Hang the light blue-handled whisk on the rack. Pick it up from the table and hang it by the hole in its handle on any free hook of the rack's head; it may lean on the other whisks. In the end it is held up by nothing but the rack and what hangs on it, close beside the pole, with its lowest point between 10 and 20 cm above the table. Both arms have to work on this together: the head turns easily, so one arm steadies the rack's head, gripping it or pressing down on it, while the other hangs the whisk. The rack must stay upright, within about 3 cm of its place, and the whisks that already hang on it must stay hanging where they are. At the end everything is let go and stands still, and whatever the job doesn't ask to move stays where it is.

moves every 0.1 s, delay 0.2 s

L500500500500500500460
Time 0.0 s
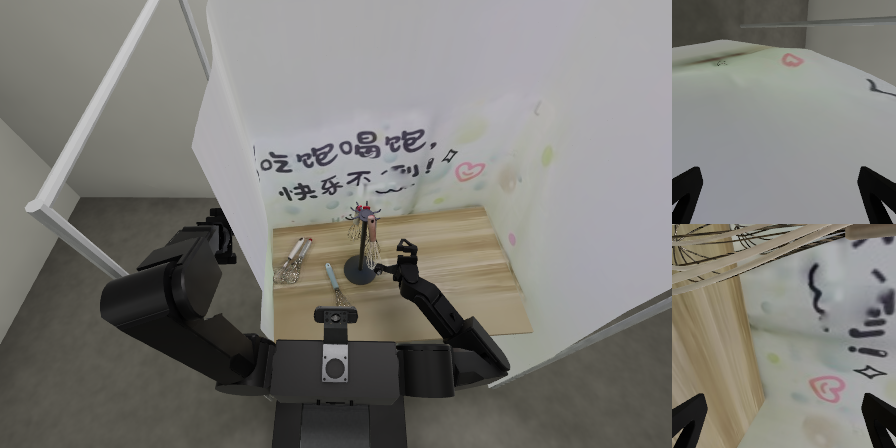C557 R552773401501538593503407538099e609768306 L421707378503583556500444583099e441617297

L499501499500500500460
L498501499500500500465
L498501499499499500485
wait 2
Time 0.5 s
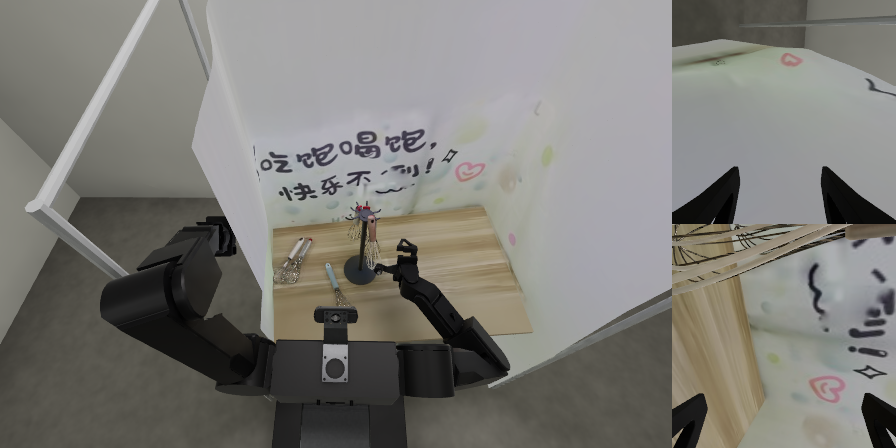C557 R552773401501538593503407538099e609768306 L421707378503583556500444583052e441617297

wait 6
L499497502501499500500e500500499
L498490506504498500500e500500495
L497480511508495500500e501499490
L494467516512492500500e501499482
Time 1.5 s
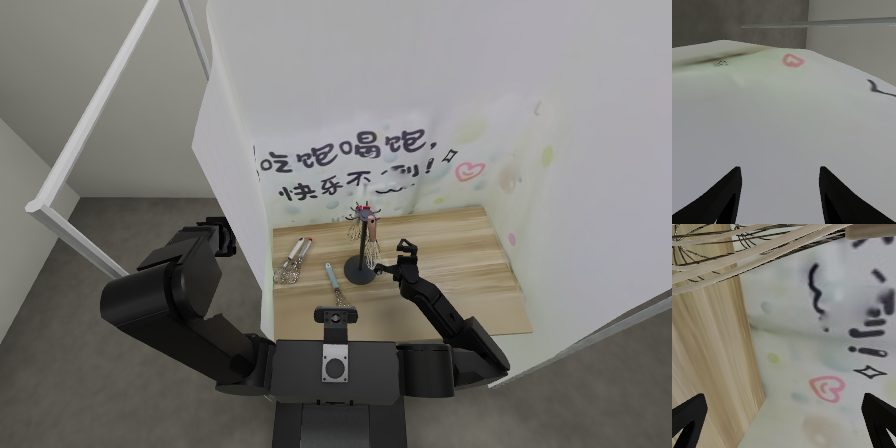C557 R552773401501538593503407538099e609768306 L421707378502583556499444583049e441617296

L493454518516490500500e501499476
L493444520519488499500e502500472
L493436517520486498500e502501468
L492428512522485496500e502502465
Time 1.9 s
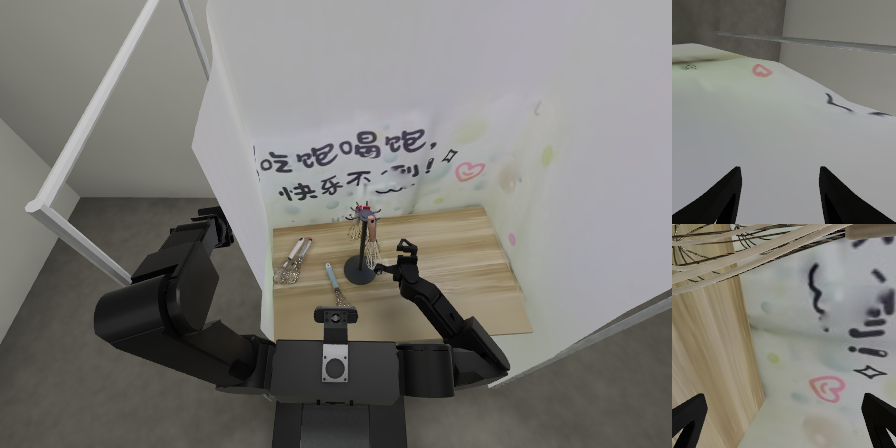C557 R552773401501538593503407538099e609768306 L418695383495574568486432572049e441617290

L492420507523484494500e502504461
L491415498523483493500e503506459
L494412490524483491500e504508457
L496412480524483487500e504510455
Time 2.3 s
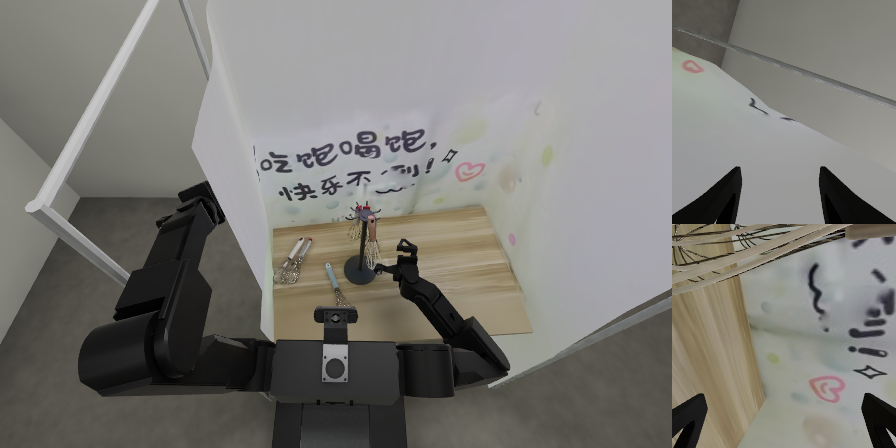C557 R552773401501538593503407538099e609768306 L414673386483557580466420550049e441617278

L499413470522484485500e505513454
L502416461521486484500e506515454
L507420454521489482500e506518454
L511427447519491480500e506521455
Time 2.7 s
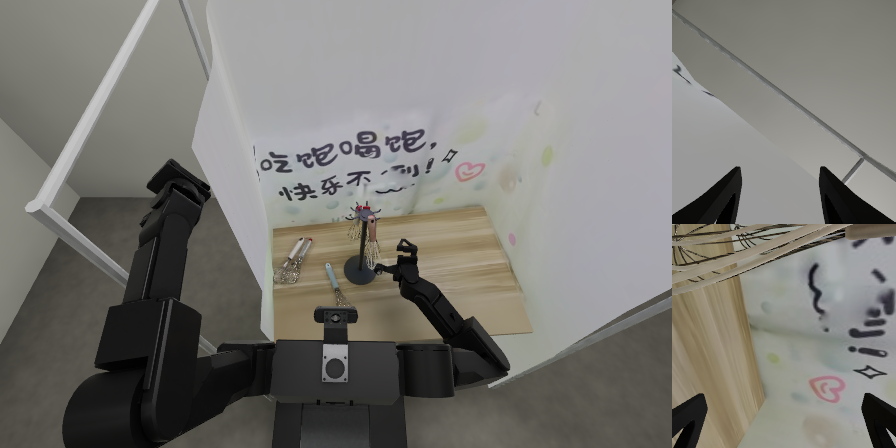C557 R552773401501538593503407538099e609768306 L411638377469538587436424510049e440622259

L515434442517494479500e505523457
L521440437516498479500e506525458
L525447434514502479500e506527460
L529453432512505481500e506528462
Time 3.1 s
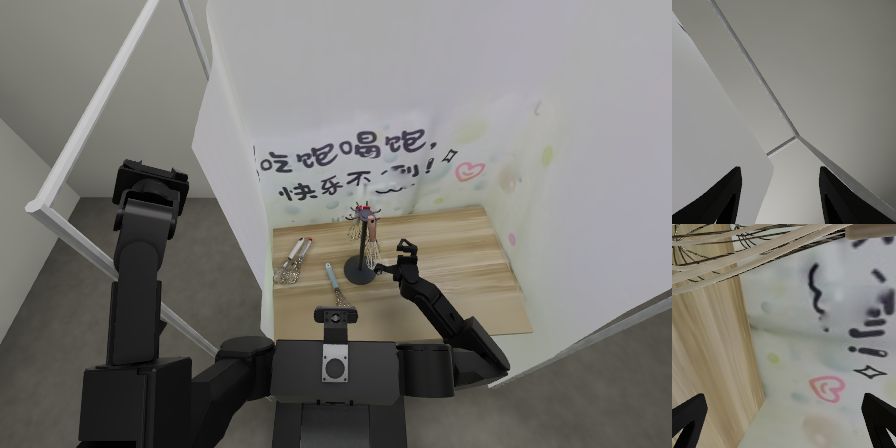C557 R552773401501538593503407538099e609768306 L414614356470531590414451488049e441630242

L530460432511506483500e505528466
L533466431510509484500e505529468
L534473432508511487500e505528471
L532478435508511489500e505527475
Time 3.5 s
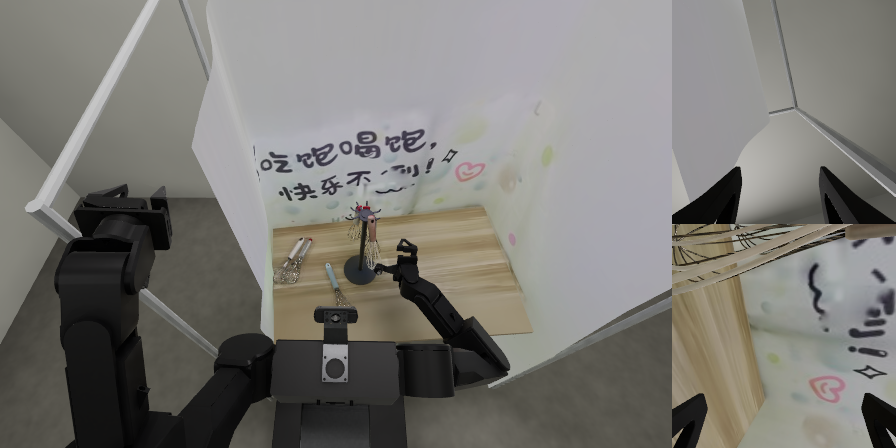C557 R552773401501538593503407538099e609768306 L425600330488528595402482493049e441640228

L531483440507511491500e505525478
L529488445505510494500e505523481
L526491452505509496500e504520485
L521493460504507498500e504516488
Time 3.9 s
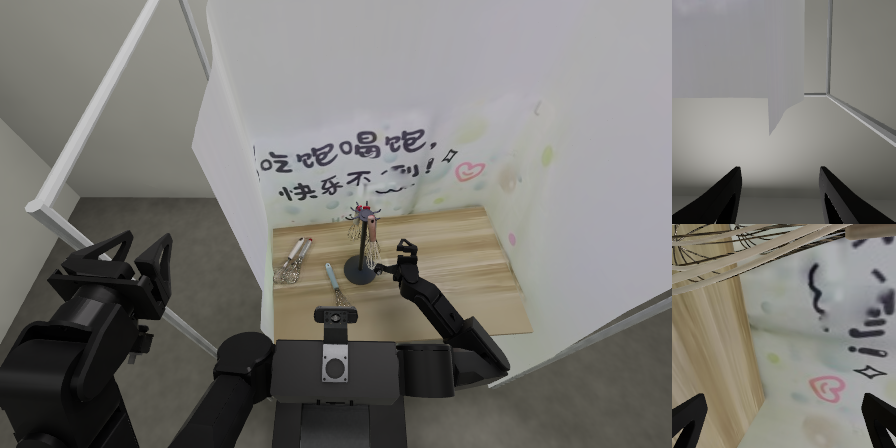C557 R552773401501538593503407538099e609768306 L437594305510524597401499510049e442650219

L516496469503505499500e504513491
L511496481503503499500e504508495
L507498490e504504497
L505498495
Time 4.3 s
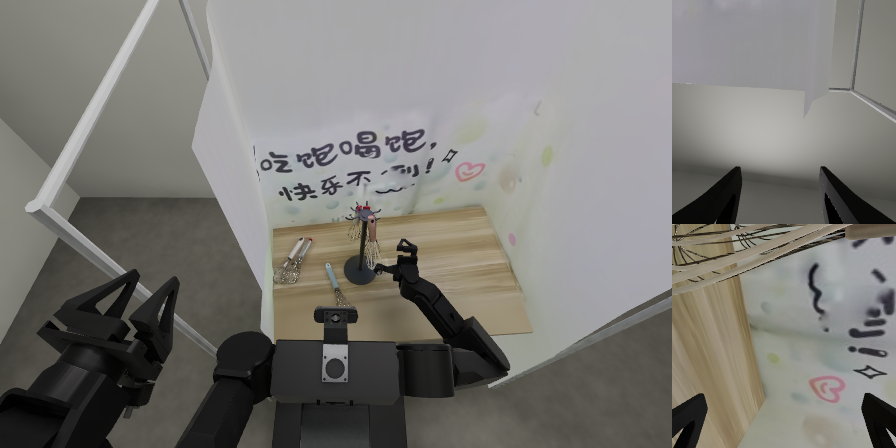C557 R552773401501538593503407538099e609768306 L443593292521520596402503521049e442655215

L504498496
L504498496
L504498496
L504498496
L503499496
L502499497
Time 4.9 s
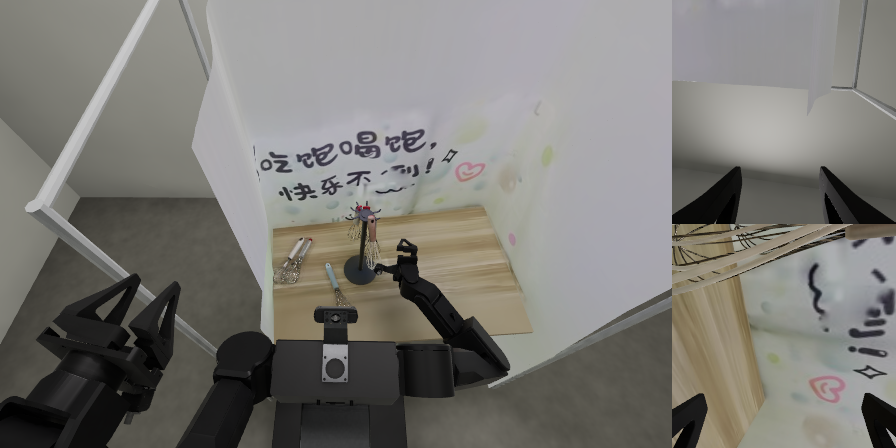C557 R552773401501538593503407538099e609768306 L444593291521520596402503521049e442656214

hold
hold
hold
hold
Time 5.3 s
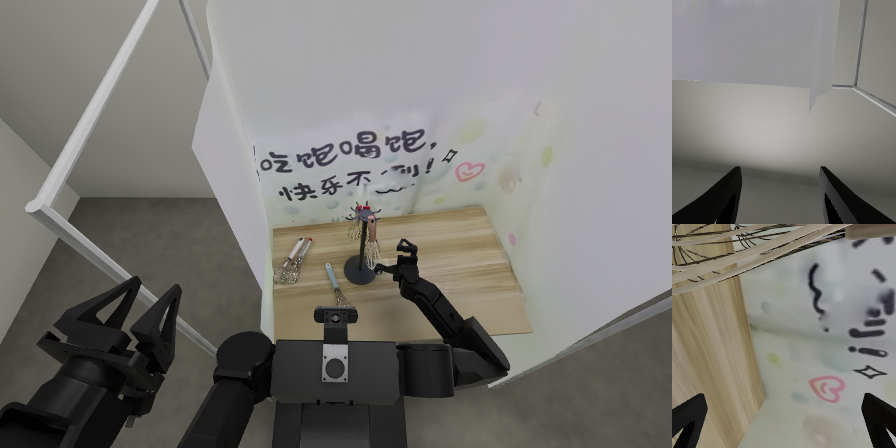C557 R552773401501538593503407538099e609768306 L445592290521519596402503521049e443656214

hold
L495501501e498500500
L480502504499497501500e494498501
L457506509498494502500e488495503
L432511515496491502500e481492506
L413522520492490502500e473490508
L401535524488490502500e467488511
L395550526483490502500e464487514
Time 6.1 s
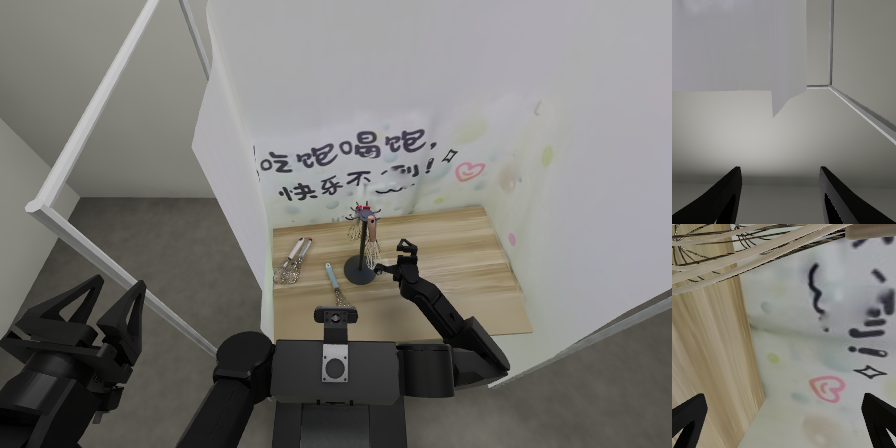C557 R552773401501538593503407538099e609768306 L428594292509521597401495510049e440655215

L394568528477491503500e461486517
L397585525472494502500e459487519
L407600519468497501500e458488521
L417610512466499500500e458491522
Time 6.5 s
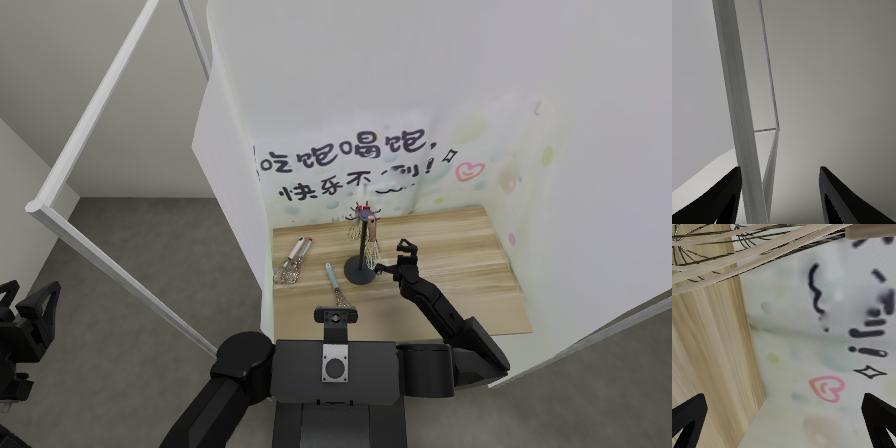C557 R552773401501538593503407538099e609768306 L388614299490542590401485496049e428651220

L433615503464504497500e458493522
L448615494463507495500e459495523
L462610486464509495500e462497523
L476599481467511493500e466499521
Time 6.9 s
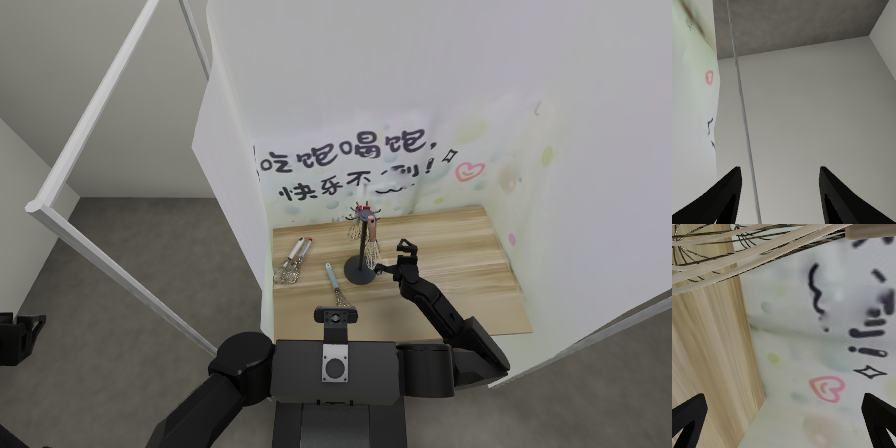C557 R552773401501538593503407538099e609768306 L355655299485578561402478503049e413649227

L487584478471512492500e470500520
L494568480476511492500e474501518
L499551484481509493500e480501515
L502533492488507494500e486500511
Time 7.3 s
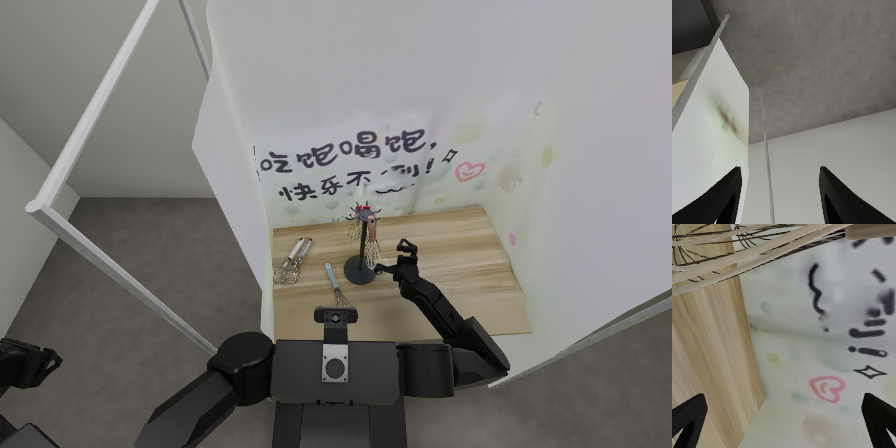C557 R552773401501538593503407538099e609768306 L344690289494597525404487524049e402649233

L503518501494504496500e491499508
L503510504496503498500
L503508504497503498500
L503508505497503498500
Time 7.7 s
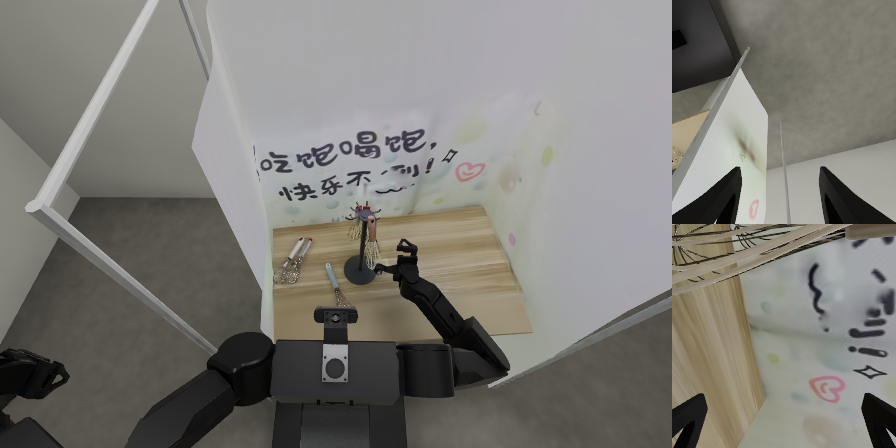C557 R552773401501538593503407538099e609768306 L343699285498599514405494529049e399649236

L503508505497502498500
L503508505497502498500
L502507503498502498500
L501504502
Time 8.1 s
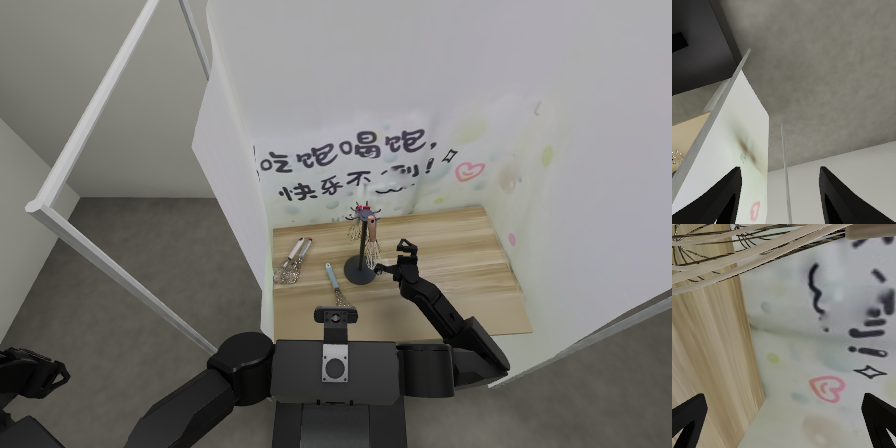C557 R552773401501538593503407538099e609768306 L344700285499599512405495530049e398649236

hold
hold
hold
hold
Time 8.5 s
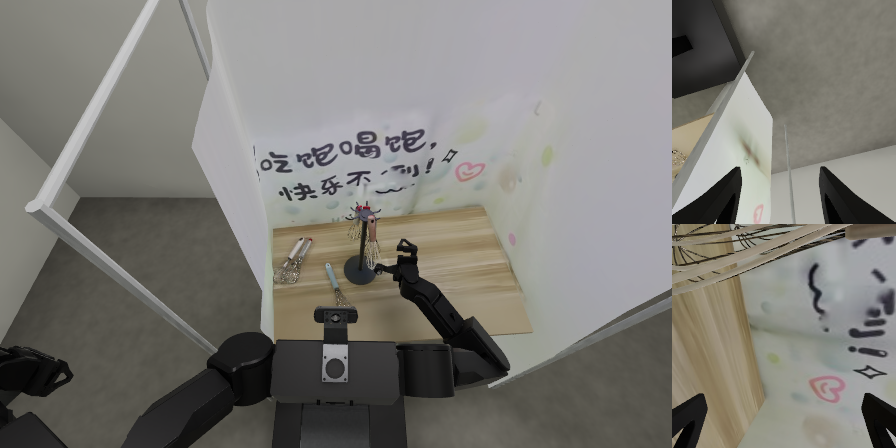C557 R552773401501538593503407538099e609768306 L344701286500599511405497531049e397649238

L501503504499501499500e497499503
L503511513498504496500e490497512
L507524527496507492500e480496525
L511538536493510487500e469496538
L520551541492513482500e461499550
L529563540490513478500e457505559
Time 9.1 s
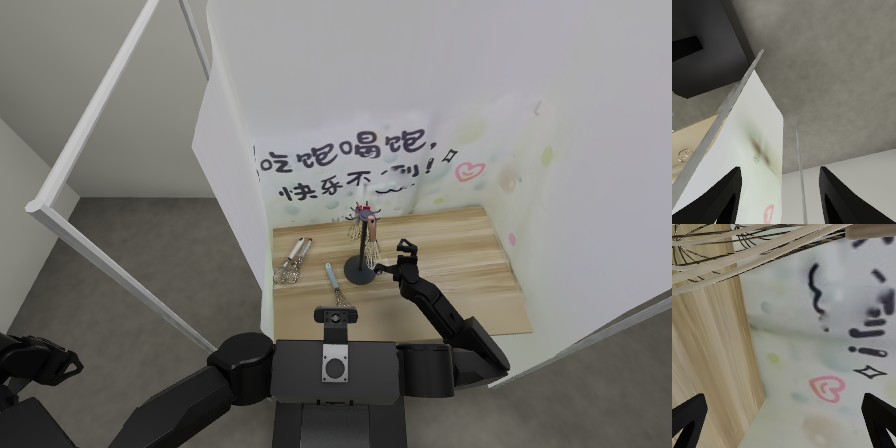C557 R552773401501538593503407538099e609768306 L346707294508599508407505538049e392648245

L541572533488512473500e454514566
L552578522486511469500e453526570
L563580507484507465500e454539570
L573576492483503463500e458552566
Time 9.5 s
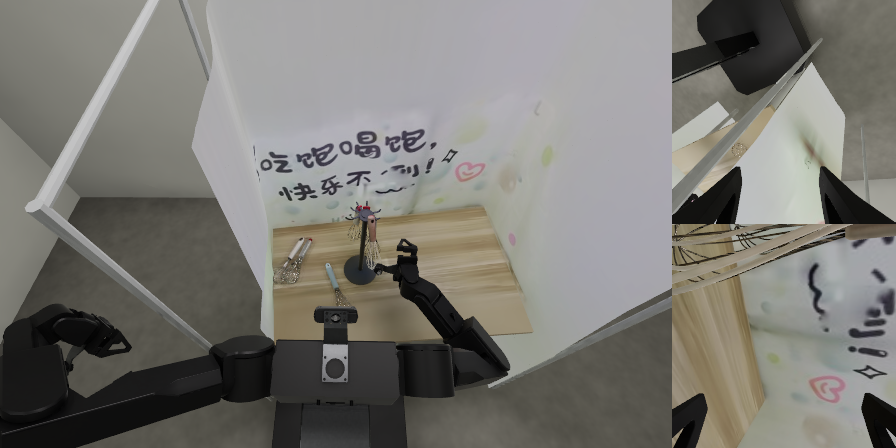C557 R552773401501538593503407538099e609768306 L360733310541591492422539549049e376652269

L580566476481499461500e463564558
L584552465479495460500e469575547
L584537456477491461500e476582534
L582522453476488463500e483584520
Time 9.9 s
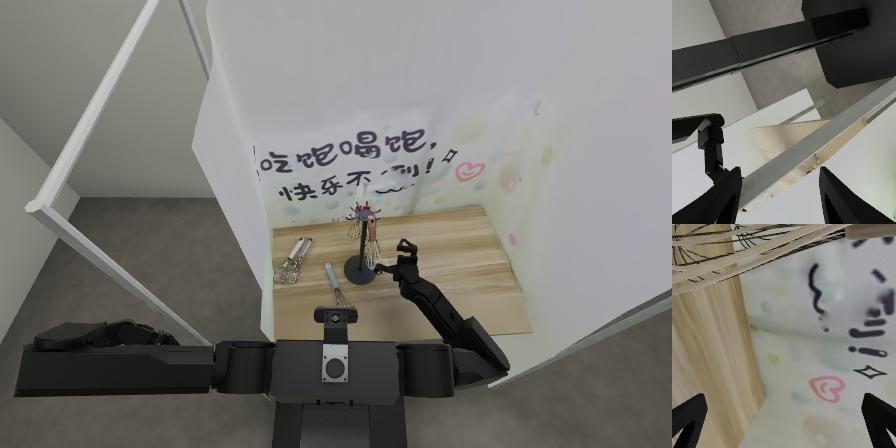C557 R552773401501538593503407538099e609768306 L390762306581553474457583535049e360674294

L576507454475485466500e491582506
L568495457475483469500e497578493
L559487463475483473500e502570484
L549484469476484477500e506560476
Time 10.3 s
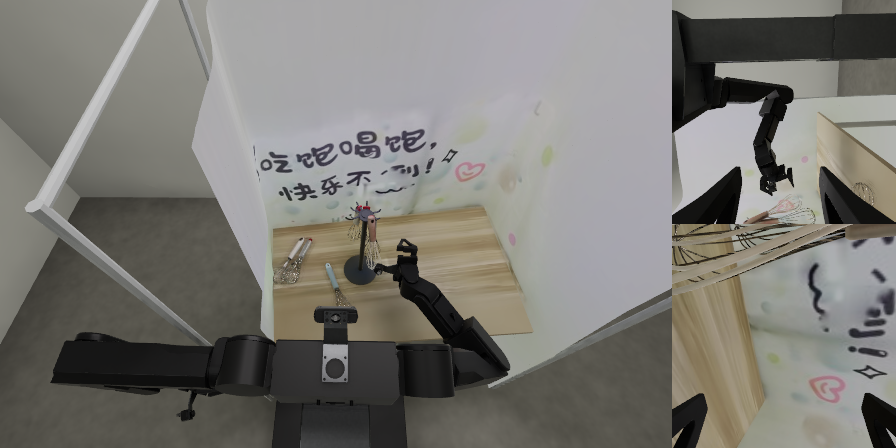C557 R552773401501538593503407538099e609768306 L422771288599498485502600498049e354707301

L539482480481484481500e508549474
L529484485484486486500e508536477
L520487489487490490500e507525481
L511492493493495494500e504514488
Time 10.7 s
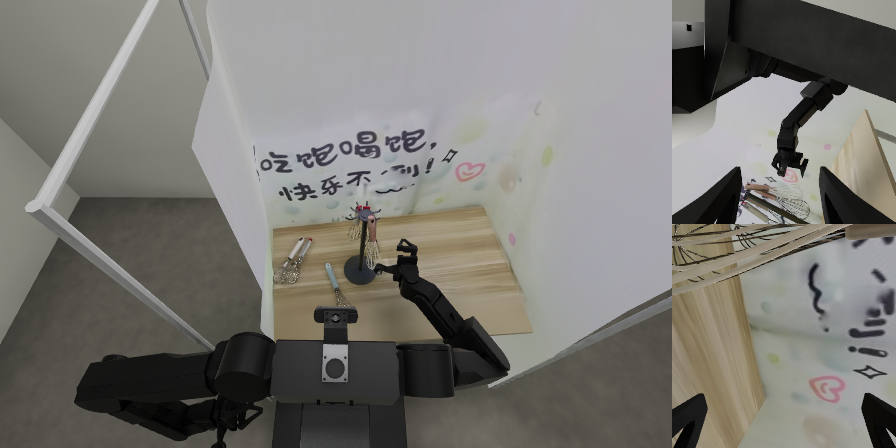C557 R552773401501538593503407538099e609768306 L439766277595470511532591474049e355730294

L504497498498498498500e502504496
hold
hold
hold
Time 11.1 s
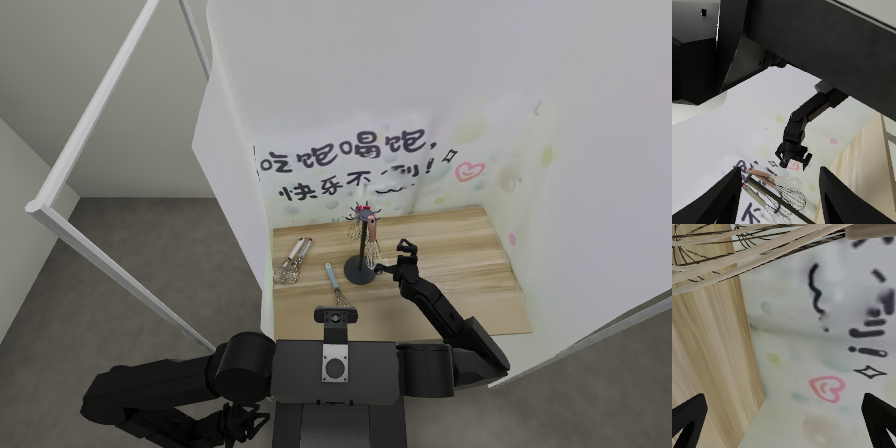C557 R552773401501538593503407538099e609768306 L445763274590464525543584466049e357737289

hold
L501503504500499500500e501502501
L505511517500494501500e503510499
L511523537500485501500e508521495
L516532558501478500500e514534493
L516539575501472499500e520543494
L513542587499467499500e526549497
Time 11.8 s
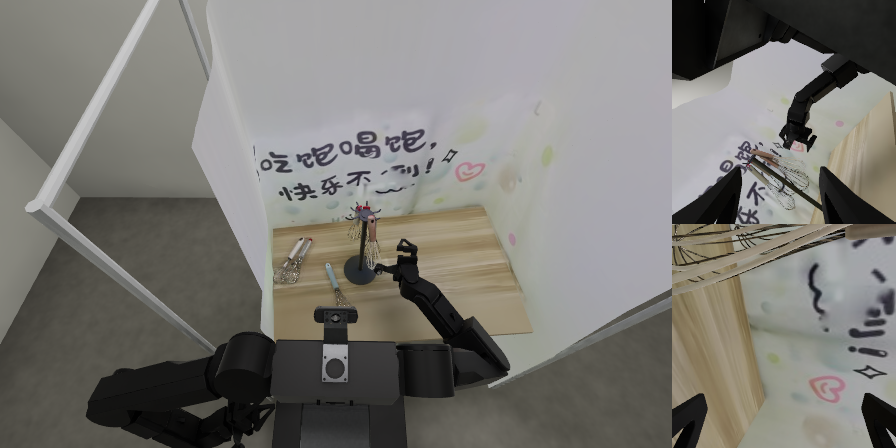C557 R552773401501538593503407538099e609768306 L448767283585465539548583470049e360742287

L509543598496464497500e533554501
L504539604494461492500e541557506
L500537606491460488500e549559513
L499536603486461484500e556556519
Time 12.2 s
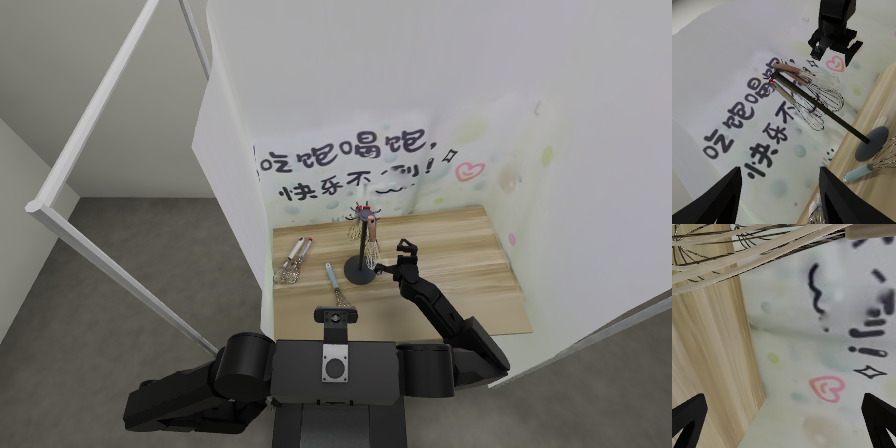C557 R552773401501538593503407538099e609768306 L453781315559467574560579488049e368759285

L500533597484463481500e561551526
L504531588481465476500e566545531
L513531577479470473500e569537535
L525529565478476471500e569528538
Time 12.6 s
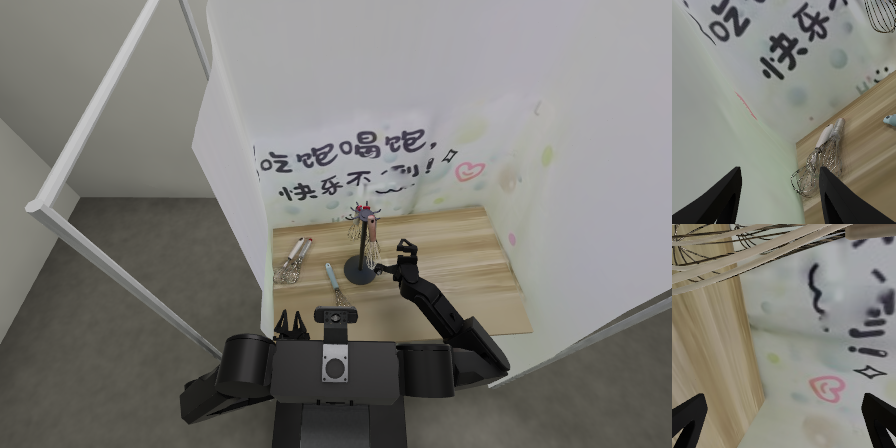C557 R552773401501538593503407538099e609768306 L453799360493489599579560512049e394783292

L535526554477481471500e568520538
L546519545477486471500e565512536
L551512536479490473500e561506533
L551506527482494476500e552501530
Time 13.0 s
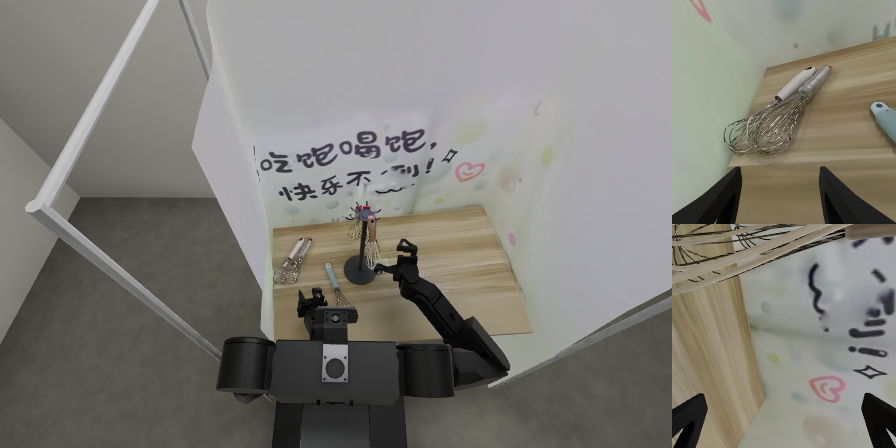C557 R552773401501538593503407538099e609768306 L466812382467536587593529523049e421794305

L546503519485497480500e542497524
L535500514489498487500e531496518
L520500510493499493500e519497512
L506502507497499498500e507498506
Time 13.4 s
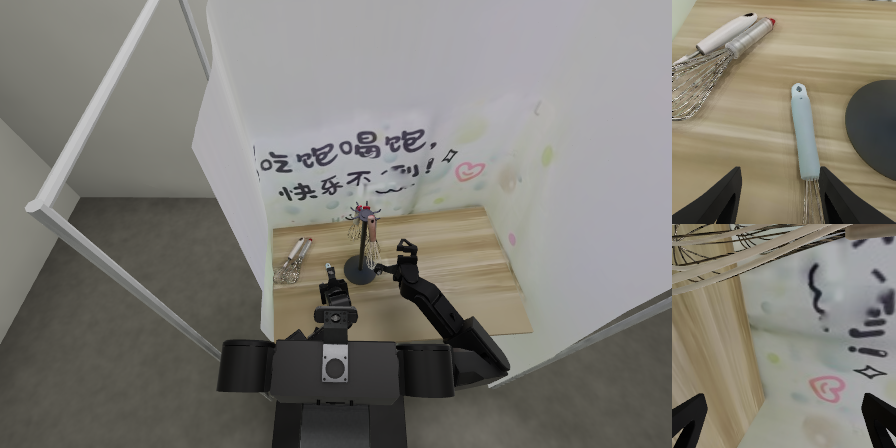C557 R552773401501538593503407538099e609768306 L487814390479567571597503525049e441795314

L497504504
L496505503
L497504503
L497504503
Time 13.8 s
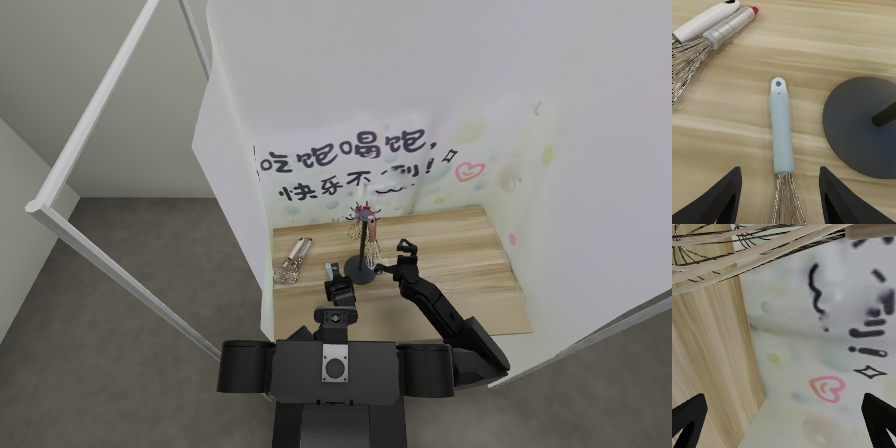C557 R552773401501538593503407538099e609768306 L491814391482570569597499525049e445795316

L497504503
L498502503
L499500502
hold
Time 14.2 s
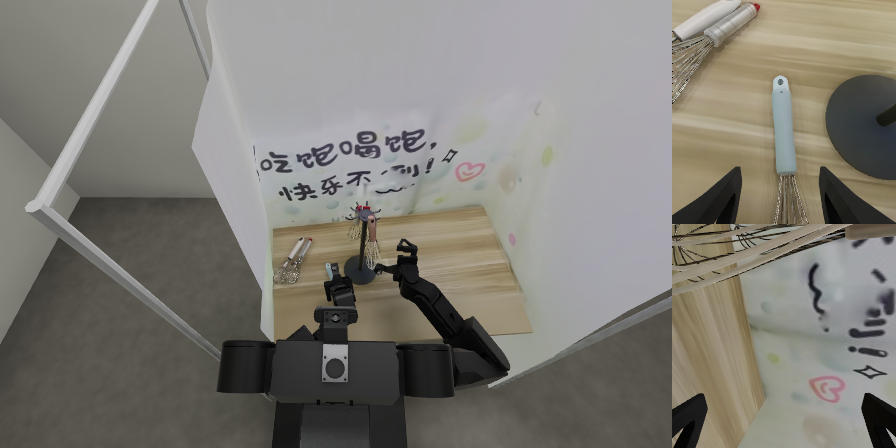C557 R552773401501538593503407538099e609768306 L491815391482571568597500526049e445795316

hold
hold
R503488497497501503460
R506475494493503506460
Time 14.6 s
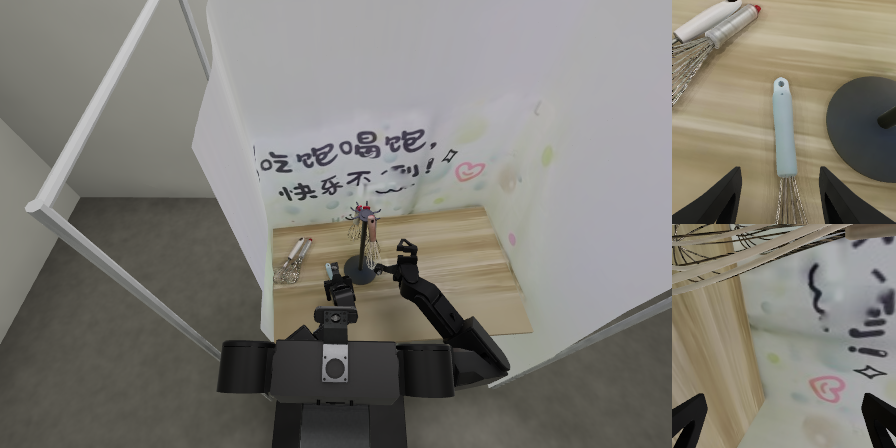C557 R552773401501538593503407538099e609768306 L491815392481571568597500526049e445795317

R509449496495505508460
R510436496494506510460
R505437500494506509460
R500442505494506509469
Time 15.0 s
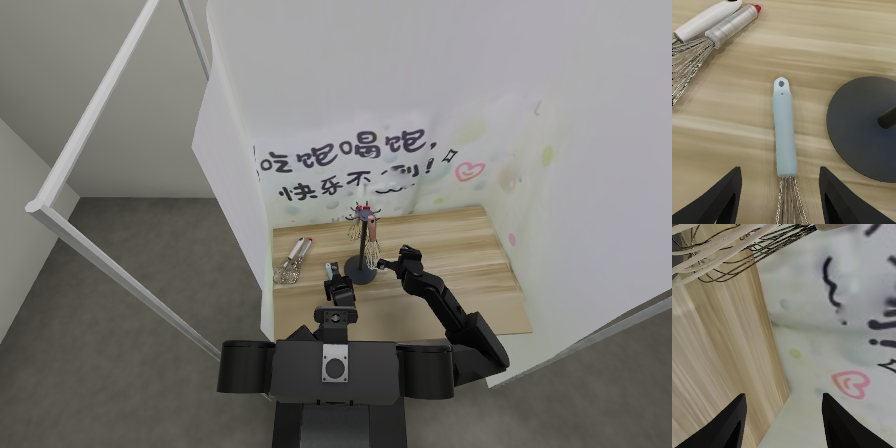C557 R553768398500551586514415551048e610767309 L491815392481571568597500526049e445795317

R490450510491506511488
R485457515490506511500e528410546
R488465515488505505500
R491468515487507505500
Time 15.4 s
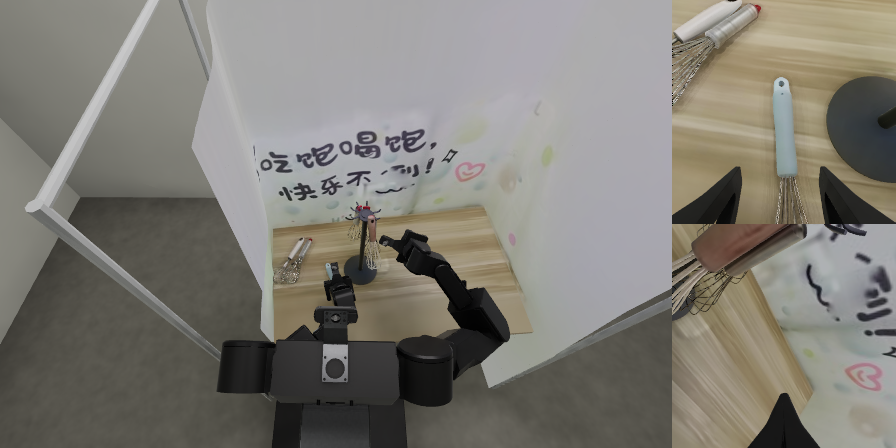C557 R551746397495562578535428560000e611756325 L491815392481571568597500526049e445795317

R479474517487506508500e494431533
R480475519488507508500
R478481520487507509500
R471487520487506510500e477470528
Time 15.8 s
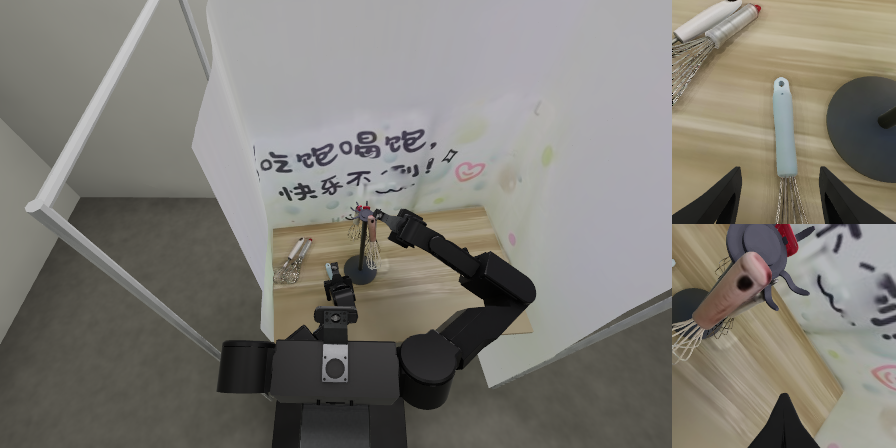C557 R543731403490577564550448570000e616719341 L491815392481571568597500526049e445795317

R471491521487506510500
R473491522488506510500
R482497515492504506500e485484514
R485496513494504505500e488480510
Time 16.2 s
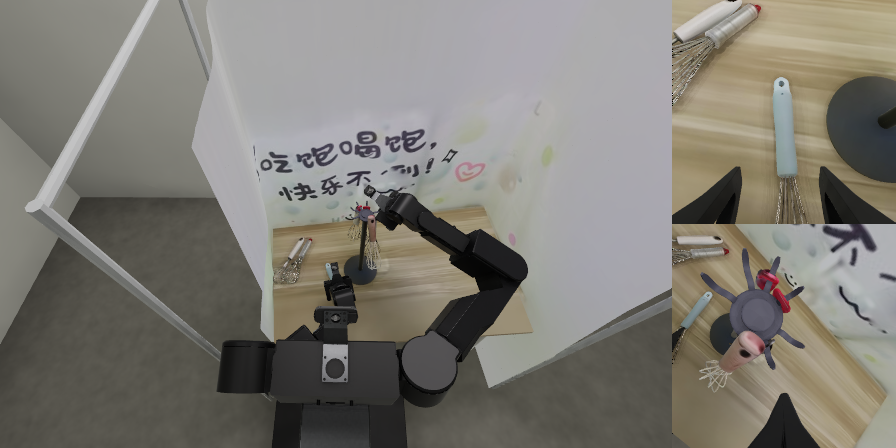C557 R532726409482585549562471573000e609708351 L491815392481571568597500526049e445795317

R488495512493505505500
R485498515493505506500
R485501510495502504500
R489500508496502504500e492481504
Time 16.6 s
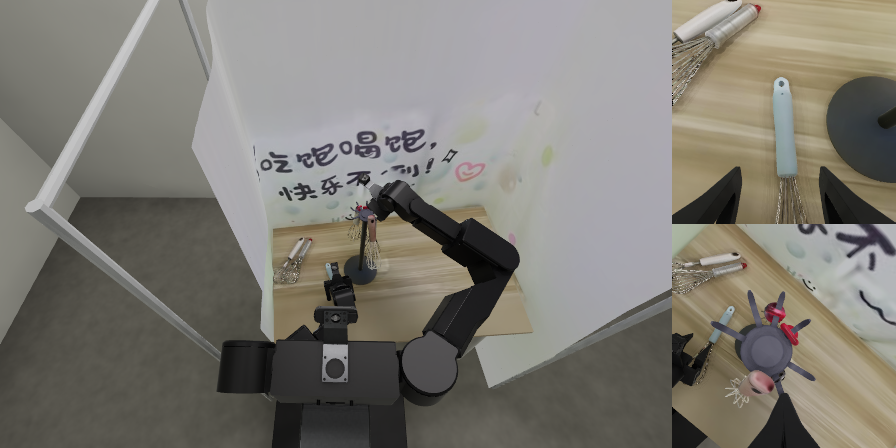C557 R526725413477588542568483572000e604704356 L491815392481571568597500526049e445795317

R491500507495502504500e494476502
R498496509498503500500
R495497508497503502500
R491500505497501502500e493484503
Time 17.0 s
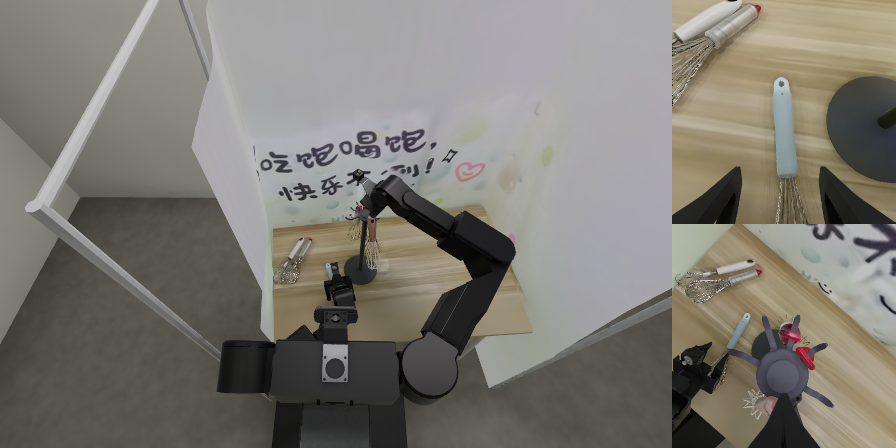C557 R520726416473589536569493572000e600699358 L491815392481571568597500526049e445795317

R490499505497501503500e493480502
R497496507498502500500
R497498505
R496500503
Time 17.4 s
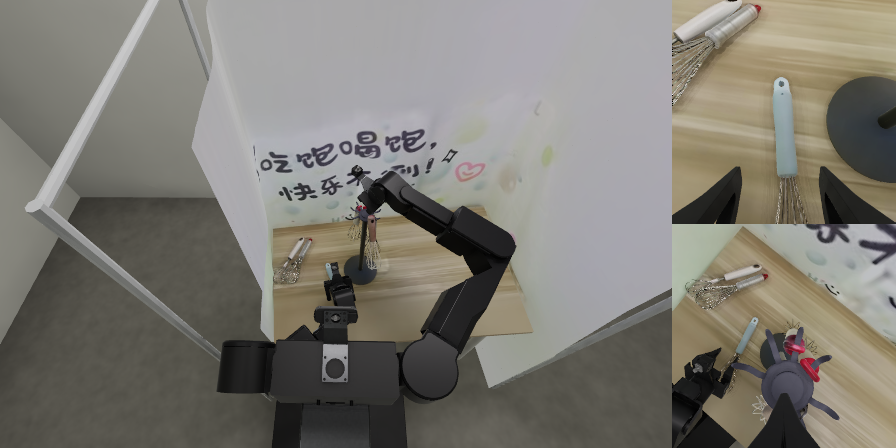C557 R518725418470590533572499570000e598694359 L491815392481571568597500526049e445795317

R498500501e498490499
R498500501e498490499
R501498502
R501498503
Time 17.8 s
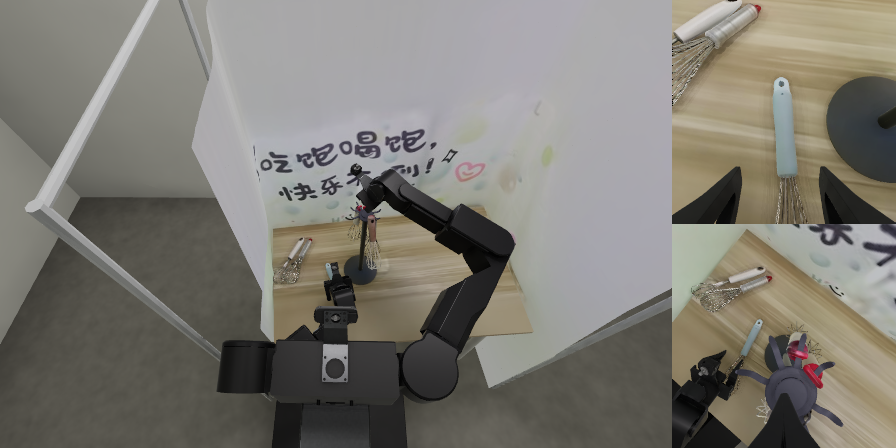C557 R517725418468590531572501570000e597693360 L491815392481571568597500526049e445795317

R501499502
hold
hold
hold
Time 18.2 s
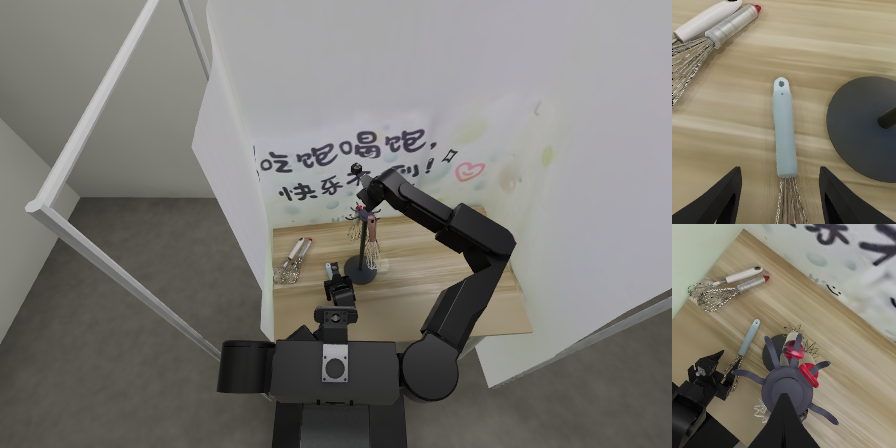C557 R517725419469590532572500569000e597691360 L491815392481571568597500526049e445795317

hold
hold
hold
hold
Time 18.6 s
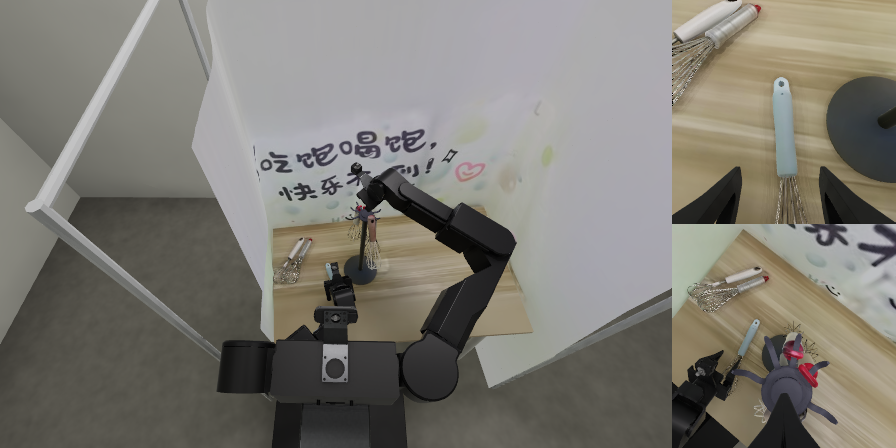C557 R517725419470590532572500569000e596691359 L491815392481571568597500526049e445795317

L500503503e499499502
L498511509497500500500e500498507
L496521517495499500500e501496512
L492528524494498500500e502494517
L490533525493498500500e503492520
L488534523493496500500e502492520
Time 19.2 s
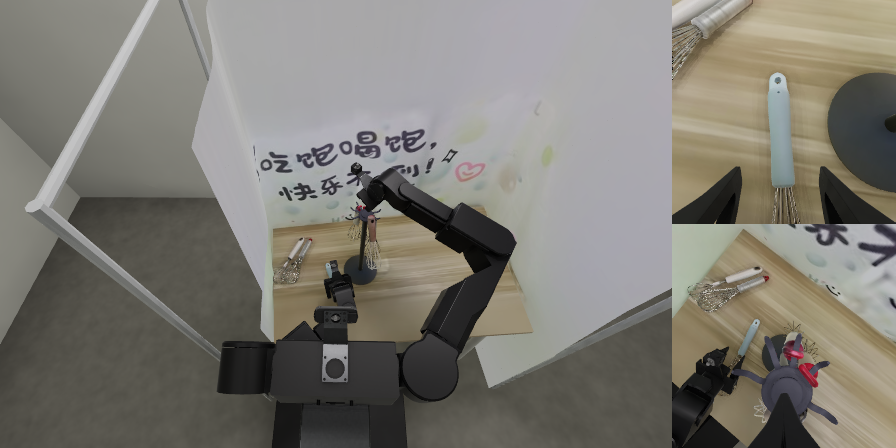C557 R517725419470590532572500569000e596691359 L491821396483575564596499527049e446794320

L487531520493495500500e503492518
L491524515494496499500e503493515
L493515509497498500500e501496509
L496507503e500499503
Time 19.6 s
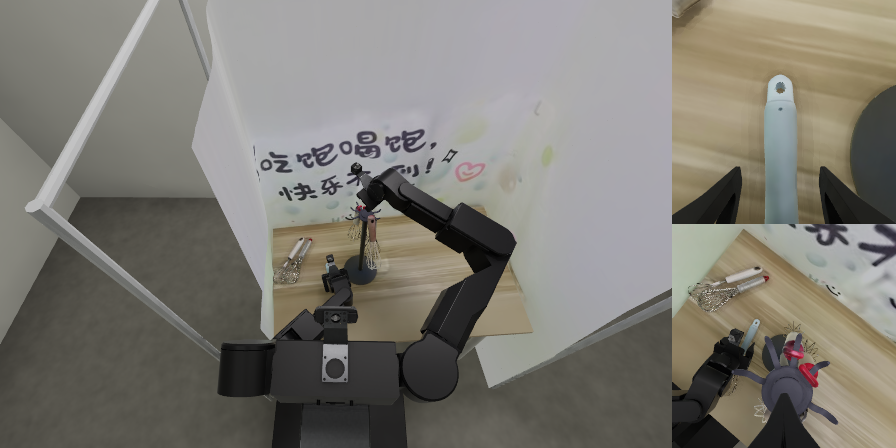C557 R517725419470590532572500569000e596691359 L488832404482581556595499531049e447791327

L499503499
hold
hold
hold
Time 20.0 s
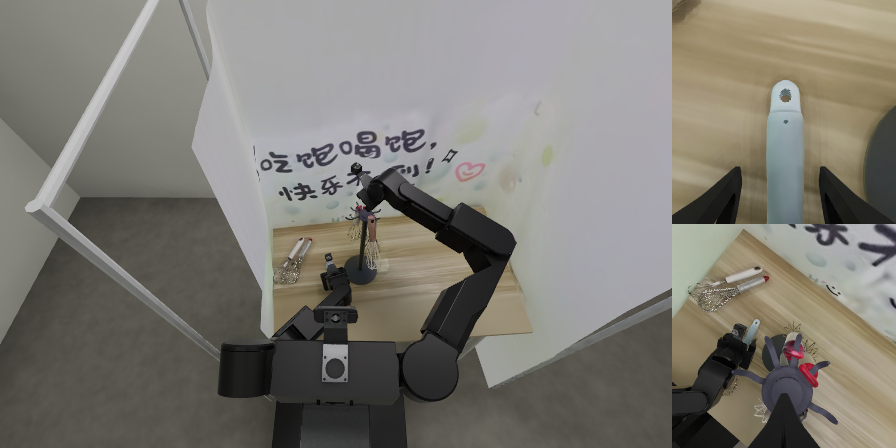C557 R517725419470590532572500569000e596691359 L486836407481582554594500533049e447790329

L500501500500500500460
L500501500500500500460
L500501499500500500466
L500501499500500500481
L500501499500500500481
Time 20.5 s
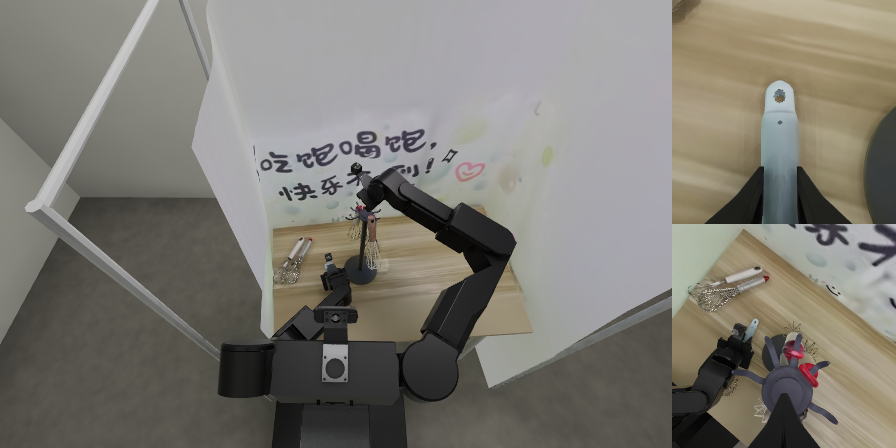C557 R517725419470590532572500569000e596691359 L486836407481582554594500533020e447790329

L500500499500500500481
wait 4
L503495501500501499490e500500499
L507482502500505498490e499502495
L510465502501508497490e498504491
L510452498502508496490e498506487
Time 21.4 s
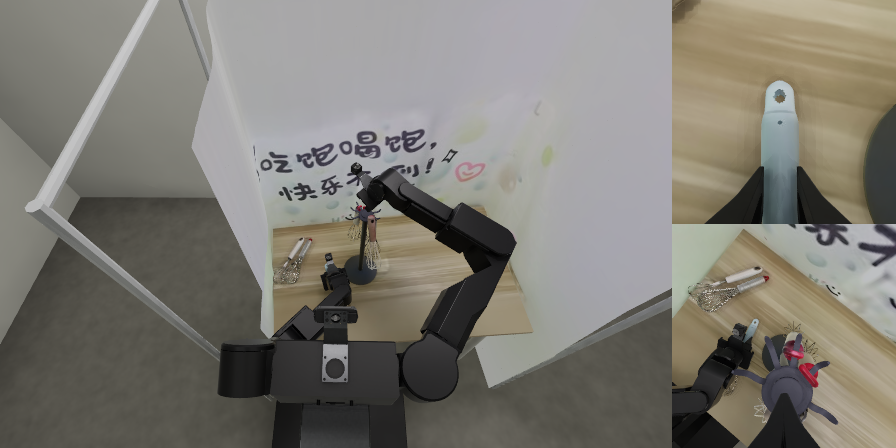C557 R517725419470590532572500569000e596691359 L487835407482582554595501531020e447790329

L503450494503506498490e498507485
L497457492502504498490e498506486
L496471493e498504490
L497485497e499502495
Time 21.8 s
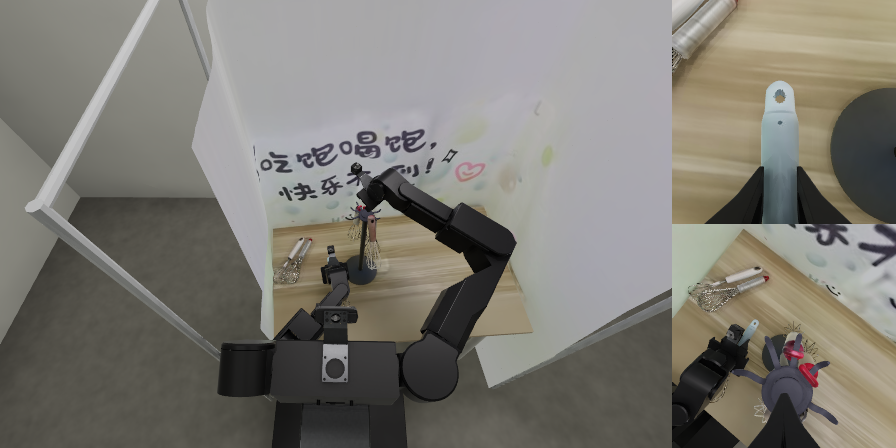C557 R517725419470590532572500569000e596691359 L488819406488583555598501520020e447791326

L498495499
L498498498
L498499498
L498498499
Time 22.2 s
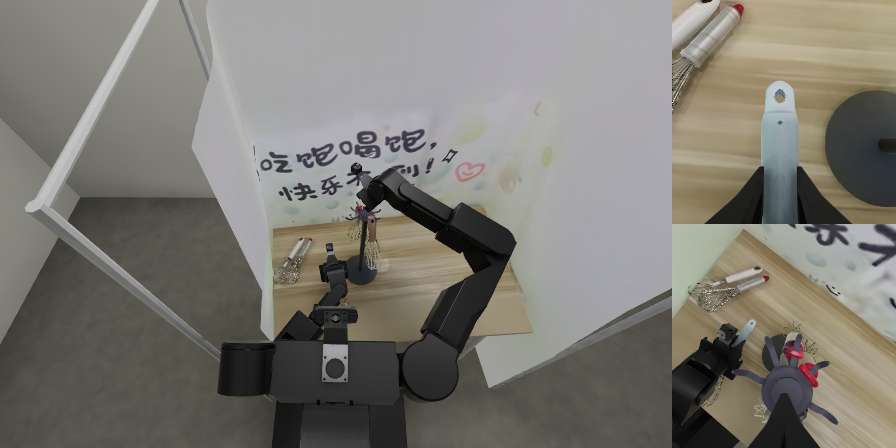C557 R517725419470590532572500569000e596691359 L488814405490582556598499519020e446792324

L498499499
L498499499
L498499499
hold
hold
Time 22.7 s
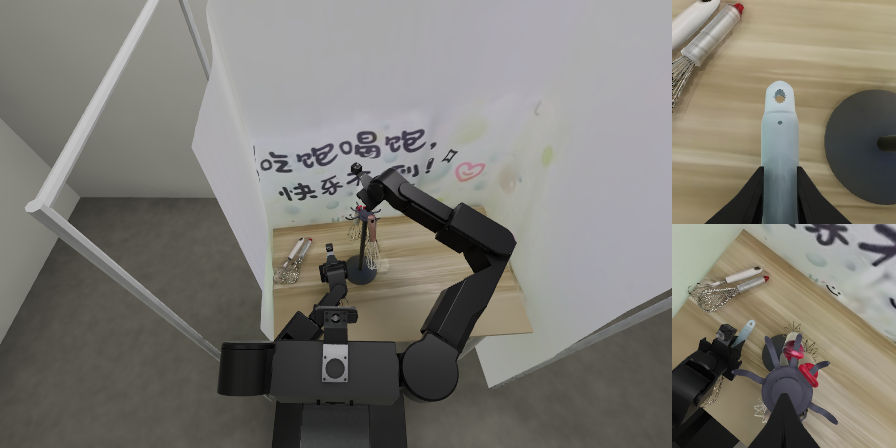C557 R517725419470590532572500569000e596691359 L488813405490582556598499519020e446792323

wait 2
R502509499
R504518498
R505524496
R508527495e507504496
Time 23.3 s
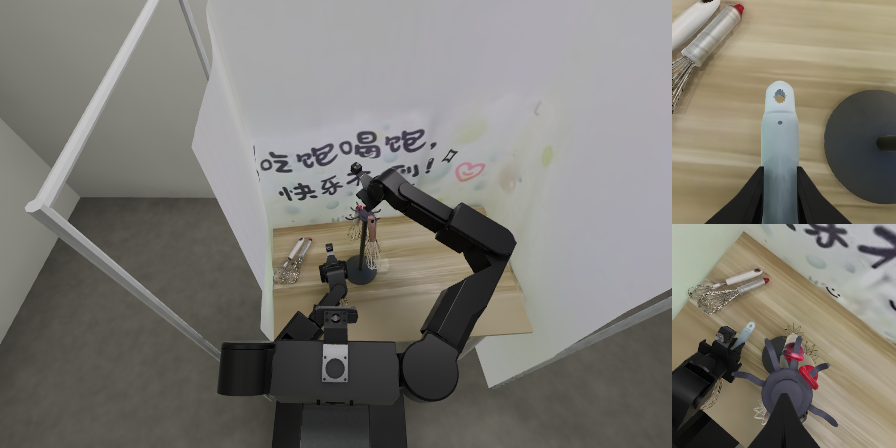C557 R517725419469589533572500569000e597691359 L488813405490582556598499519020e446792323

R507522496e506500495
R507514496
R504506498
R503508498
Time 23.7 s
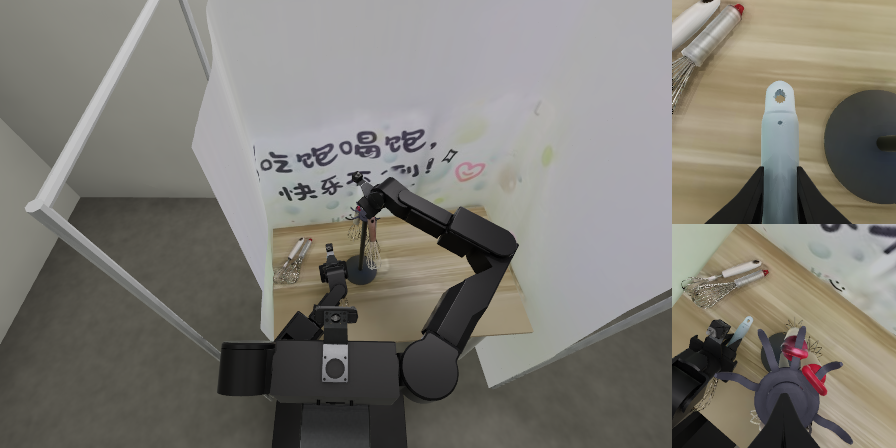C557 R518734418469590531572500569000e598693359 L488813405490582556598499519020e446792323

R503510498
R504509498
R504512498e503499498
R504514498e502499498
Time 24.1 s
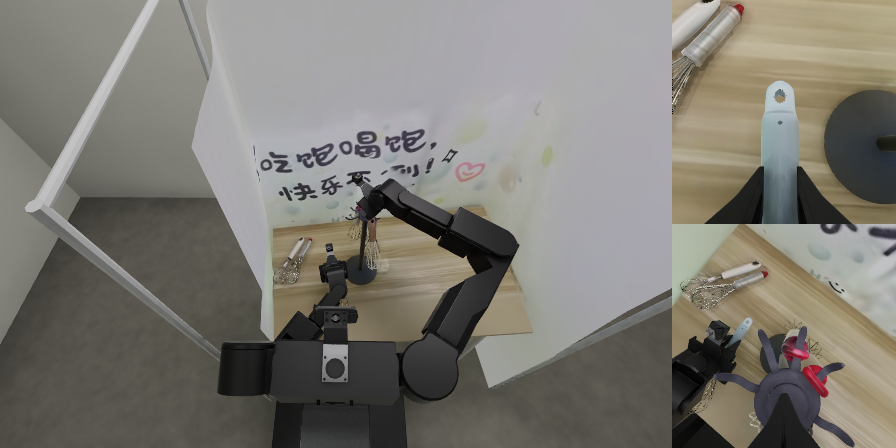C557 R518734418469589532572500570000e598693359 L488813405490582556598499519020e446792323

R504511497
R504505498
R504505498
R504505498
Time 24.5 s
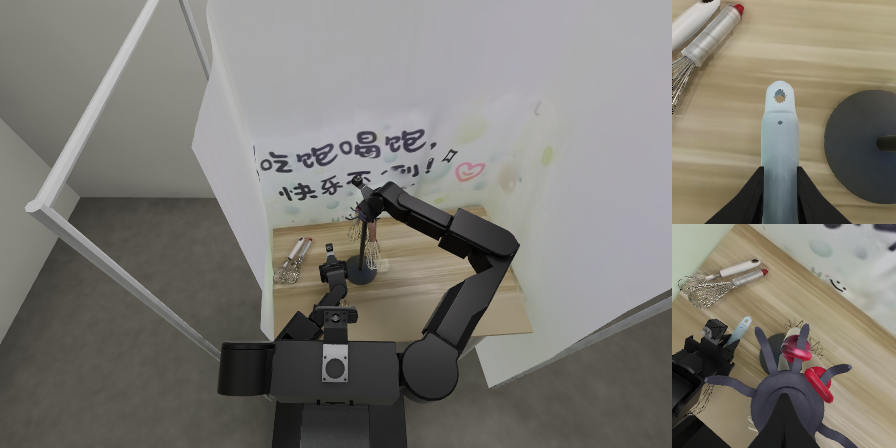C557 R518737418469589532572500570000e598692359 L488813405490582556598499519020e446792323

R504505498
R504505498
R503504499
R503504499
R503504499
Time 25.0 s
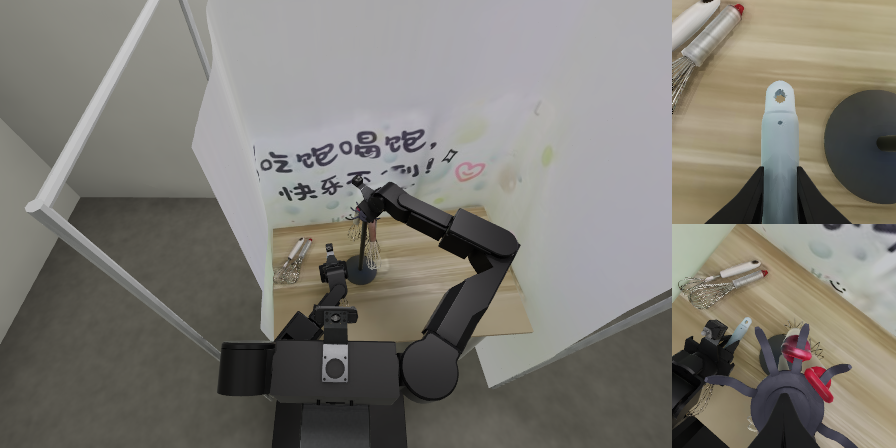C557 R518737418469589533572500570000e598693358 L488813405490582556598499519020e446792323

R502503499
R501504499
R501503499
R501503499
R501503499
R501503499
R501503499
R501503499
R501503499
R501503499
R501503499 L502496501501501499490e500500501
R501503499 L508485504502504495490e500500500
R501503499 L516467507506509489490e499500500
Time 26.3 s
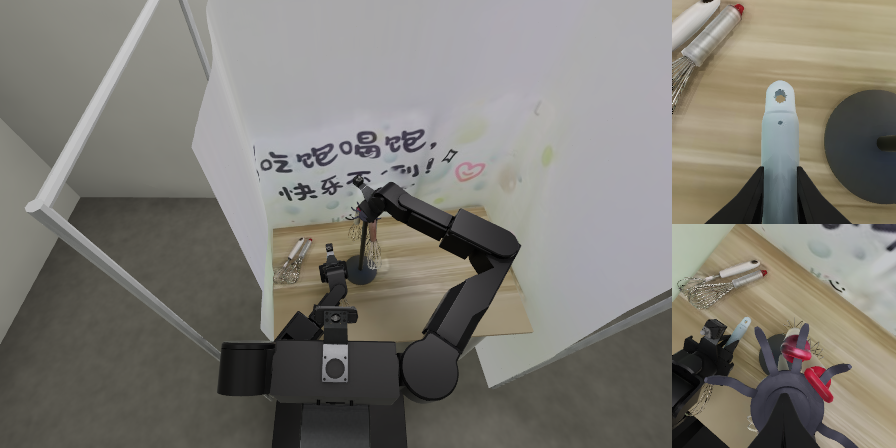C557 R519737418469589533572500569000e599692358 L488813405490582556598499519020e446792323

R501503499 L519447508510511483490e498500499
R501503499 L519428507515514480490e497501498
R501503499 L518414502519516478490e497501498
R501503499 L512404495523516479490e497501498
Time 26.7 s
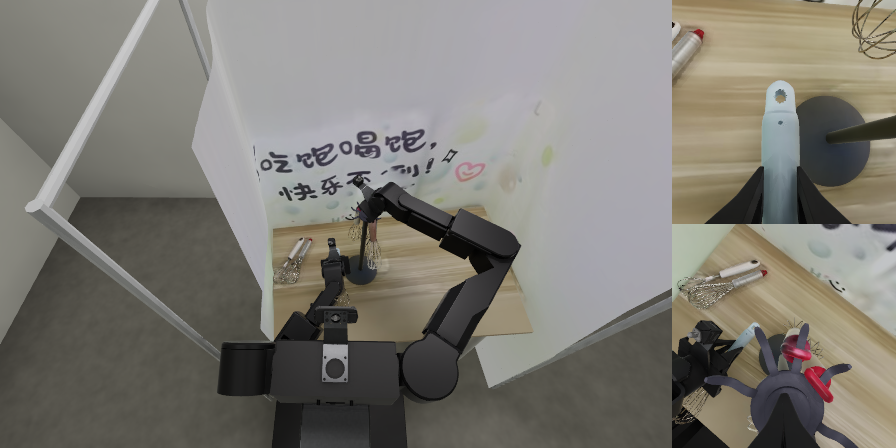C557 R519737418469589533572500569000e599692358 L496799406513577562598482503020e446793323

R501503499 L506402486525515481490e497501498
R501503499 L500407479525514483490e497501498
R501503499 L497418474524512487490e497501498
R501503499 L493438476519508491490e497501498
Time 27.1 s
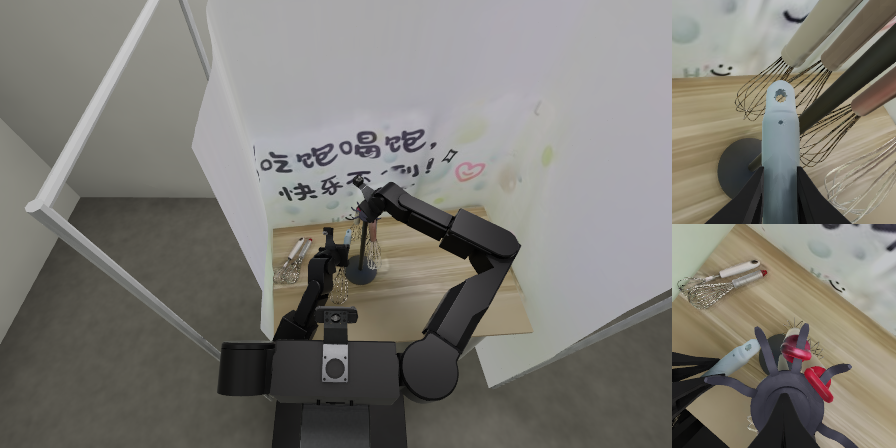C557 R519737418469589533572500569000e599692358 L502763402549548573586459469020e445793322

R501503499 L495462483512505494490e497500499
R501503499 L495485494505501497490e497500499
R501503499 L497498499
R501503499 L498502500
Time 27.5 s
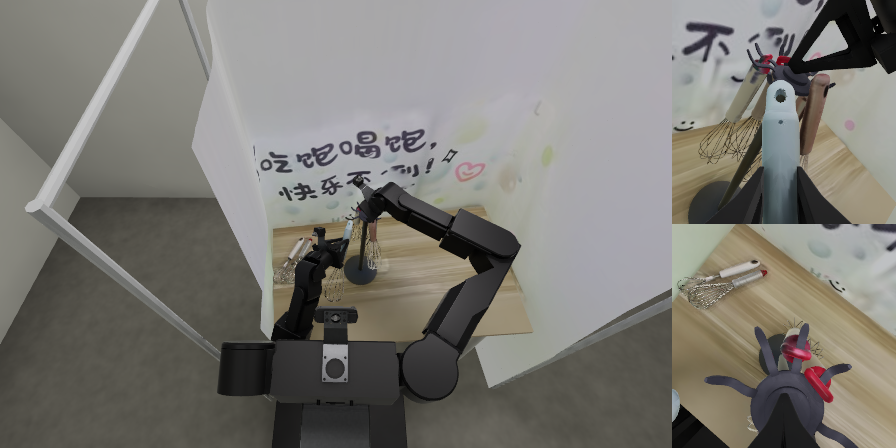C557 R519737418469589533572500569000e599692358 L501742394561525575577458451020e445793321

R501503499 L498502500
R501503499 L498502500
R501503499 L498502500
R501503499 L498501500
R501503499
R501503499
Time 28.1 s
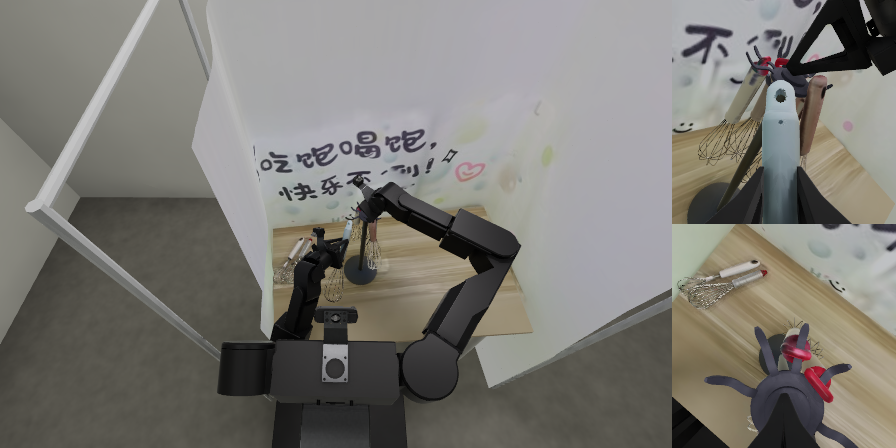C557 R519737418469589533572500569000e599692358 L501742394562524575576458451020e445793321

R501503499
R501503499
R501503499
R501503499
R501503499
R501503499 L500499508e503498505
R501503500 L500495521e508495514
R501503499 L500496527e510493517
R501503500 L503496520e509494514
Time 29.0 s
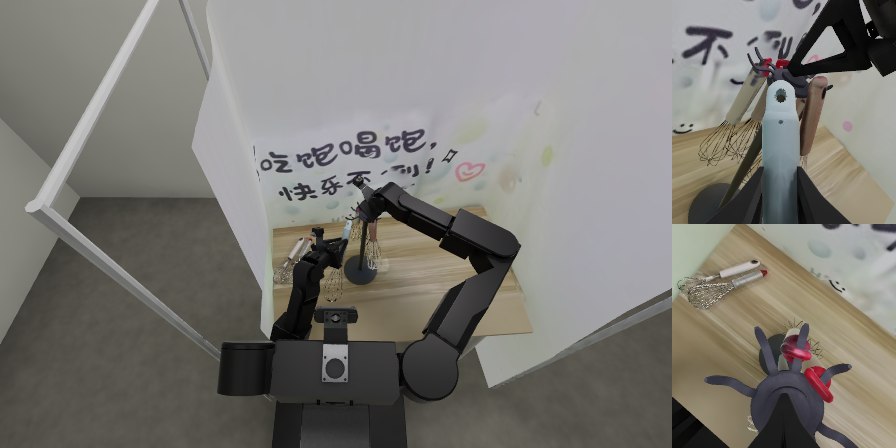C557 R519737418469589533572500569000e599692358 L500741395562523575576458450020e444793321

R501503499 L506499507
R501503499 L507501503
R501503499 L506501503
R501503499 L506501503
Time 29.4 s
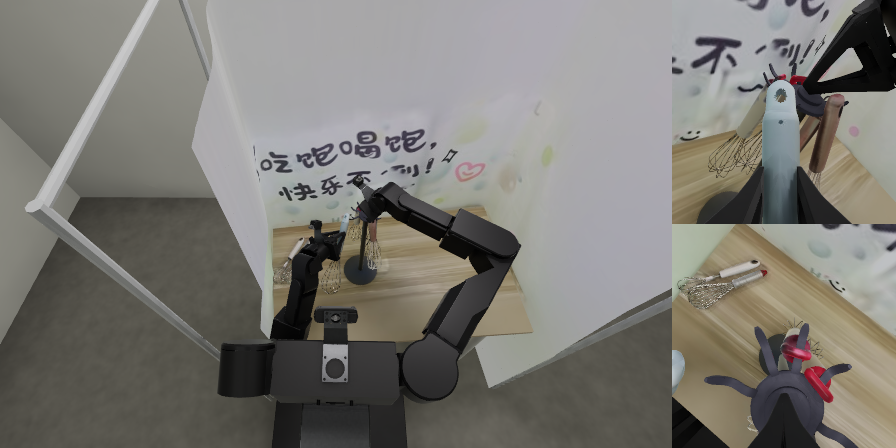C557 R519737418469589533572500569000e599692358 L499740400561524576577459451020e445792325

R501503499 L506501503
R501503500 L505500502
R501503500 L503499501
R501503500 L501498501
R501503500 L501498501
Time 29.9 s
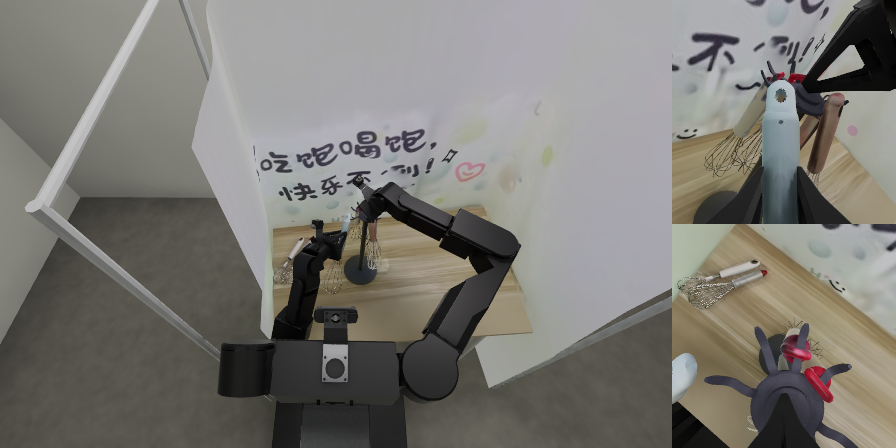C557 R519737418469589533572500569000e599692358 L500741401561524575576458451020e446792325

R501503499
R501503500
R501503499
R501503500
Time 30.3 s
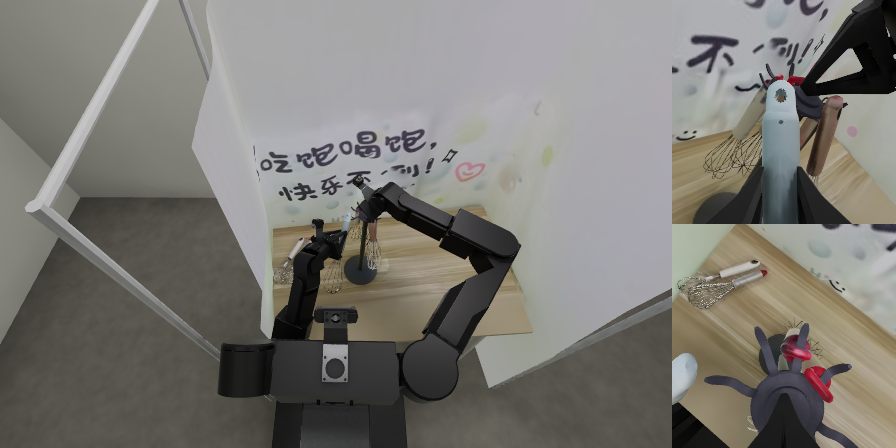C557 R519737418469589533572500569000e599692358 L500740401562524575576458451020e446792325

R501503499 Le500500501
R501503500 L502499501e500499503
R501503500 L502499501e500499503
R501503500 L502499501e500499503
R501503500
R501503500
R501503500
R501503500
R501503500
R501503500
R501503500
R501503500
R501503499
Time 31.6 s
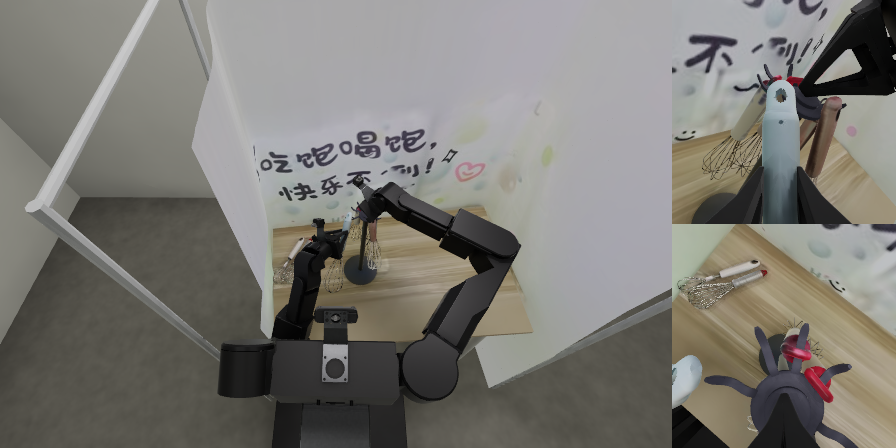C557 R519737418469589533572500569000e599692358 L501740401562524575576458451020e447791326

R501503500
R501503500
R501503500
R501503500
R501503500 L502503501501500499490e499501497
R501503500 L507510504503500495490e500505488
R501503500 L512521504502501493490e500509478
R501503500 L510528501499501495490e500509477
R501503500 L506521499497501498490e500506485
R501503500 L502510498
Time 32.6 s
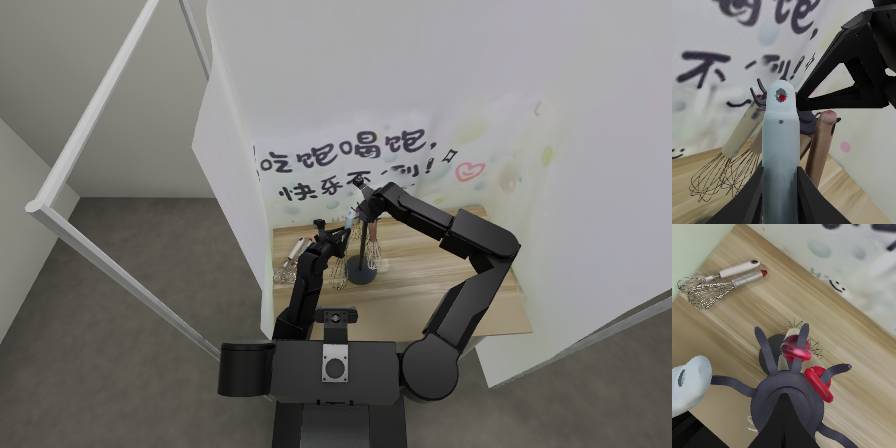C557 R519737418469589533572500569000e599692358 L503741403563514577573456448020e447792323

R501503500 L500504498
R501503500 L500503498
R501503499 L500503498
R501503500 L500503498
R500503499 L500503498
R501503500 L500503498
R500503499 L499502499
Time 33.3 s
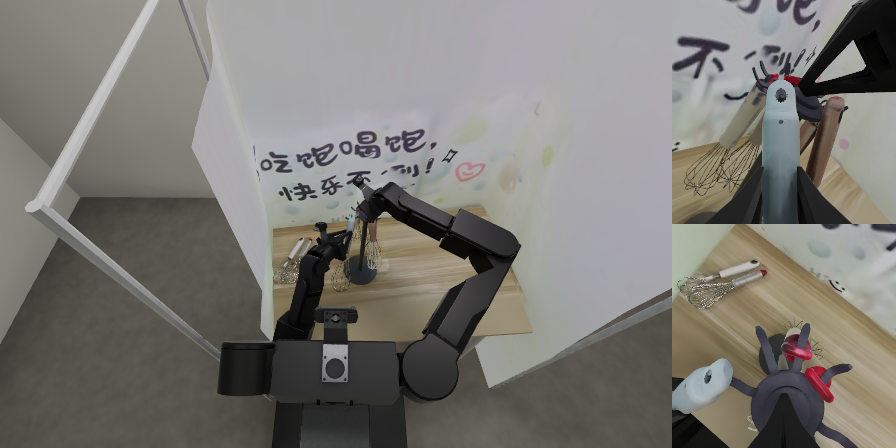C557 R519737418469589533572500569000e599692358 L505744403563514576572454448020e446793321

R501503500
R501503499
R501503500
R500503499
R501503500
R500503499 L501501501501500500490e501501498
R501503500 L502504504505502498490e500502493
R500503499 L503508507509504496490e500504487
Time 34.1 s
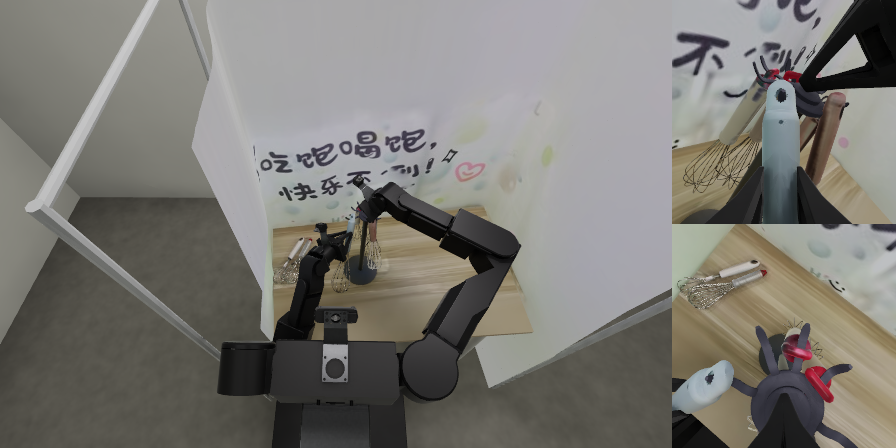C557 R519737418469589533572500569000e599692358 L505745403564514576572454448020e446794319

R500503500 L501515509510505494490e500505483
R499503499 L500516507509505492490e500505483
R499503499 L497516505507504493490e500504486
R499503499 L497513503503503495490e500502491
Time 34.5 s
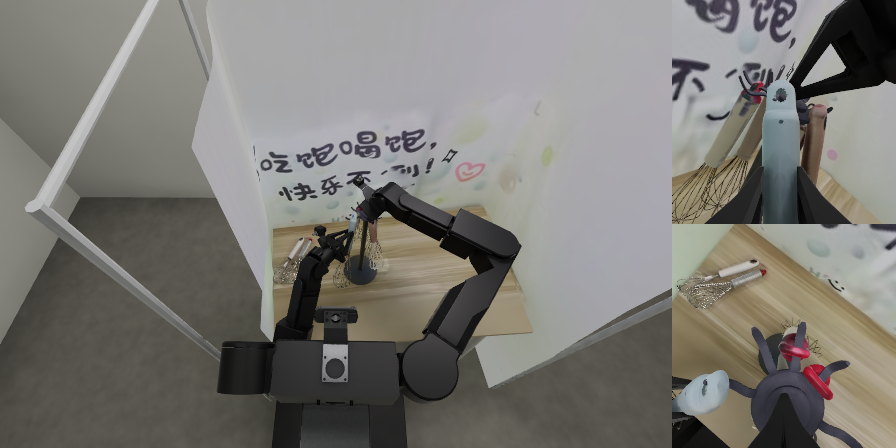C557 R519737418469589533572500569000e599692358 L506745404570496572564458436020e446795315

R499503499 L497509504e500501496
R499503499 L499504503
R499503499 L499502502
R499503499 L499502502
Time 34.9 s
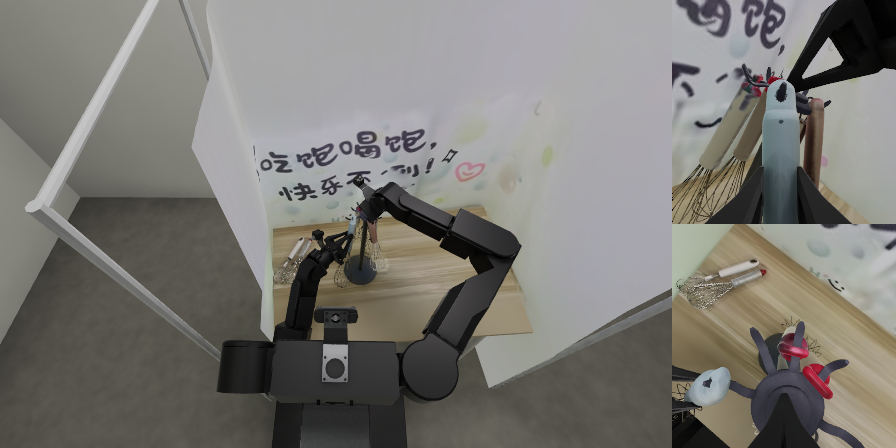C557 R519737418469589533572500569000e599692358 L506748404572488568559458431020e446796311

R499503499 L499502502
R499503499 L499501502
R499503499
R499503499
R499503499
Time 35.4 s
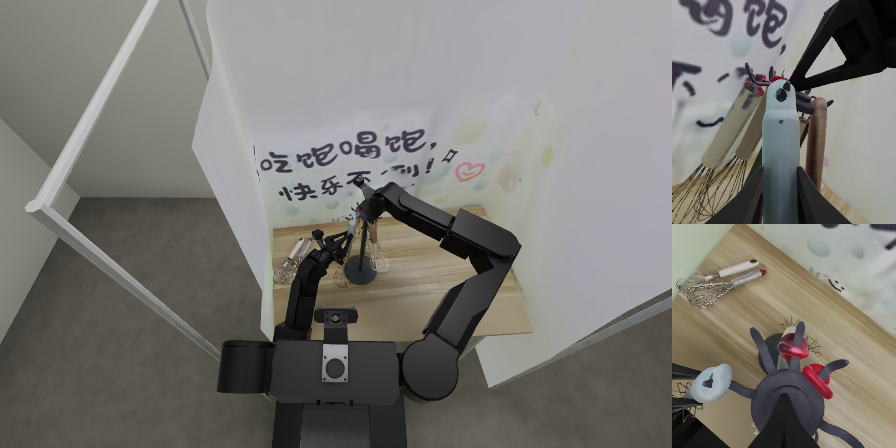C557 R519737418469589533572500569000e599692358 L505749405572488569559458431020e446796311

R499503499
R499503499
R499503499
R499503499
R499503499
R499503499 L502501502503500499490e501500500
R499503499 L504502507508501497490e501499502
R499503499 L505507511512502495490e500499505
R499503499 L504512512513503493490e500498507
R499503499 L503513510511505493490e499498509
R499503499 L501511508506503495490e499498507
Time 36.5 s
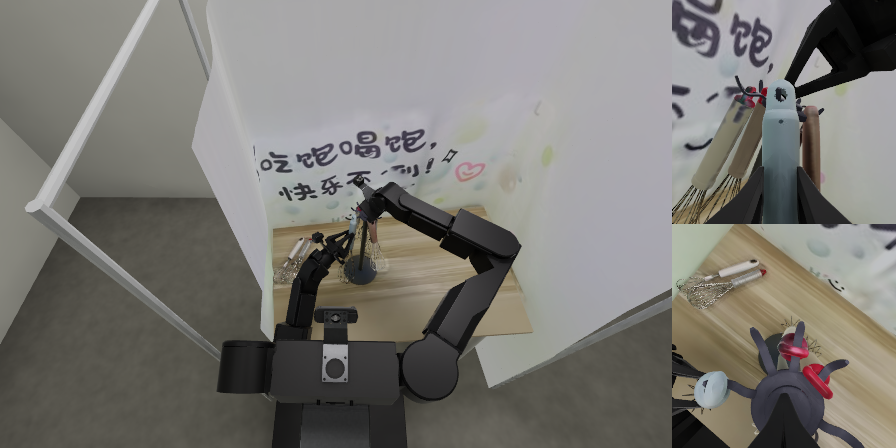C557 R519737418469589533572500569000e599692358 L507748406572471563553464423020e446796311

R499503499 L501507506e499499505
R499503499 L501502502
R499503499
R499503499
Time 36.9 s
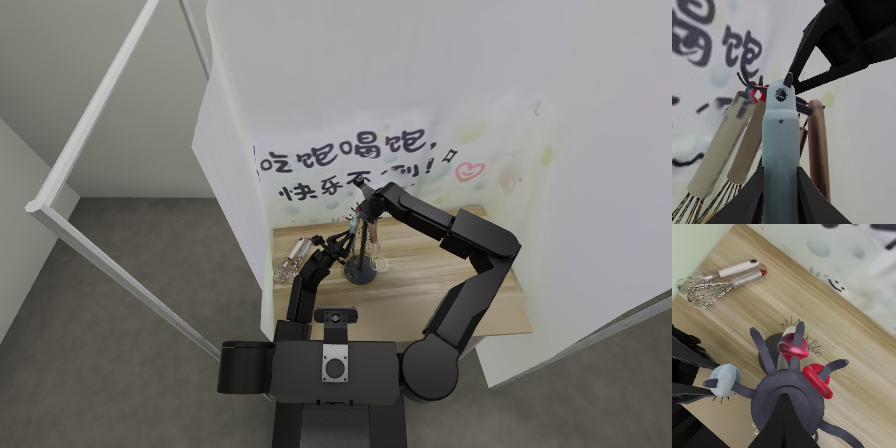C557 R519737418469589533572500569000e599692358 L507752408571462559548466419020e446796313

R499503499
R499503499
R499503500
R499503500
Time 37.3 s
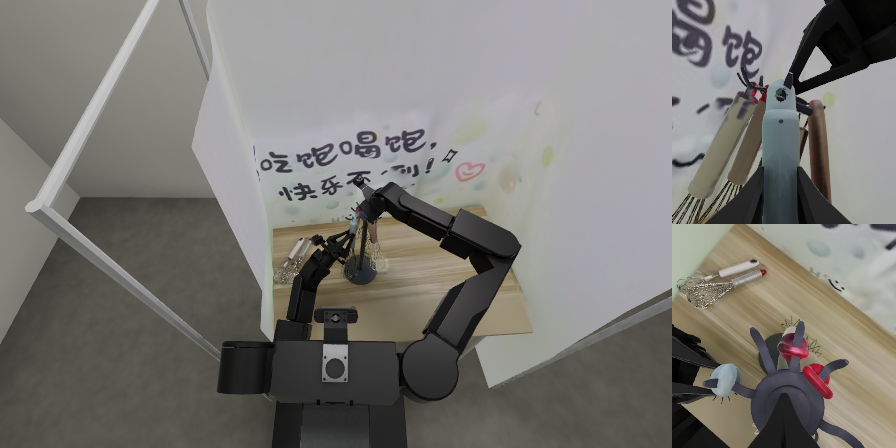C557 R519737418469589533572500569000e599692358 L507752408571462559548467419020e446796313

R499503499
R499503499
R499503500
R499503499
R499503499
R499503500
R499503500 L501500500500500500531
R499503499 L501499500500500500531
R499503500 L501499500500501500526
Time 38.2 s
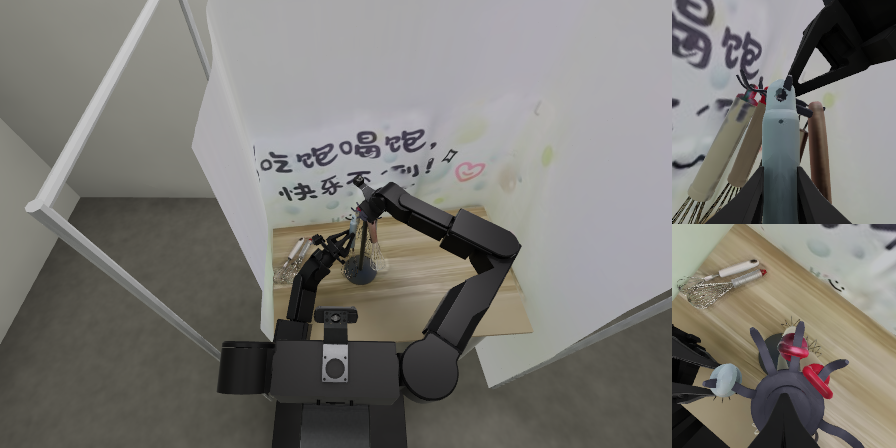C557 R519737418469589533572500569000e599692358 L507751408571462559549467419021e446796313

R499503500 L500500500500501500507
R499503500
R499503499 L499502500
R499503500
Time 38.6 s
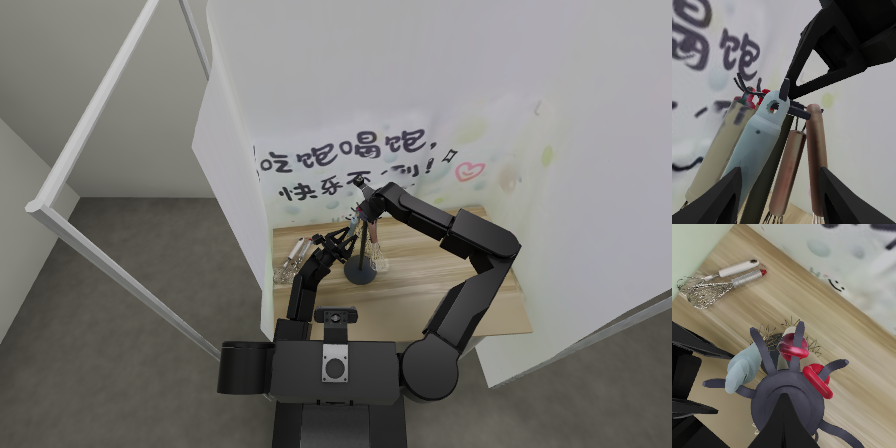C557 R519737418469589533572500569000e599692358 L508751408572461558548468419049e446796314

R499503499
R499503499
R499503500
R499503500
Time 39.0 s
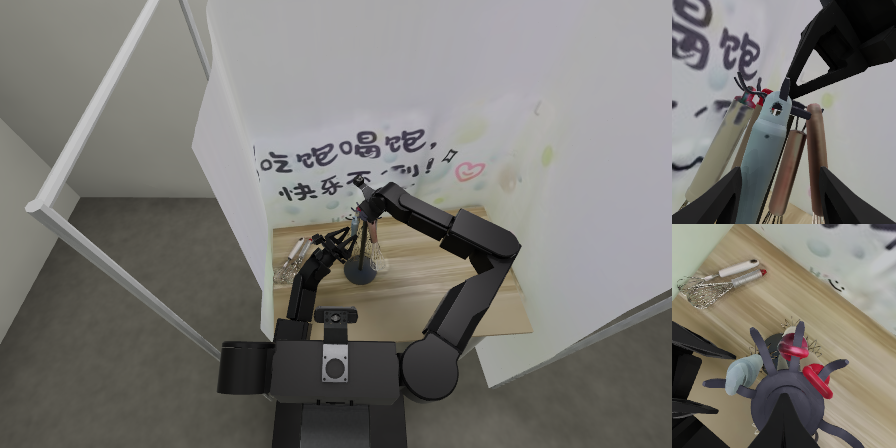C557 R519737418469589533572500569000e599692358 L508751408572461558548467419049e446796314

R499503500
R499503500
R499503499
R499503500
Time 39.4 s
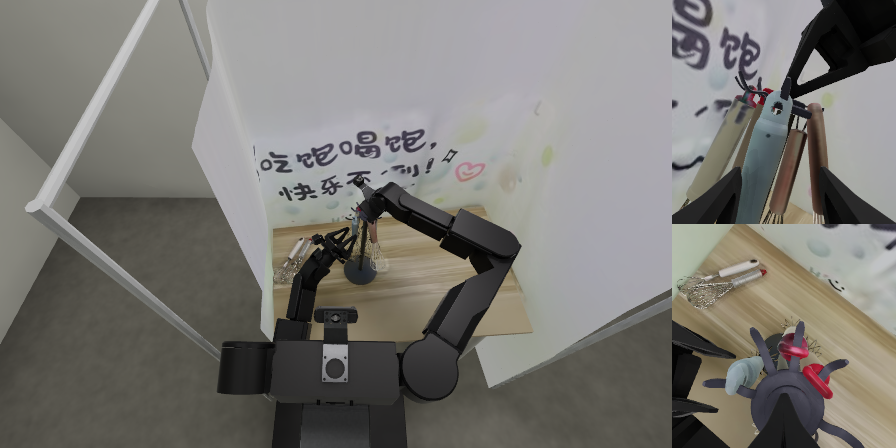C557 R519737418469589533572500569000e599692358 L507751408572461558548467419049e446796314

R499503500
R499503500
R499503499
R499503500
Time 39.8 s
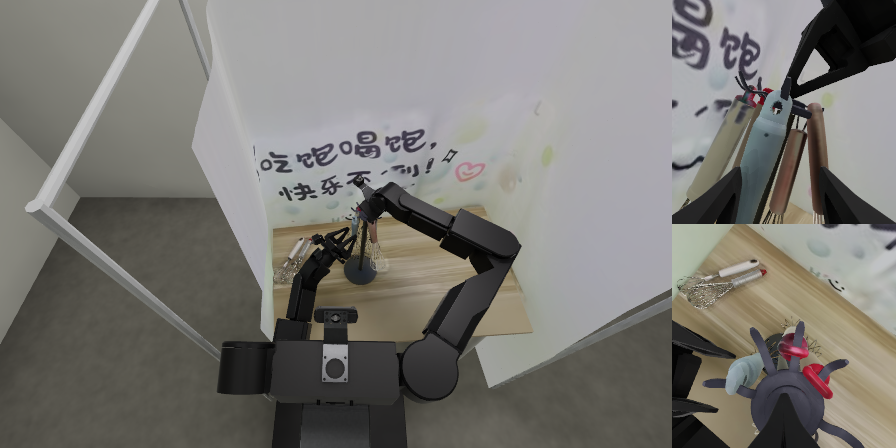C557 R519737418469589533572500569000e599692358 L507751408572461558548467419049e446796313

R499503500
R499503500 L490506492e500503488
R499503500 L471516476e499508466
R499503499 L461520473499497500500e499509457
R499503500 L473512484499496500500e499505471
R499503499 L491495495
R499503499 L498487499504499499500
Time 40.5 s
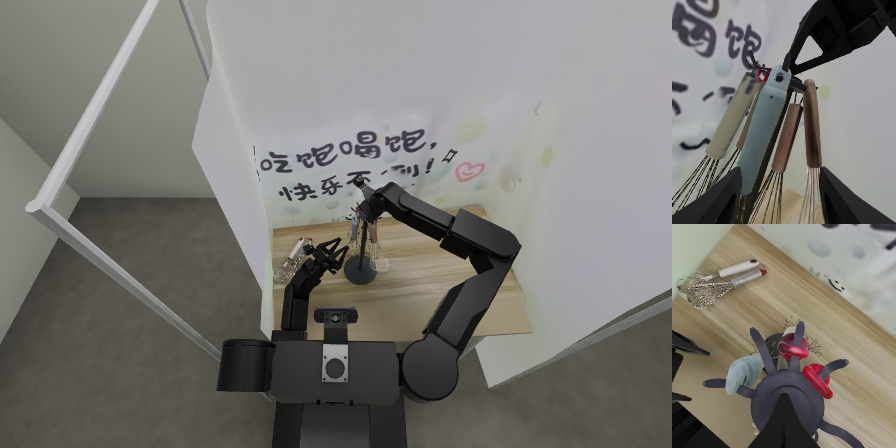C557 R519737418469589533572500569000e599692358 L500758401573463557547467418049e445798304

R499503500 L498488500503499499500
R499503499 L499490500
R499503499 L499490500
R499503499 L500492500
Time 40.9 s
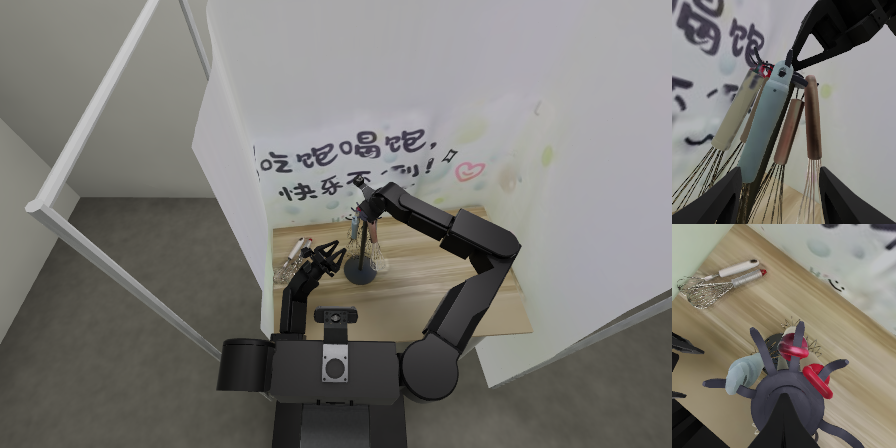C557 R519737418469589533572500569000e599692358 L498759400573463558548466419049e445798302

R499503499 L499496500
R499503500 L499498500
R499503499
R499503500
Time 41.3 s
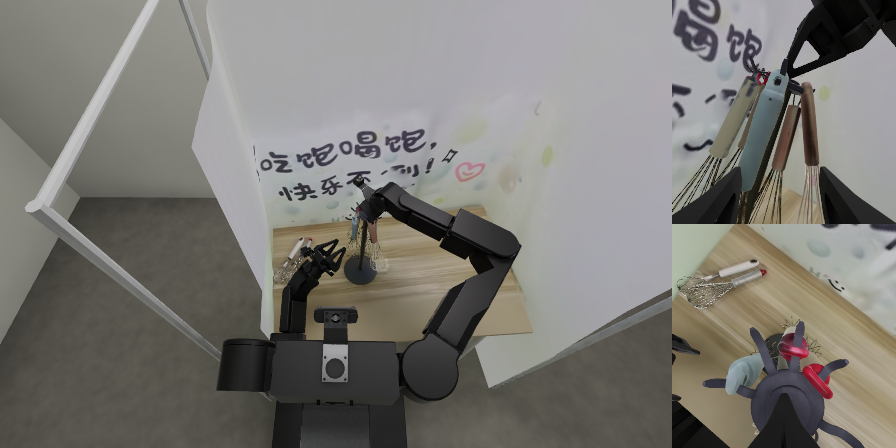C557 R519737418469589533572500569000e599692358 L498757400573462558548468418049e445798302

R499503500
R499503500
R499503500
R500491498
R502479497
R501468498
R500457501504500502500
R496464503505500503500
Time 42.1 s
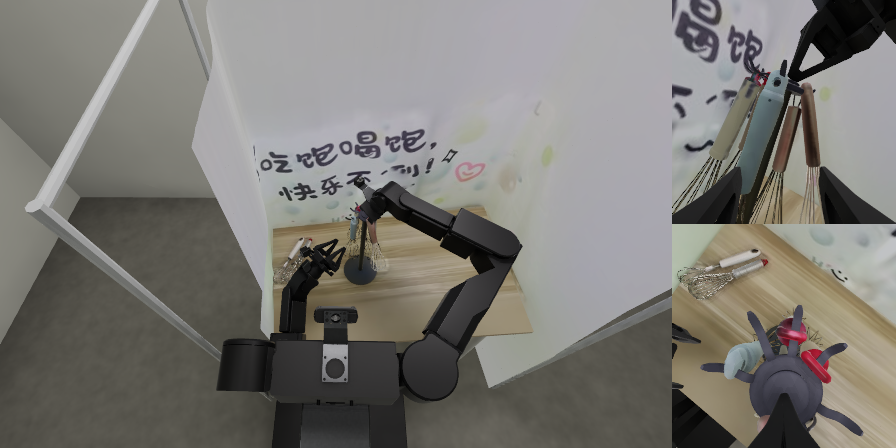C557 R521737416471591529572501569000e599691358 L498757400572462558548468419049e445798302

R495476504504500504500
R495485503503500503500
R495485503503500503500
R495486503503499503500
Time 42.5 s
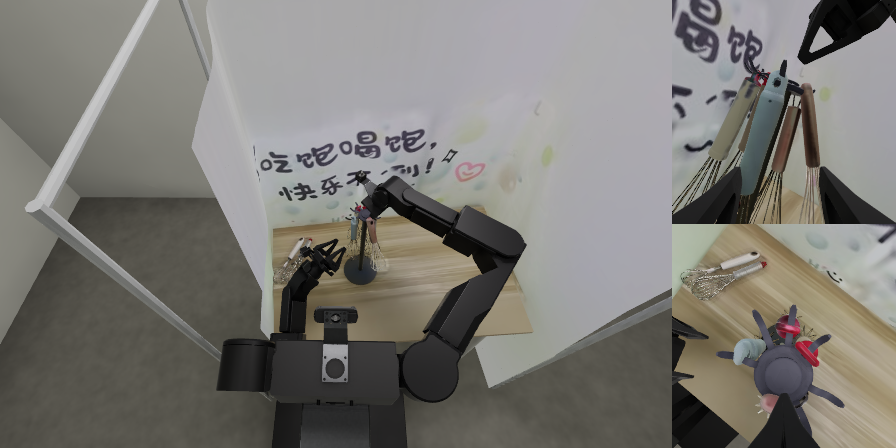C557 R521730416472591530573500569000e600688356 L498757400572462558548468419049e445798302

R495486503503499503500
R497489503
R498492502
R498494502
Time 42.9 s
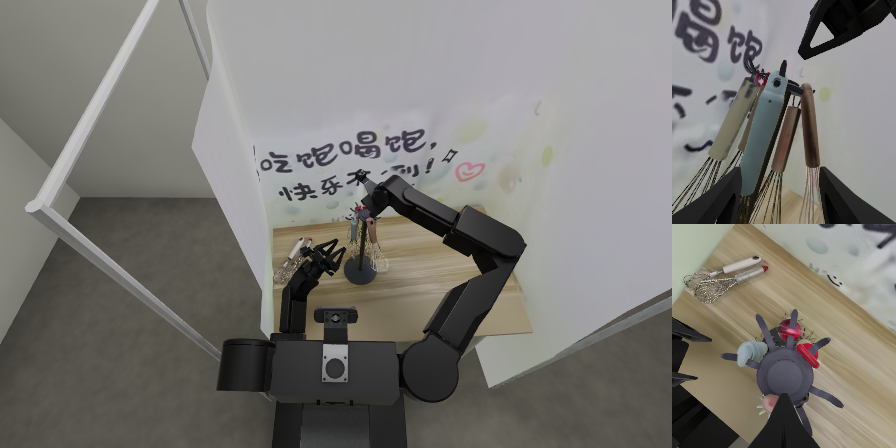C557 R521729416470590531572500569000e600688356 L498757400572462558548468419049e445798302

R499497501
R499498501
hold
hold
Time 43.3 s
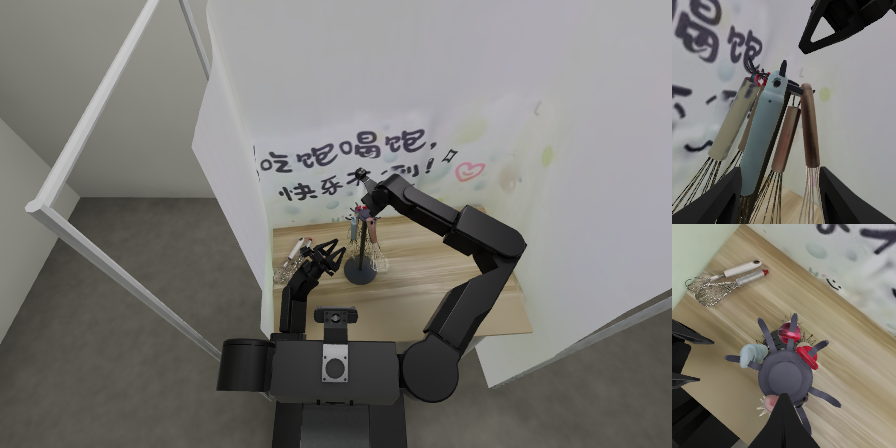C557 R520727416469590532572500569000e600688356 L498757400572462558548468419049e445798302

hold
hold
hold
hold
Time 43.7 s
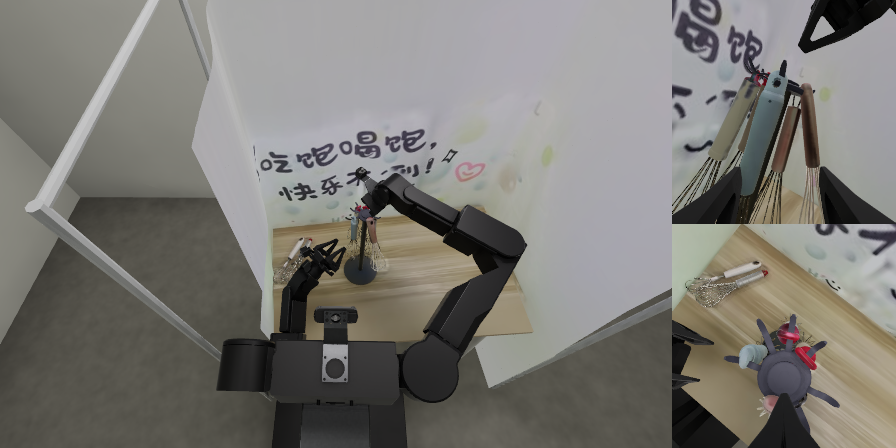C557 R521727416469590532572500569000e600687356 L498757400572462558548468419049e445798302

hold
hold
hold
hold
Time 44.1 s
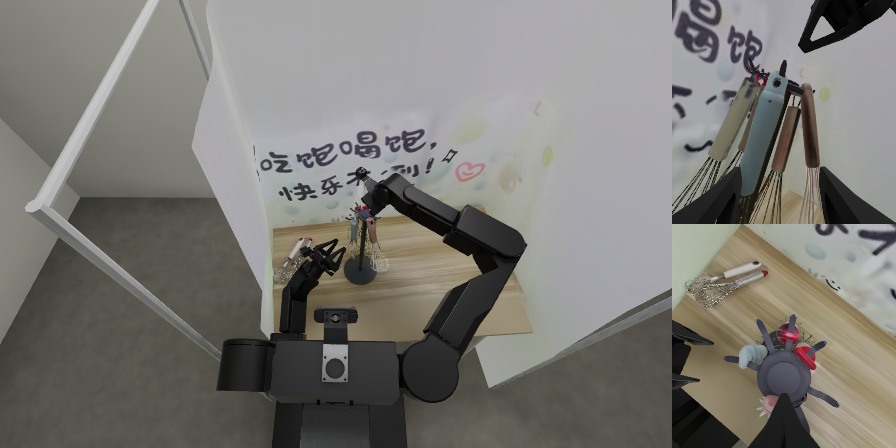C557 R521727416469590532572500569000e600687356 L498757400572462558548468419049e445798302

hold
hold
hold
hold
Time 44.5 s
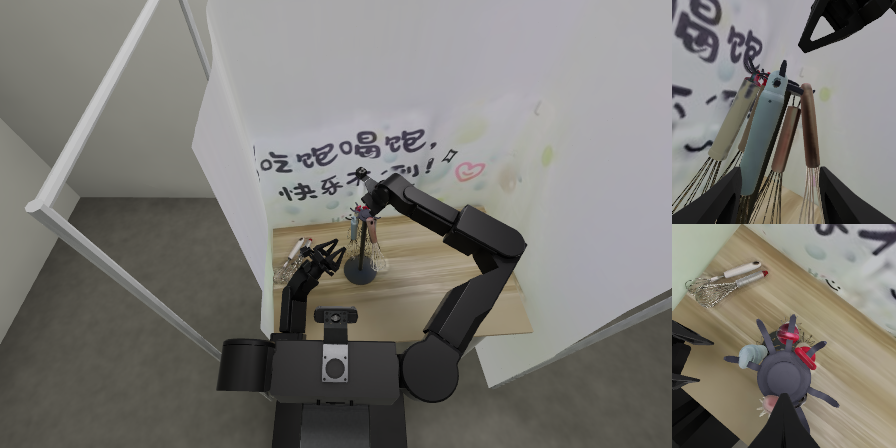C557 R521727416469590532572500569000e600687356 L498757400572462558548468419049e445798302

hold
hold
hold
hold
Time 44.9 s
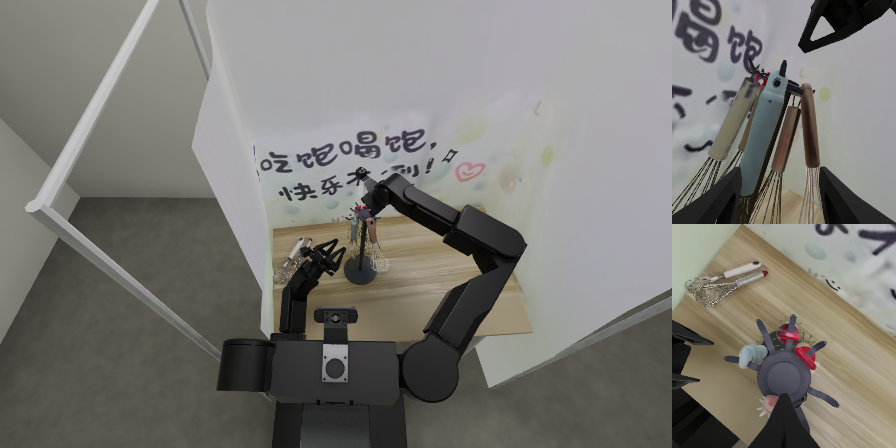C557 R521727416469590532572500569000e600687356 L498757400572462558548468419049e445798302

done
